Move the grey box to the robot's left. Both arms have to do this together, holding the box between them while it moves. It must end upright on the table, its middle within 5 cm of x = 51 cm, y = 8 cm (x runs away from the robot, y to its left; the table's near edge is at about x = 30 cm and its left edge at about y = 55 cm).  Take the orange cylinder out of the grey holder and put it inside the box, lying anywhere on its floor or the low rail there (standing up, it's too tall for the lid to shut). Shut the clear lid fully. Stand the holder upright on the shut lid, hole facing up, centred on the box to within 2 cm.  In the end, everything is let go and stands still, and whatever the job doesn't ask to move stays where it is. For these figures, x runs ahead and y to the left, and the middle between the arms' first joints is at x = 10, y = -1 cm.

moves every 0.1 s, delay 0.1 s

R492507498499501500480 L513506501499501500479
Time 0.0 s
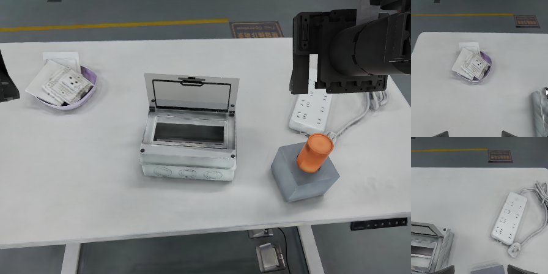C555 R546580332496568574600499506074 L421578322494568573600499509074

R485513496498502500480 L526513501498501500480
R479520493497503501490 L537520502497502500491
R477526491496504500510 L539526501495501500510
R482525492496505500500 L532525501496498500500
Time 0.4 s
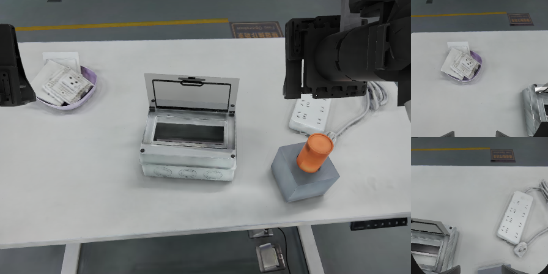C555 R541583331495568573600500508056 L430580323498568573600499503054

R482524494497506500500 L531524502496497500500
R483523495498507500500 L532526504496497500500
R483522494498507500500 L532527504496497500500
R482523494497507500500 L533530505495498500500
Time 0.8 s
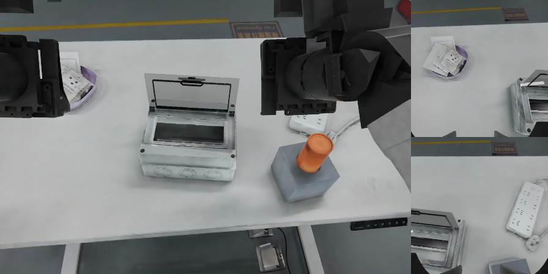C555 R533590328496571570600500506053 L442585322500570572600499501053

R482523494498507500500 L534533505494498501500
R483523494498507500500 L533531505494498501500
R483525496497507500500 L534531505494498501500
R483525498497508500500 L534532506494498501500
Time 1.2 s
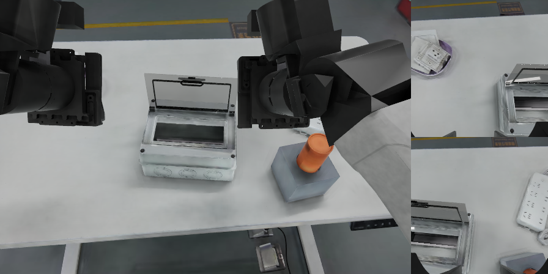C555 R526596326497573568600500504053 L454591323502572569600498498053

R483524500497507500500 L532531505495498501500
R485527505496507499500 L529530509495498501500
R488528510495506498500 L524527511496498501500
R491527512495506498500 L519525513496498501500
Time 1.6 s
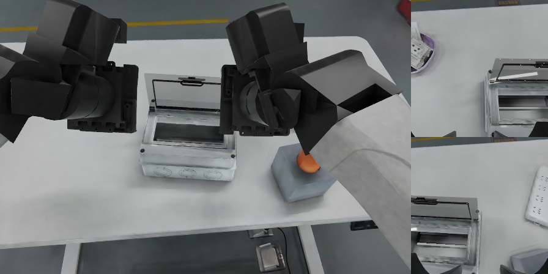C555 R520600326499573568600502500053 L464598325503575566600498497053

R492523510496505498500 L516520513497498501500
R493519508497504498500 L515514511
R495515506498503499500 L512508509
R497513506498502499500 L510507508
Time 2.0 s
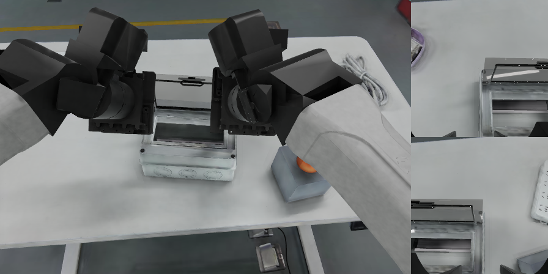C555 R517604329501575566600502497053 L469604328502577563600499497053

R497513506498502498500 L507508508500499501500
R497514506497502498500 L507510509
R497514506497502498500 L507511509498500501500
R497512506497502498500 L507511509
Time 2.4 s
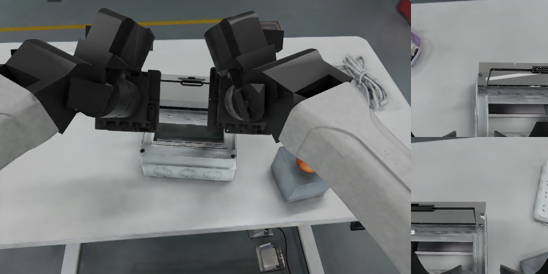C555 R517606330502576565600502496053 L471605329502577564600499498053

R497509505 L507509508
R498507504 L505508505
R499506503 L504507503
R499505503 L503506502
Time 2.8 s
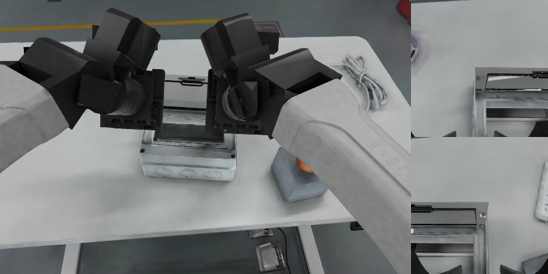C555 R516608331502577564600501495053 L472606331502577563600499498053

R499505503 L503506502
R499505503 L503506502
R499505503 L503507502
R499505503 L503507502
R499505503 L503507502
R499505503 L503507502
R499504502 L503507502
R499503501 L503507502
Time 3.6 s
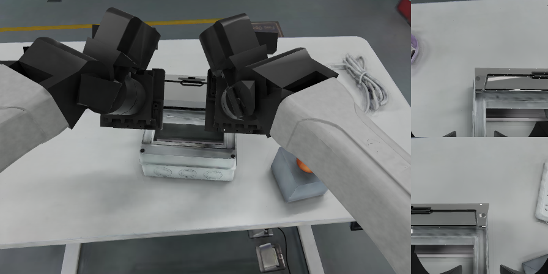C555 R516608331503577564600500494053 L472605331502577564600499498053

L502507501
L502504500
L501501499
hold
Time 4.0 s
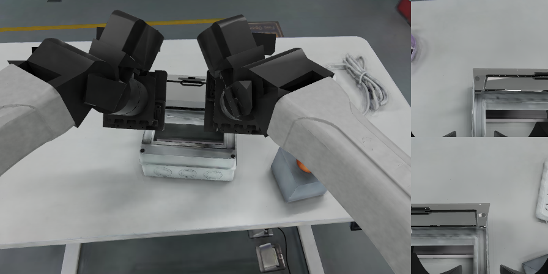C555 R516609332504577564600500494053 L472607332502578563600500498053

hold
R500506503 L502506503
R500512506 L503511507
R501519508 L504517510
R503525508 L503522510
R503527505 L501523509
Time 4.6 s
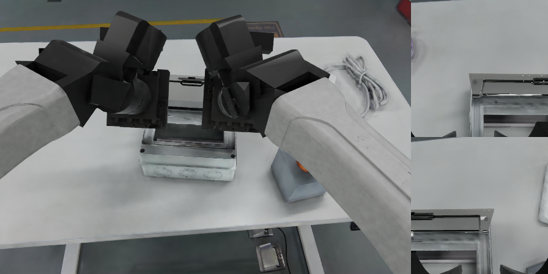C555 R515610334503576565600501494053 L474608334502577564600499498053

R504525504 L499523504
R504520502 L499520502
R505518501 L498519500
R505518500 L498517500
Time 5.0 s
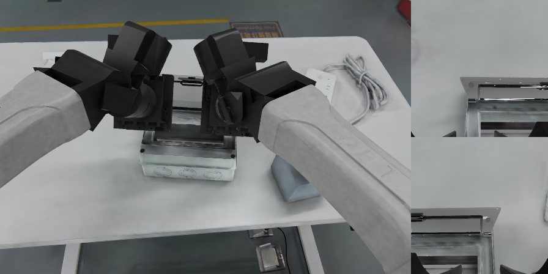C555 R514615335503576565600501494053 L475613336503577564600499497053

R506517499 L497516499
R506517498 L497516498
R505517497 L496517498
R505515497 L496516498
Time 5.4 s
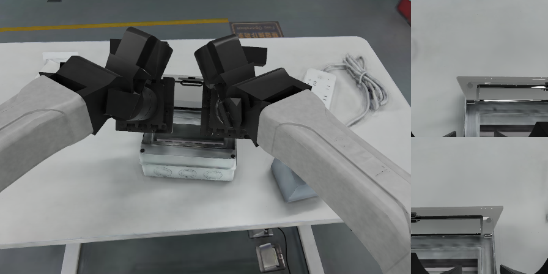C555 R514617336503575566600501493053 L475615336503577564600498497053

R505513497 L496513497
R505511497 L496510498
R506511496 L496509497
R506511496497499499500 L495510497
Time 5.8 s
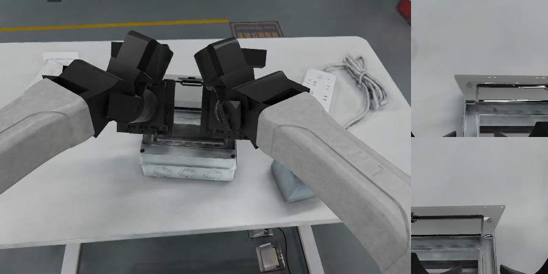C555 R514618336503575566600502493053 L475616337503577564600498497053

R506511495497499499500 L495510497
R506511495497499499500 L495510496497501502500
R506510495497499498500 L495510496497500502500
R506510495497499498500 L495510496497500502500
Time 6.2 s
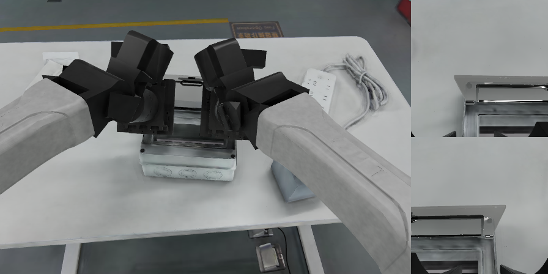C555 R514618336503575566600502493053 L476616337503577564600498497053

R506509495497499499500 L495510497497500502500
R506509495497499499500 L495510497497500502500
R506509495497499499500 L495510496497500502500
R506509495497499498500 L495510497
R506509495497499498500 L495510496
R505508495497499499500 L495509496
R505507496 L495510496
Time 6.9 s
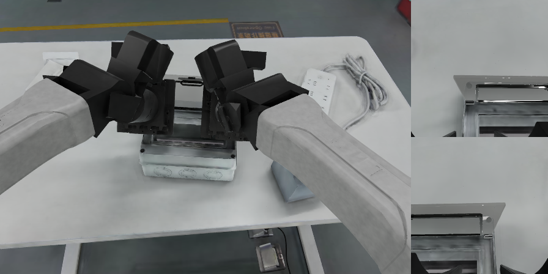C555 R514619336503575566600501493053 L476616337503577564600498497053

R504507496 L495509497
R504506496 L495510496498500502500
R503506496 L495509497
R504506496 L495509497
R503506496 L494509496497500502500
R503506496 L495509496498500502500
R503506496 L495509496498500502500
R503506496 L495509496
R503506496 L494509496497500502500
R503505496 L494509496497500502500
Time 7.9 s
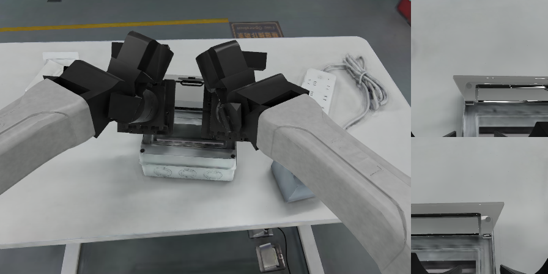C555 R515620336503576565600501494053 L476616337503577564600498497053

R503503497 L495507497
R501501498 L495507497
L495507497
L495507497
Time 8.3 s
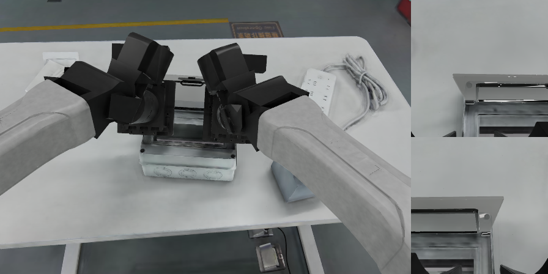C555 R515621335503577564600500494053 L476617337503577564600498497053

L495507497
L495507497
L495507497
L496505497
L497503498
L498502498
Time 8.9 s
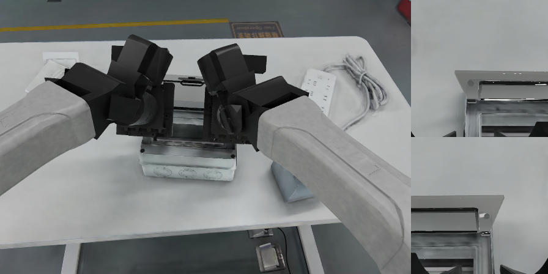C555 R515621335503577564600500494053 L475618336503577563600499497053

L498502498
L498502498
R501498500500500500462 L498502498499501501462
R501498499500500500462 L498502498499501501462
R501498500500500500474 L498502498499500501475
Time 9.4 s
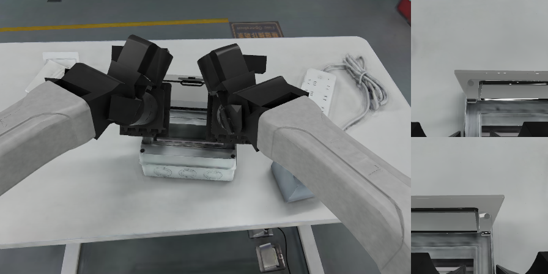C555 R516621335504577564600499494034 L474618336502578563600500497031

R497498500500500501490 L502501499500501499494
R497498500500500502490 L502501499500500499494
R497498500500500502490 L502501498499500499494
R494491500 L502492499500500499504
R491484500 L502483499
R485474502500498502490 L496473498499499499500
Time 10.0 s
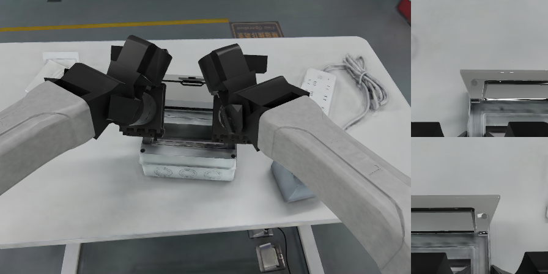C555 R517621335505577564600499494026 L474618336501578563600501497022

R480464506501496502490 L489463498500497498500
R466467514503491503490 L476464498502490498500
R455474520504485503490 L465471497504485498500
R457481518504485504490 L466478495504485498500
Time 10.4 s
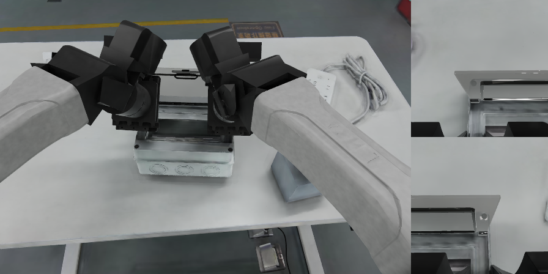C555 R513616336504579561600496497026 L470614335499580560600502500022

R452484520504483505490 L463480493505482498500
R450484521504482505490 L462480493506481498500
R453484521505483505490 L466480496507482497500
R450485522505482505490 L464480496507482498500
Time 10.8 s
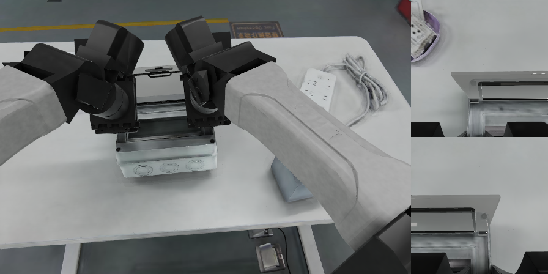C555 R502616340496580560599496513026 L460614333489581557599503515022

R452487520505482505490 L466482496507482498500
R454486521506483505490 L469482497508483498500
R459492517505486506490 L474487498508486499500
R466495514505490505490 L479491499508489499500
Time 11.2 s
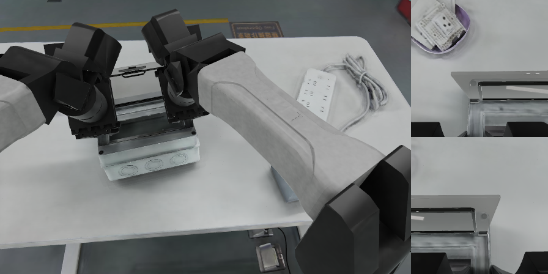C555 R491617344486581558596497527026 L450615331480582554596503529022

R471496513506492505490 L484492502509491499500
R476496513507494506490 L487492506510494499500
R479495513507496506490 L490491507509495498500
R482497511505497506490 L492493507508496498500
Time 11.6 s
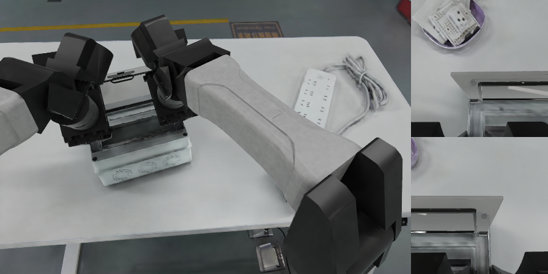C555 R487620345483580557594497533025 L447617329477581553594504535021

R483499509504498506490 L494495507507497498500
R484500508504498506490 L494496506506497498500
R484502507503499505490 L494498505505498498500
R485504506502499505490 L495500504505498498500
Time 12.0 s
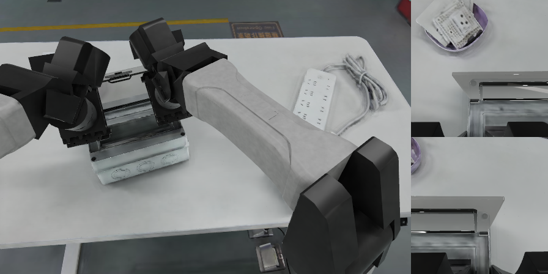C555 R485621346481579559594497534025 L445618330476579556593503536022

R486502505502499504490 L496499503504498497500
R487502505502499504490 L496499503503498498500
R487502505502499504517 L497499503502498498521
R487502504501499504517 L497499503502498498521
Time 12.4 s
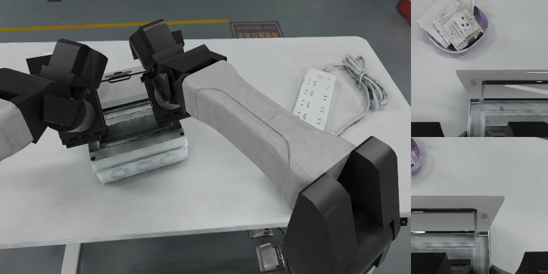C555 R485621347481578559594497534026 L445618331476578557593502537024

R488502504501499504515 L497499502502498498515
R491502502 L500497502
R492503502 L502496503503500498500
R493503501 L502495503503500498500
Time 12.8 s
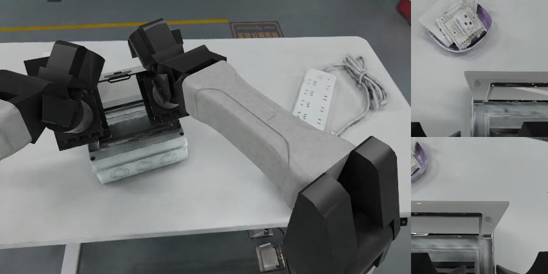C555 R483621347478577560593499536042 L444619330475579556593502538040

R494504502 L502495503503500498500
R494504501 L501494503503499499500
R494504501 L501494502
R494504501 L501494502503499499500
R494504501 L501494502
R494504501 L501494502
R494504501 L501494502
R494504501 L501494502
R495504501 L501494502
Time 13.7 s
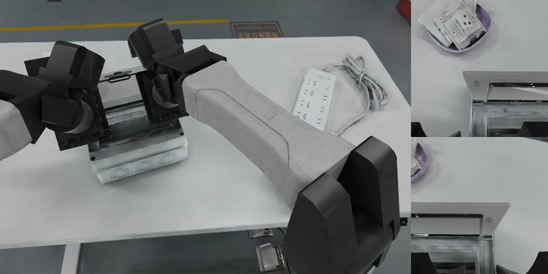C555 R483621347477577560593500536042 L444619331476579557593501538040

R495504500 L501495502
R496504500 L500495502
R496504500 L500495501
R496504500 L500496500
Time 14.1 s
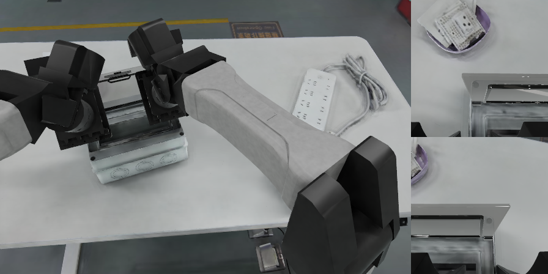C555 R482621348477577560594500535042 L444619331476578557593501538040

R496504500 L500496500
R496504500 L500496500
R496504500 L500496500
R496503500 L500496500
R497502500 L500496500
R497502499 L499496500
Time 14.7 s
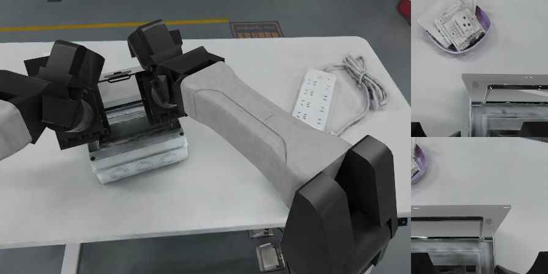C555 R482621348478577561594500534042 L444619331476578557593500538040

R497502499 L499496500
R497501499 L499497500
R497502499 L500498500
R497501499
R497502499
R497501499
R497502499
R499488497 L499486498
R501474495 L499474495
R506455490499499500529 L497460493501503500491
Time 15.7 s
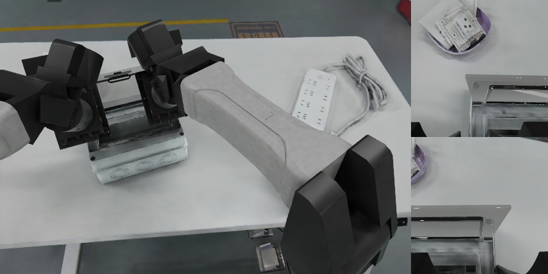C555 R482621348478577560594500534042 L444618331476578558592500538040

R511440487500500500529 L495450491502506500491
R525449481499501499518 L491463489501511500500
R539466475497502498500 L489479489500515500506
R550479469494503496500 L486495490498518501500
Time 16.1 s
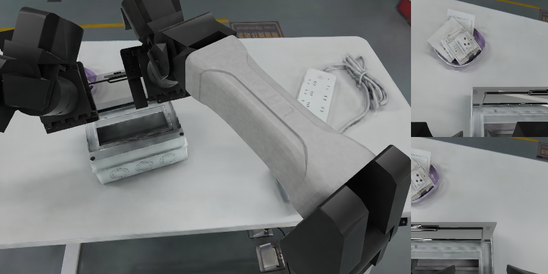C555 R482606347475574562594502535071 L443603331480574564594495535032

R545484475495503497500 L491505493497516501500
R545483478497503497500 L495508497498518501500
R545484477498502498500 L498506501500519500500
R550484474498502497500 L495503502502521500500
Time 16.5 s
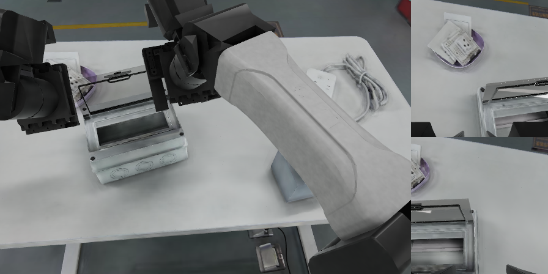C555 R493603341479577560595502531070 L438603328487574566597496523030

R543483479499502498500 L496500502503517500500
R542481479499502498500 L497499502504518500500
R542483477499501498500 L498500503504520499500
R548486474497502498500 L495501503504521499500
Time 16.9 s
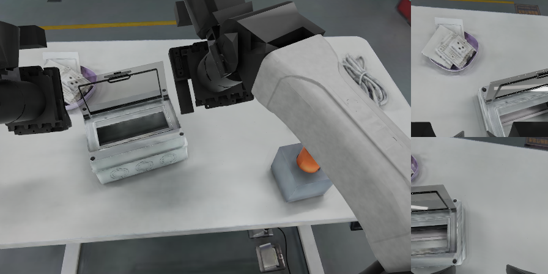C555 R505599337481578560596502528070 L435603328497572569599495510030

R542487476498501498500 L496501503503518500500
R541486476498501498500 L497501502503518500500
R541486474498501498500 L499501501504520500500
R547487472497501497500 L495501501504521499500
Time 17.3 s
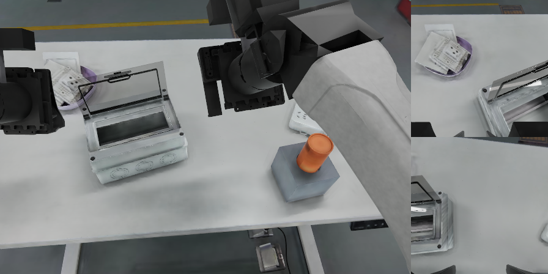C555 R516596332483579559597502524070 L432603329507570571600494497030

R541488475498501497500 L497501500504518500500
R540489473498500497500 L498500501504519499500
R540492472497500498500 L499501500504520499500
R545493470496501498500 L495501500504521499500
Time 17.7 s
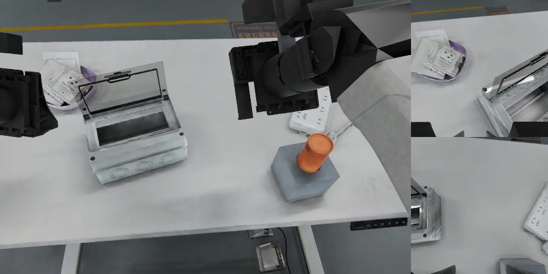C555 R527593328486579559598502521070 L429602329518567572598493483030

R538493473497501498500 L497502500504518500500
R536496472498499498500 L499503500504519500500
R535500471498498498500 L499504500503520499500
R538502471497499498500 L496505500503520499500
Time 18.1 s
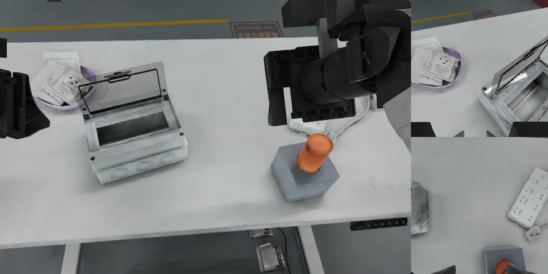C555 R539592323488580559599502517070 L426601329528563572595493469030

R534500473498499498500 L496506500502518499500
R526499477498498498500 L497507499502520499500
R521500478499497499500 L497505499502522498500
R517500480499497499500 L496503499502521498500
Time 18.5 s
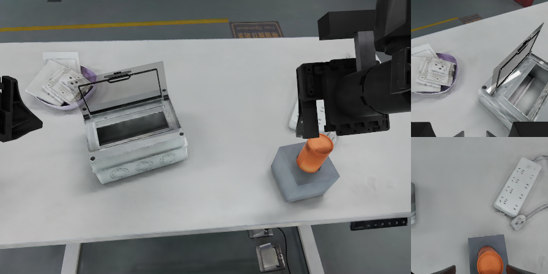C555 R550593318491581558599501514070 L423602329538560570590495456030

R513499482 L498501500502518498500
R506497485499497499500 L501501498502518498500
R503497488 L500501497502518498500
R502497488 L497501498502518497500
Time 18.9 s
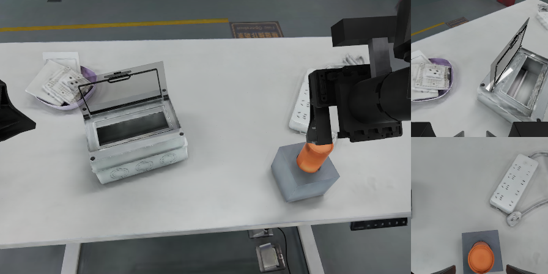C555 R553594317490582557599502515070 L420602329548558566582496443030

R503497489 L496502498502517497500
R503496489 L499503497501514497500
R503497489 L501503497501513497500
R503497489 L500502497502513497500
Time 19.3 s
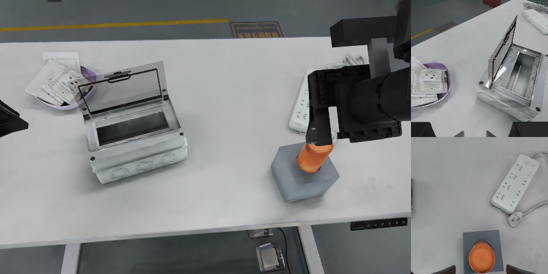C555 R553594316489582557599502516070 L418602329556556561575497434030

R503496489 L500501499501511497500
R503496489 L500502499500508497500
R503496489 L503502499500505497500
R504496489 L503501499500504497500
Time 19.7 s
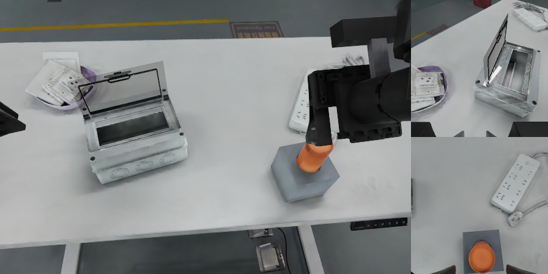C555 R553594316489582557599502516070 L417602329561555557570498428030

R503496489 L502501500500503497500
R503496490 L502501500499503498500
R502496492 L501502500499502498500
R502496492 L501502500499502498500
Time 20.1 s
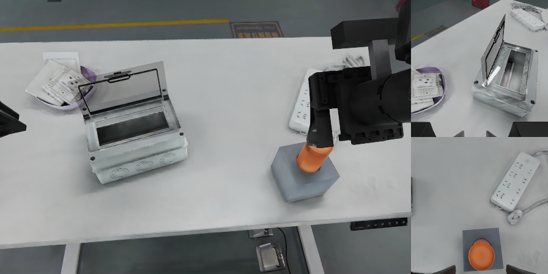C555 R553594315489582556599502516070 L417602328562554557569498427030

R502496493 L501501501499502498500
R502496493 L501501501499502498500
R502496493 L501501501499502498500
R502496493
R502496493
R502496494 L501501502
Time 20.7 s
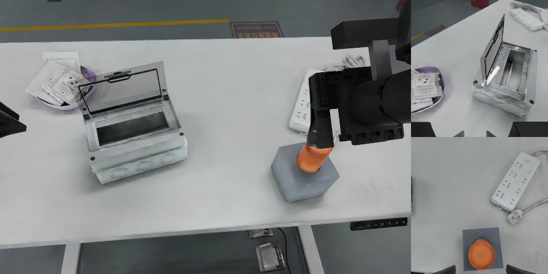C555 R553594315489582556599502516070 L417602328562555556568498427030

R502497496 L500502501
R501499498
hold
hold
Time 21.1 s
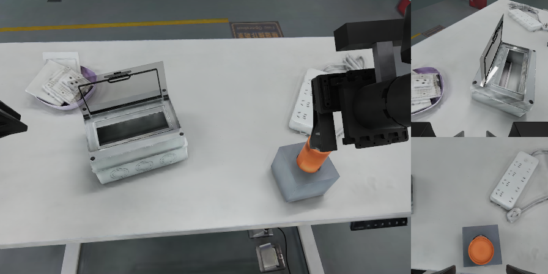C555 R554594314490582556599501517070 L418602328563554555567496426030

hold
R499504505501500500495
R498508511501500500495
R497514516
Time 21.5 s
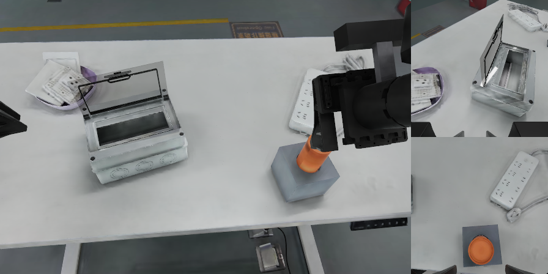C555 R554594314490582556599501517064 L417602328564554555567496426030

R497516521
R497515523
R497515521
R498515517
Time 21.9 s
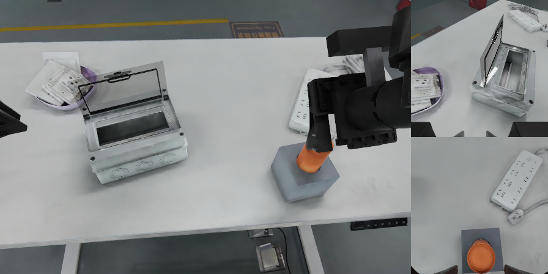C555 R553598316489582556598501517065 L417602329564554555567496426030

R498515514
R498513512
R498510511
R499509510
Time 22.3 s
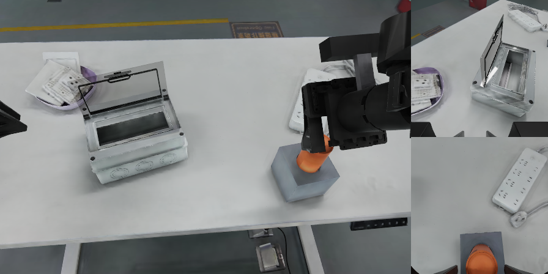C555 R553602318489582555598502518065 L417602329564554555567496426030

R499509509
R499507508
R499504508
R499501507
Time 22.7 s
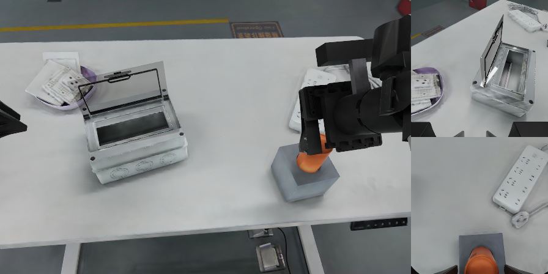C555 R553604319489583555598502518065 L417602329564554555567496426030

R499500507
R499501506
R499501506
R499501506
R499501505
R499501505
R499501505
R499501505
R499501505
R499501505
R499501505
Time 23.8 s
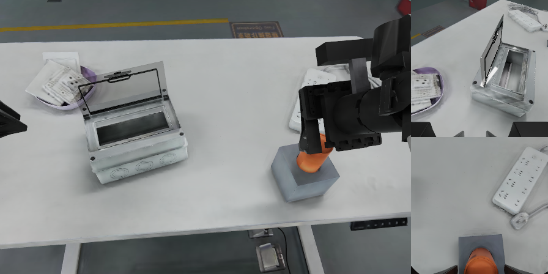C555 R553604319489582556598502518065 L417602329564554555567496426030

R499501504
R499500503
R500500502
hold
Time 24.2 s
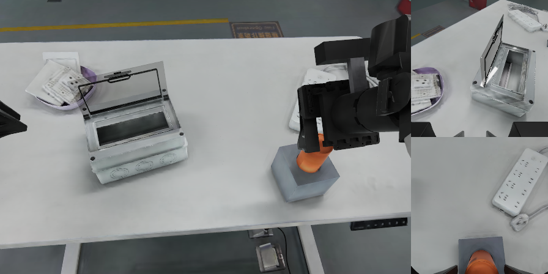C555 R553604320489582557599501517065 L417602329564554555567496426030

hold
hold
R500500501500501499465
R500501501499501500465
R500500501499500500477
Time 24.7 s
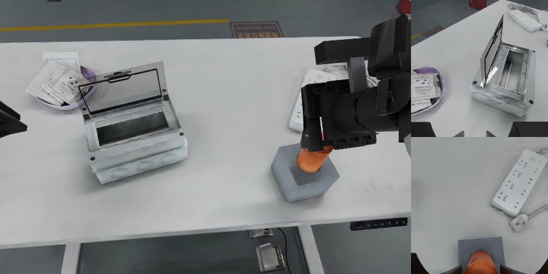C555 R553604320490582557599501516047 L417602329564554555567496426030

R500500500500500500489
R500500500500500500490
R500500500500500500490
R500491500
R500481500
R493464502499499502490
R486451505499499504490
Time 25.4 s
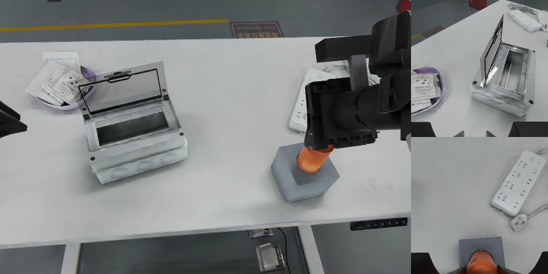C555 R553601320490581557599501516041 L417602329564554555567496426030

R472463506497498509490
R462483503494497512490
R455500499490497515490
R452505502489497516490
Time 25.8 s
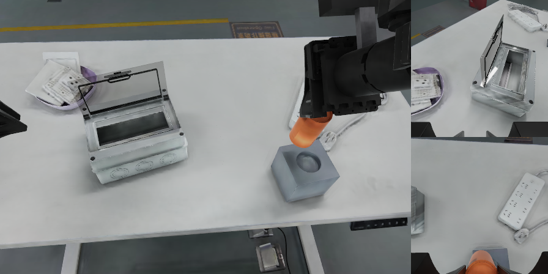C555 R545589325484578560598506519041 L417602329564554555567496426030

R452500506492497517490
R453496508494497517490
R452494510495498517490
R451495512496498517490
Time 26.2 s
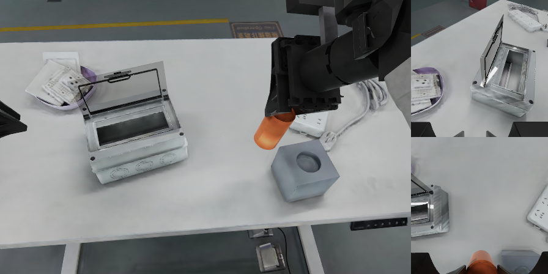C555 R531590326470580552595521522041 L417602329564554555567496426030

R450495514496498516490
R450496516496498516490
R450495518496498516490
R451495518497498516490
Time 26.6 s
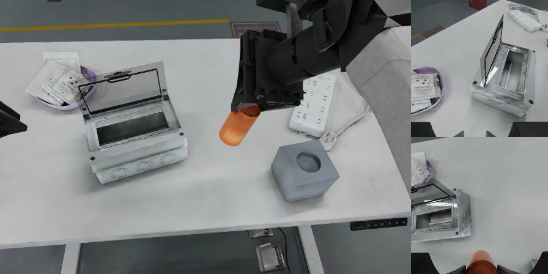C555 R516591328459578547591535523041 L417602329564554555567496426030

R451496517497498515490
R450496517497497515490
R450496517497497515490
R450498518498498515490
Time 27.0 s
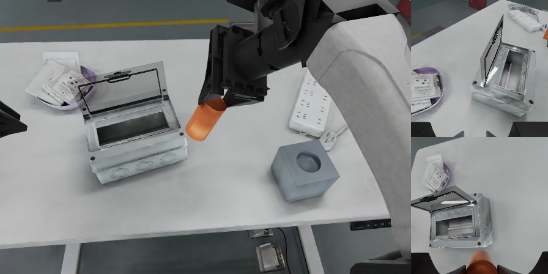C555 R502592332448575542586546523041 L417602329564554555567496426030

R450499518498498514490
R450499518498498514490
R452500518498498513490
R457499517499498512490
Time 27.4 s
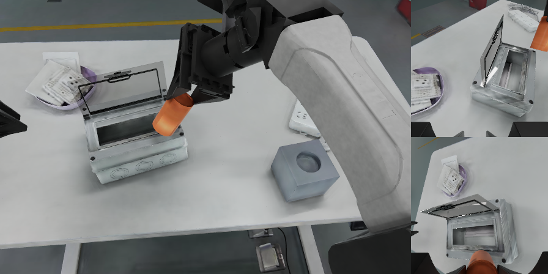C555 R487594336440570538580556523041 L417602329564554555567496426030

R463497515500499510490
R469495513500499509490
R474494512501499508490
R479495510501499507490
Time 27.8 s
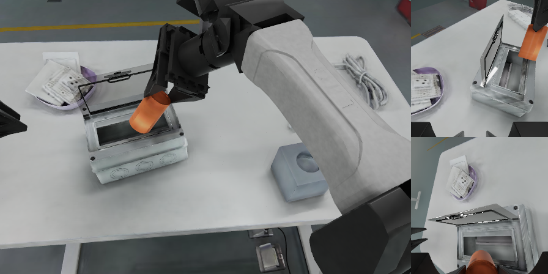C555 R478596338435566536575562522041 L417602329564554555567496426030

R482496509500499506490
R484497508500498506490
R484498507500498505490
R485499507500498505490
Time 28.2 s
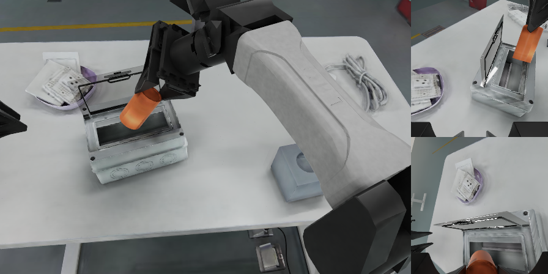C555 R474596340432564536573565522041 L417602329564554555567496426030

R484499506500498504490
R485498506500498504490
R488498505500498504490
R491497505500498503490
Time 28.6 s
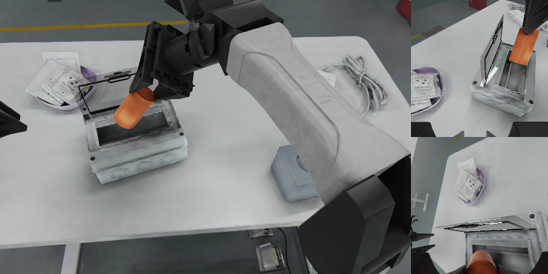C555 R471596341431563536572566522041 L417602329564554555567496426030

R493497505500498503490
R494497504
R494498503
R495498503
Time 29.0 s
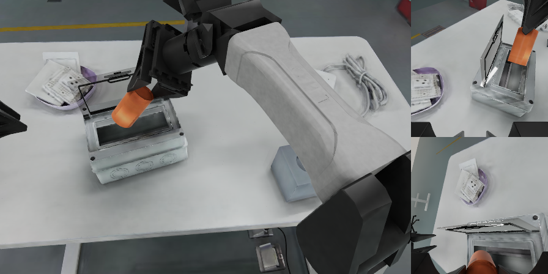C555 R470596341430562536571567523041 L417602329564554555567496426030

R495498504
R495498504
R495498504
R495499504
R495499503
R495499503
R495499503
R495499504
R495499504
R496499503
R496498503
R497497503
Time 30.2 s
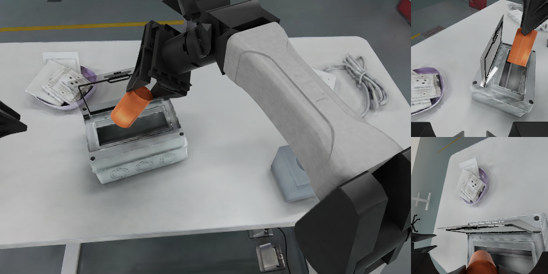C555 R470596341430562535570567523041 L417602329564554555567496426030

R497497503
R497497503
R497498503
R497498503
R498499502
R498499502
R498499502
R498504501
R497508500
R496515499
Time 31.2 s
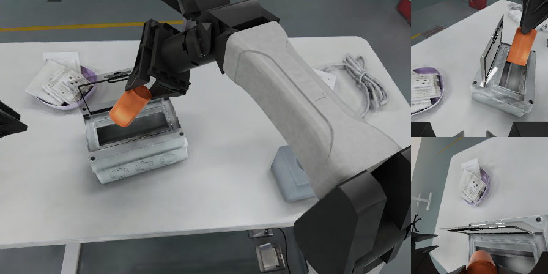C555 R469596342429561535570568524041 L417602329564554555567496426030

R497522496
R496524494
R495521495
R494516496503500501490
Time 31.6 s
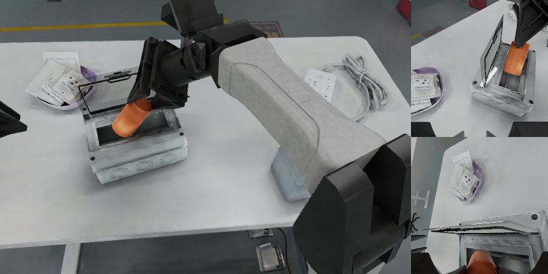C555 R468606341430564532571567521041 L417602329564554555567496426030

R494510497505500502490
R495501499505501502490
R497499500505501502490
R498498501505501502490
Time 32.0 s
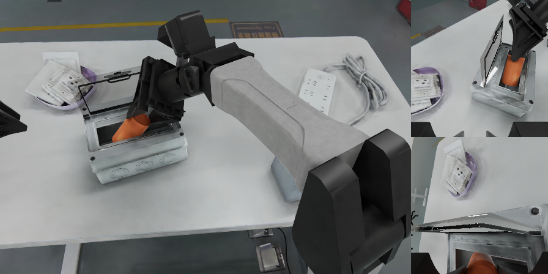C555 R466614339430564531571568521041 L417602329564554555567496426030

R500501500505501502490
R501499499504501501490
R501498499504501501490
R500495500504501501490
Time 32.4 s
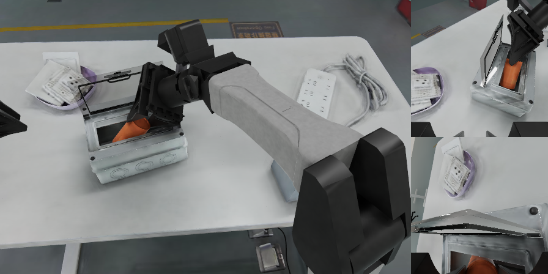C555 R466617340429563532570568521041 L417602329564554555567496426030

R501498499504501501490
R501499499503501501490
R501501499503501501490
R501503499
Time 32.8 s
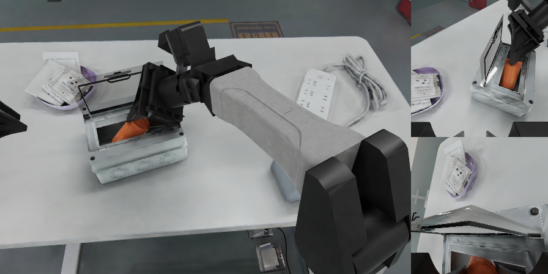C555 R466617340429562533570568523041 L417602329564554555567496426030

R501504499
R501504499
R501504499
R501504499
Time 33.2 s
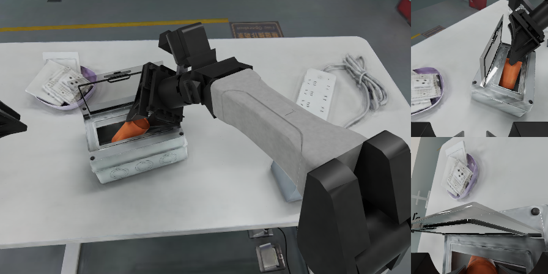C555 R466617340428561534569569523041 L417602329564554555567496426030

R501504499
R501504499
R501504499
R501504499
R501504499
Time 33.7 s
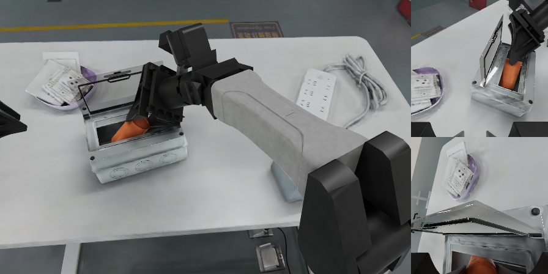C555 R465617340428560534569569524041 L417602329564554555567496426030

R502504499
R501503499500501498514
R501503498499500499510
R501502498499500499509
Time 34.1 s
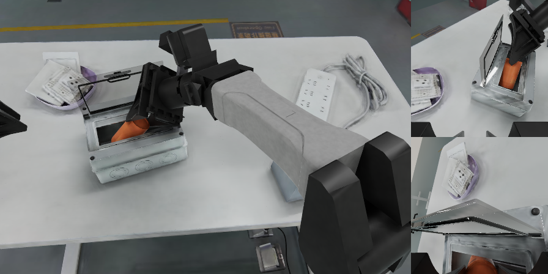C555 R465616340428560535568569524048 L417602329564554555567496426030

R504506499
R508501501
R513495502
R520487505
R526478506
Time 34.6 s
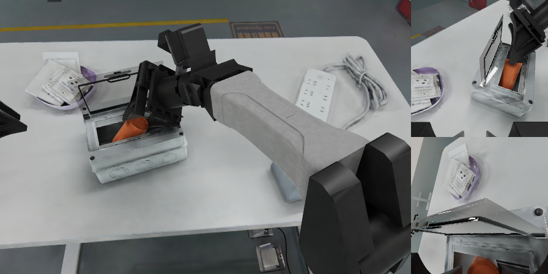C555 R465616340428560535569569524051 L417602329564554555567496426030

R539461511
R546448513
R550455504501498497492
R550470493502498494492
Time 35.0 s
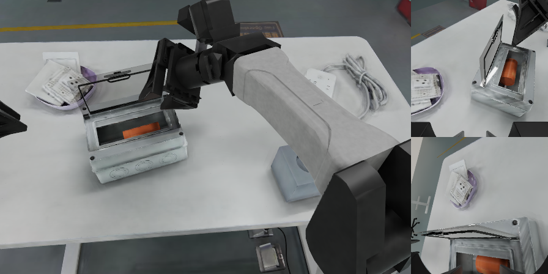C555 R476604346429559539570568523049 L417602329564554555567496426030

R549489480499498491500
R535494478498497493505
R536494477501498492500
R540497476504499491500
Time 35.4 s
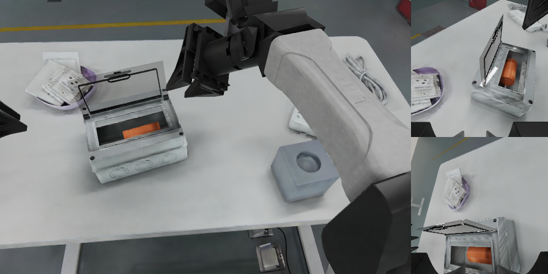C555 R488600346433562541574563524043 L417602329564554555567496426030

R548500474506501489500
R540498481505501491500
R540496483507501491500
R541498484508501490500
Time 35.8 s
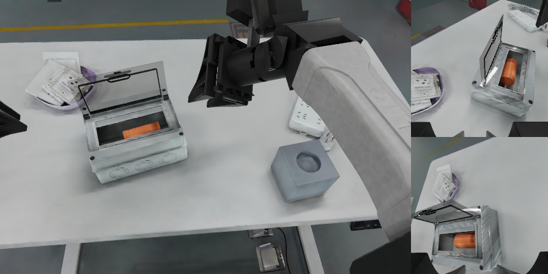C555 R499600340439565545579556526043 L417602329564554555567496426030

R548502480508502488500
R539498485507502491500
R539496485508501490500
R540498484507501490500
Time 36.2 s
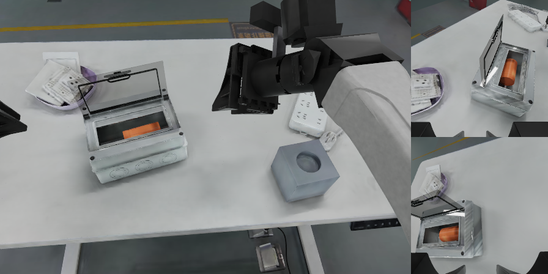C555 R511600336446566552584547527043 L417602329564554555567496426030

R547501480507502488500
R538500484506501490500
R538500482506501490500
R539501481506500490500
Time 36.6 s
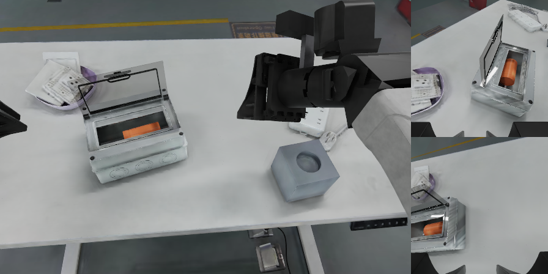C555 R522600332454566559589538527043 L417602329564554555567496426030

R546504479507502489500
R536501483506501490500
R534501483506500490500
R537502483507500489500
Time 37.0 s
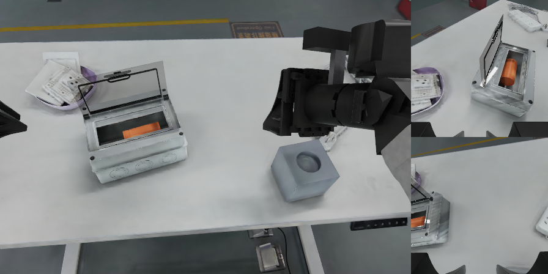C555 R534601328462566565592528526043 L417602329564554555567496426030

R544506480507501489500
R535503484506500491500
R530501486507498491500
R526501488507497492500
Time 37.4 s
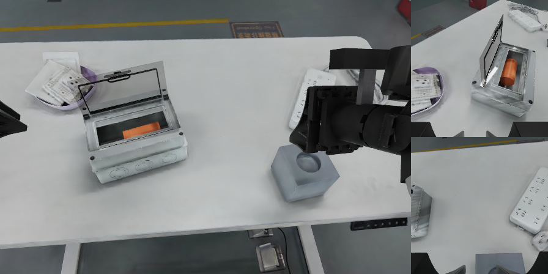C555 R547604323472565570596517523043 L417602329564554555567496426030

R526503487506498492500
R524501489506498493500
R518499492506497494500
R513498494506497495500
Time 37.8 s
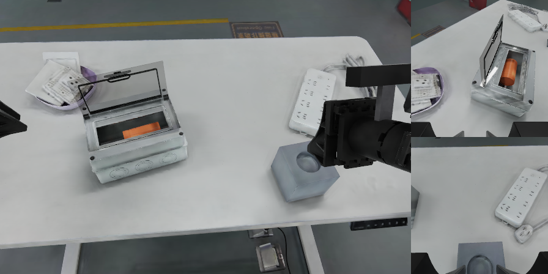C555 R555606320477564573597510521043 L417602329564554555567496426030

R510498494505497496500
R508497495504497496500
R509497496504497497500
R509497496504497497500
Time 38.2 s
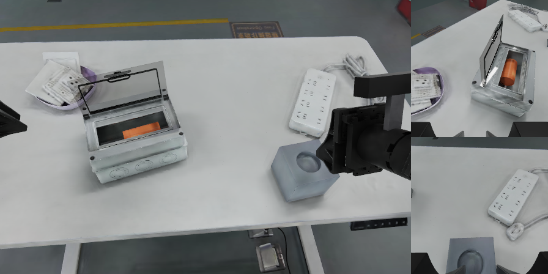C555 R559607318480563575597505522043 L417602329564554555567496426030

R509498495504498497500
R507498495503498497500
R504496496503497498500
R502496497503497499500
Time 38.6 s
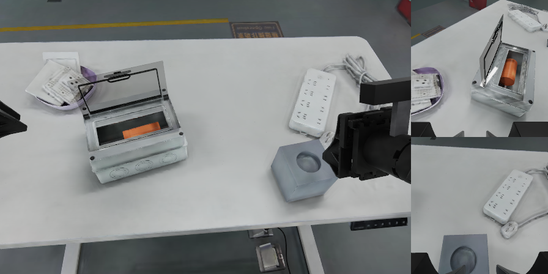C555 R562607317482562577598502521043 L417602329564554555567496426030

R501496498502497500500
R500496498
R499496498
R500496498
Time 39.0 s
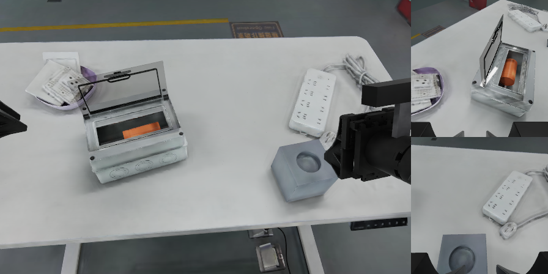C555 R562607317481561577597502522043 L417602329564554555567496426030

R500496498
R500496498
R500496498
R500496498
R500496498
R500496498
R499497498
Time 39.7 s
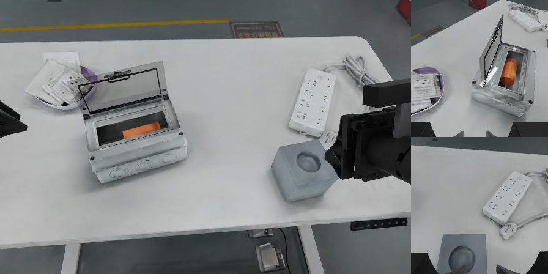C555 R562607317481560577597502523043 L417602329564554555567496426030

R499497498
R499497498
R499497498
R499497498
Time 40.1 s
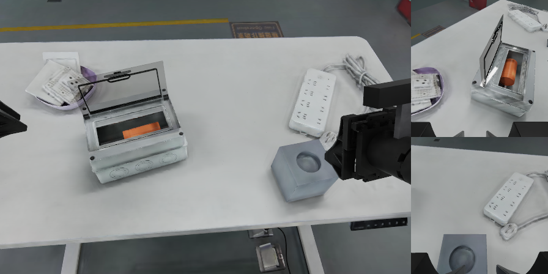C555 R562607317480560577597502524043 L417602329564554555567496426030

R500497498
R500497498
R500497499
R500497499
R499497499
R499497499
R499497499
R499497499
R499497499
R498502503 L510497510502500500500
R498508508 L519494520503501501500
R498514513 L526492530505501502500
R498519517 L532491535505501502500
R499523517 L526490536505499502500
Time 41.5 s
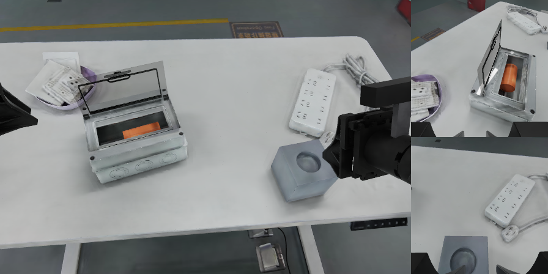C555 R561607318479559578597501526043 L423601333565553555566498425030

R501527515 L526490535506498502500
R502527514 L528491534507497503500
R503524511 L532493529508497503500
R503521509 L534495525508497503500
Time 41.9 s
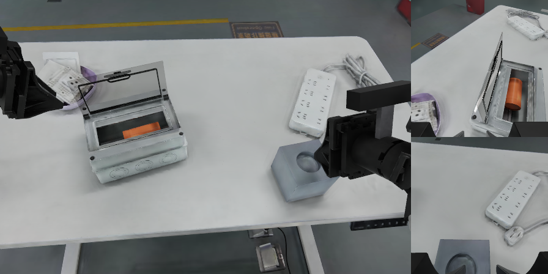C555 R560614321479560577597502525043 L433599341565552556564503423030

R503514507 L526498510512497504500
R502510505 L518500494517496506500
R501509504 L512497482522496508500
R501509503 L509487480529497509500
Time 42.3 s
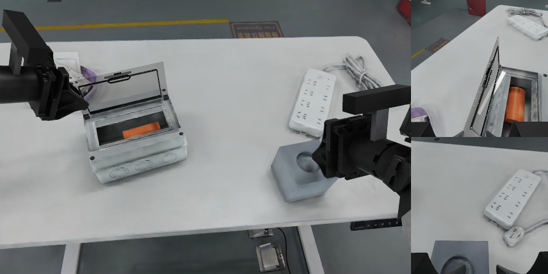C555 R561616323479559578597501525043 L442603342562550560564512424031

R501510503 L509484485533498509500
R500510502 L509490488534499510500
R500510502 L508497490533499510500
R500511502 L507500491533499511500
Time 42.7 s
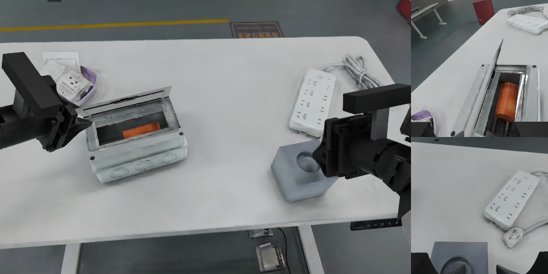C555 R561615323480559578597501525043 L445605333558539572563535431031

R500510502 L502500492532499510500
R501510502 L498497493531499510500
R501511502 L488489495525499507500
R500511501 L480489494516499505500
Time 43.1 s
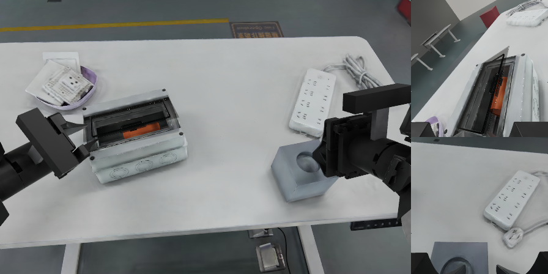C555 R561615323480559578597501525043 L447610328556524579558556441031

R501511502 L470487491508500502500
R501510502 L463485488504500501500
R500510501 L477489487502503501500
R500510501 L486490485498506500500
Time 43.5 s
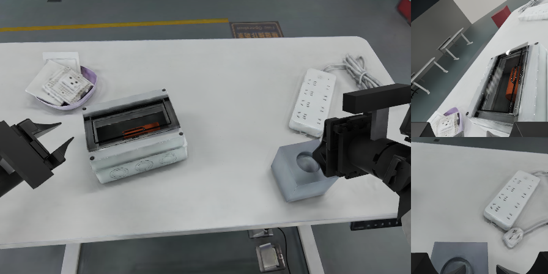C555 R561615323480559578597501525043 L434606327550518585561562451031

R500510501 L491489486497507499500
R501510501 L488486487497506499500
R500510502 L489487487497504499500
R500510501 L495491488497505499500
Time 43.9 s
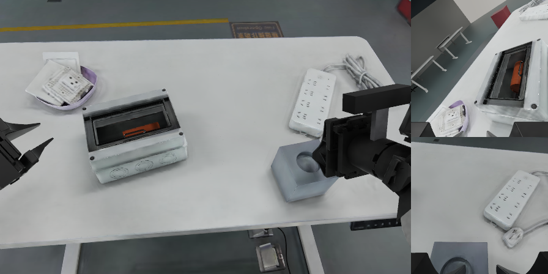C555 R561616323480559578597501525043 L428603324551520584561560448031

R500508502 L499494489497505499500
R501508501 L499495490498504500500
R501508501 L498494491498504500500
R501508501 L497493492499503500500
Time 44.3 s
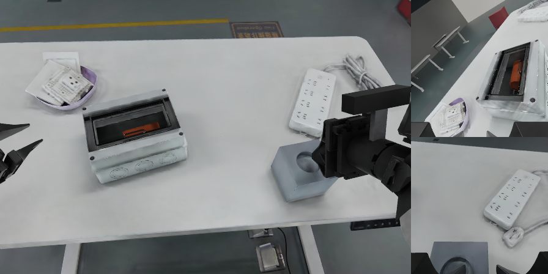C555 R561616323480559578597501524043 L425602322553521582561558446031

R501507502 L497492493499503500500
R501507501 L497494494499503500500
R501507501 L499495495499503500500
R501507501 L501497496
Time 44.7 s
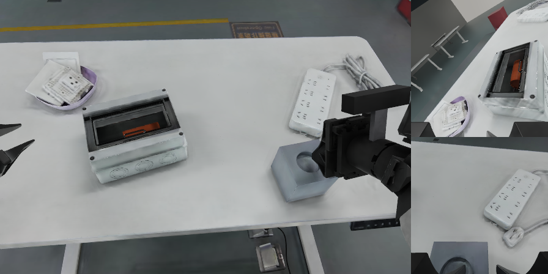C555 R561616323480559578597501524043 L423600321553522582561557445031

R501507501 L503499497
R501507501 L503499498
R500507501 L502498498
R500505501 L502497499
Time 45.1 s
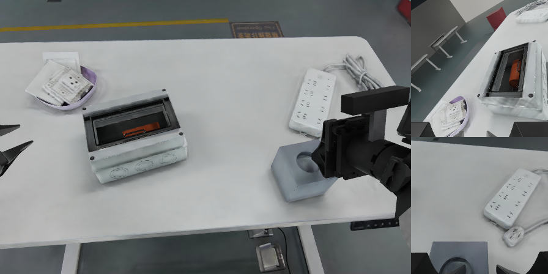C555 R561617323480560578597501524043 L423600321554523581560557444031

R500502501 L502497499
L502497499
L502497499
L502497499
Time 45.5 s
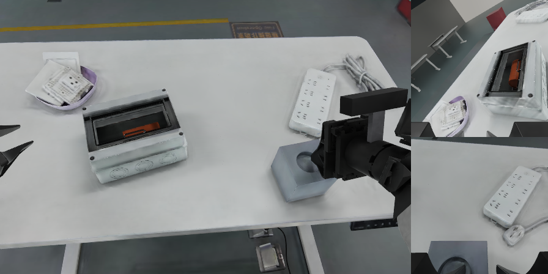C555 R561618323480560577597501524043 L423600320554523581560556444031

L502497499
L502497499
L502497499
L501497499
L501498499
hold
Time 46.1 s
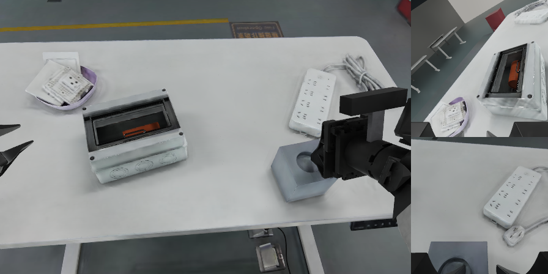C555 R561618323480560577597501524043 L423600320555523580560557443031

hold
hold
R500500500500500500464
R500500500500500500464
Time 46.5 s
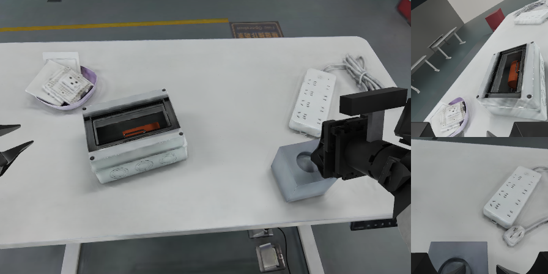C555 R561618323480560577597501524037 L423600320555523580559557443031

R500500500500500500477
R500500500500500499489
R500500500500500499489
R501500500500500500489
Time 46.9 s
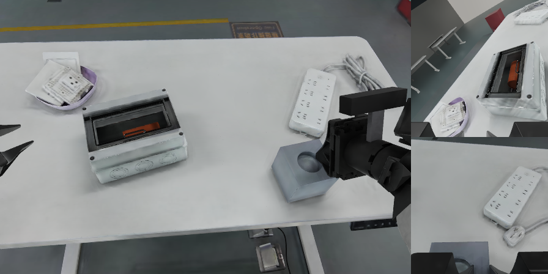C555 R561618323480560577597501524019 L423600320555523580559557443031

R501489499
R501477499
R498461500
R497445501
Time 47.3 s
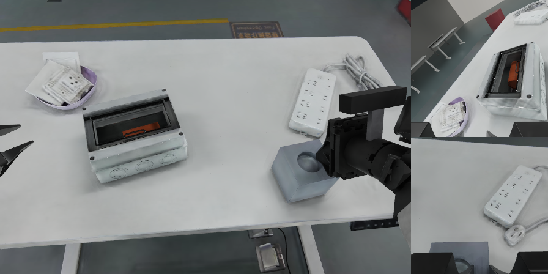C555 R561617323480562576597502524019 L423600320555523580559557443031

R481440506503499499490
R464445507
R454461506
R458473504498502502490
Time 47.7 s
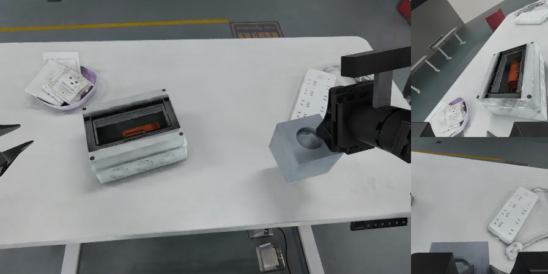C555 R553600327478559578596499528019 L423600320555522580559557443031

R466478505498505502490
R480482504500506501490
R479478506502506501490
R475475508503505501490
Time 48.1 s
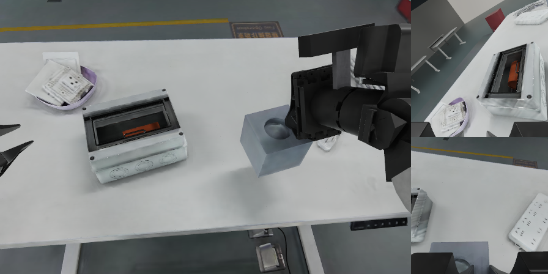C555 R540597328476562575596501529019 L423600320555522580559557443031

R467471511503504501490
R475473510504503502490
R476476509504504502490
R475478509503504501490
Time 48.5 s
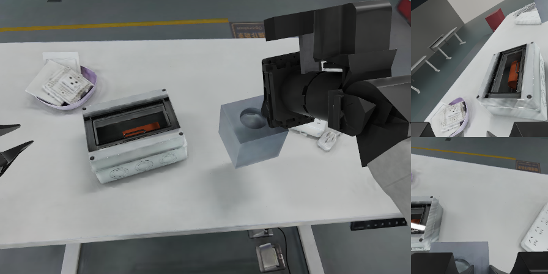C555 R529593331476562575595501530019 L423600320555522580559557443031

R466477511503503501490
R472479509504502502490
R475481509504504502490
R473482510504504502490
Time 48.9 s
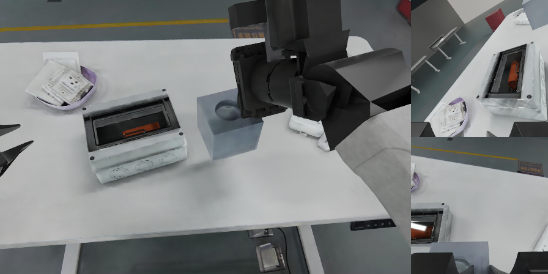C555 R519591333476563574595500531019 L423600320555522580559557443031

R465480514505504502490
R471481510505502503490
R472483511505503503490
R471482513505504503490
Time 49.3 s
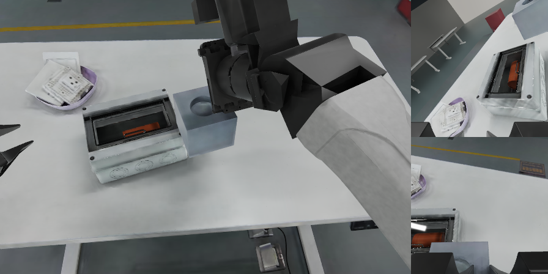C555 R508592335477563574595499531019 L423600320555522580559557443031

R463481517506503503490
R470483512505502504490
R472484511505502504490
R470482513505503504490
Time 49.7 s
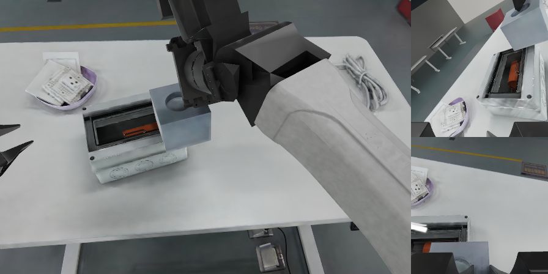C555 R497592338477563574595499531019 L423600320555522580559557443031

R462480516506503504490
R469482511505502504490
R470486509504502503490
R472486511503502503490
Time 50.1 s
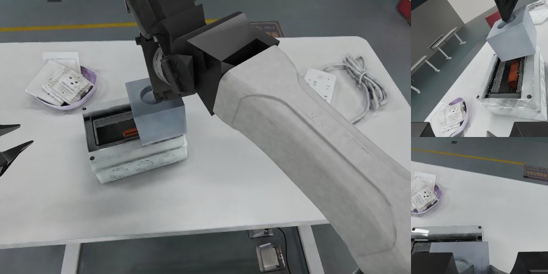C555 R486592341476562575595499531019 L423600320555522580559557443031

R469484514504503503490
R474486510504502503490
R481492505503502503490
R488496504502502502490
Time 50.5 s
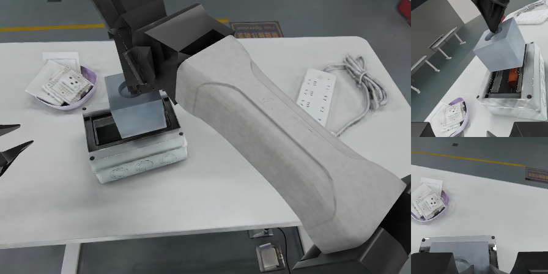C555 R476592345476561576595499531019 L423600320555522580559557443031

R490497506503502503490
R490496507503502503490
R491492506504501504490
R492492506504501504490
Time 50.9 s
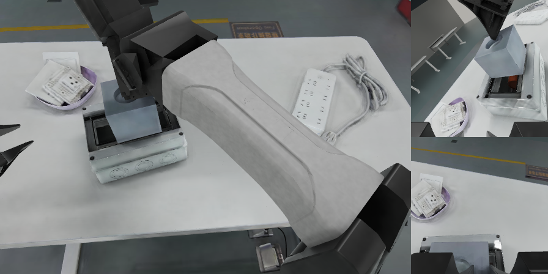C555 R474595345478562575595498530019 L423600320555522580559557443031

R493493506504501504490
R494496506504501504490
R495499505503501503490
R496499505503501503490
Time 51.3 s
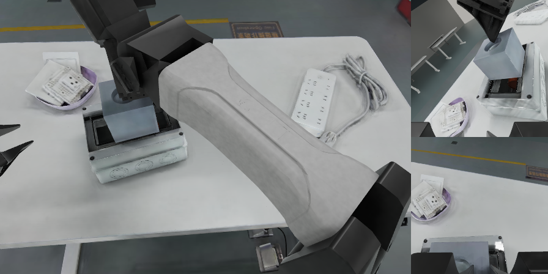C555 R472596345477561576596499530019 L423600320555522580559557443031

R497499503503500502490
R498499502
hold
R501498498
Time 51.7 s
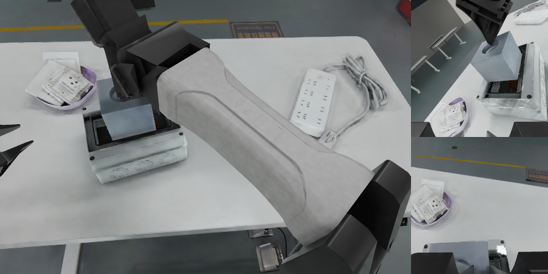C555 R471596347477558578596500529019 L423600320555522580559557443031

R502498497
R502499497
R502498497
R502498497
R502498497
R502498497
R502498497
R502498497
R502499497
R502499497
R502499497
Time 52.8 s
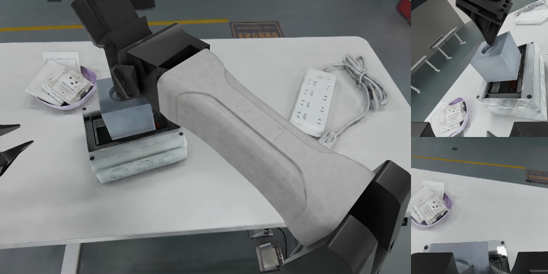C555 R471596347476558578596500529019 L423600320555522580559557443031

R502499497
R501499497
R501499497
R502499498
R502499498
R502499498
R502499498
R502499498
R502499498
R502499498
R501499498
R501499499
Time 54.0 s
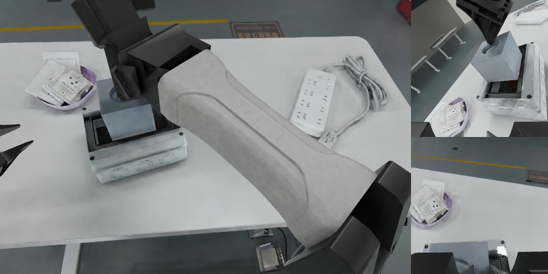C555 R471596347476558578596500529019 L423600320555522580559557443031

hold
hold
R501499499500500500519
R501499499499500500519
R500499499500500500517
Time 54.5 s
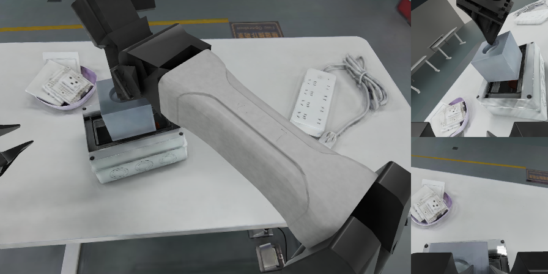C555 R471597346476559577596500529030 L423600320555522580559557443031

R499497501
R497495503
R497495504502501502500
R497495504502501502500
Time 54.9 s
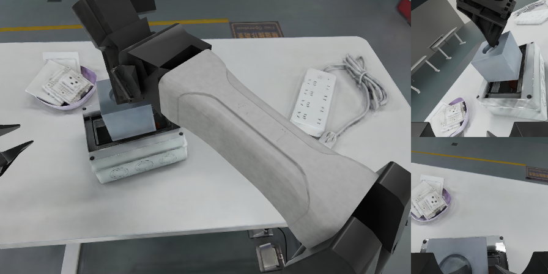C555 R472597345477560576596499529037 L423600320555522580559557443031

R497494504502501502500
R497487504503501503500
R497479504504501503500
R498468503505501503500
R497458504507501504500
R507462496506501504500
R517474488504501502500
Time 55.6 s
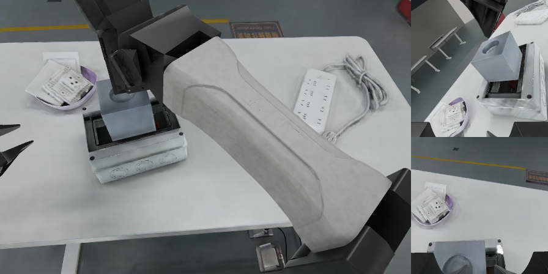C555 R472588345475557578595501530037 L423600320555522580559557443031

R521487486
R523489485
R519490489
R517494490
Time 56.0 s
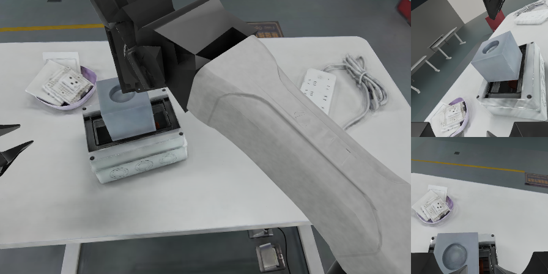C555 R478583339475556579595501530037 L423599320555522580559557443031

R514495493
R511496496
R508496499
R507497501
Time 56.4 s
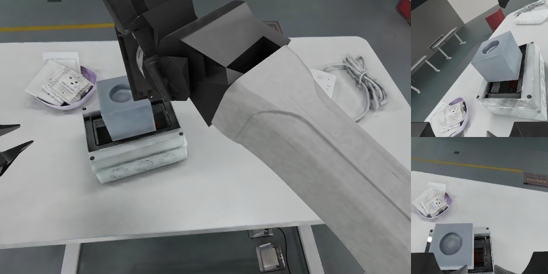C555 R483581334475556579595501530037 L423599320555522580559557443031

R507497501
R507497501
R508496501
R507496501
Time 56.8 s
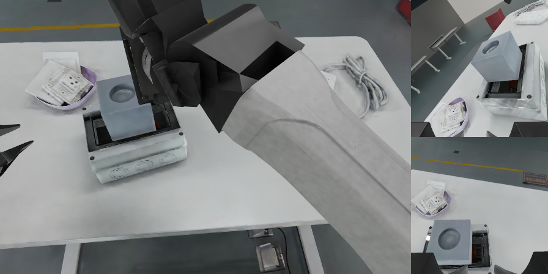C555 R485581332475556579595500530037 L423599320555522580559557443031

R505497503
R503498505
R501499507
R500499507
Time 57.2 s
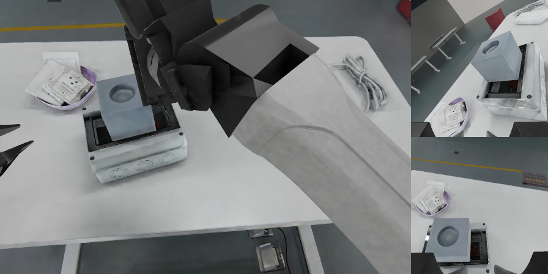C555 R487580331475556579595500530037 L423599320555522580559557443031

R500499507
R500499507
R500499507
R500499507
R499499506
R499499506
R499499506
R499499506
R499499506
R499499506
R498499505
R497499505
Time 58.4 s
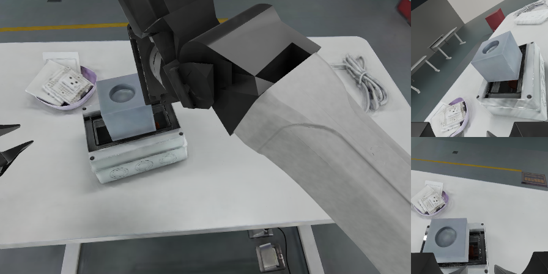C555 R487580332475556579596500530037 L423599320555522580559557443031

R497499504
R497499503
R497499503
R497499503
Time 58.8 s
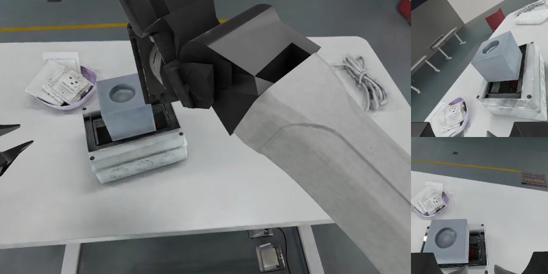C555 R487580332475556579596500530037 L423599320555522580559557443031

R497499503
R497499503
R497499503
R498499503
R498500503
R499501502
R499501501
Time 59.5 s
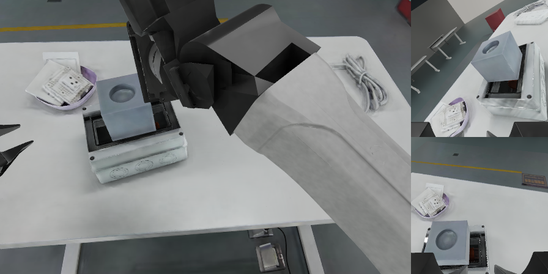C555 R487580332475555580596501530037 L423599320555522580559557443031

R499501501
R499502501
R500502501
R499502501
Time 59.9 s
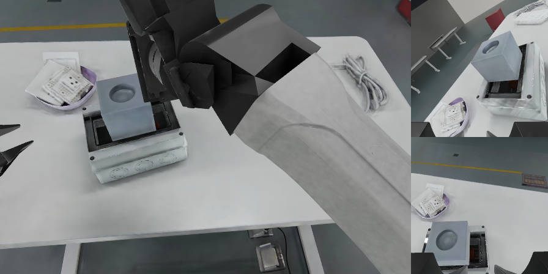C555 R487580332475555580596501530037 L423599320555522580559557443031

R499502501
R500502501
R500502501
R499502501
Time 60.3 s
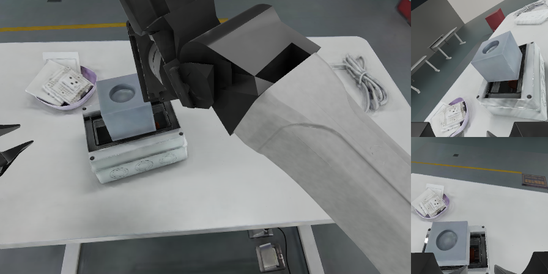C555 R487580332475555580596501530037 L423599320555522580559557443031

R499502501
R500502501
R500502501
R500502501
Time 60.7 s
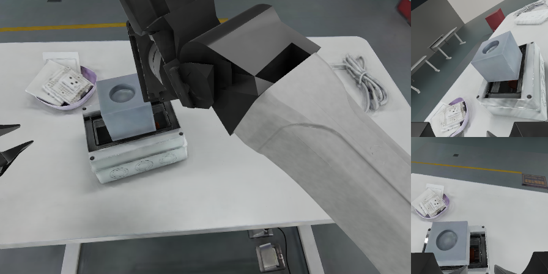C555 R487580332475555580596501530037 L423599320555522580559557443031

done
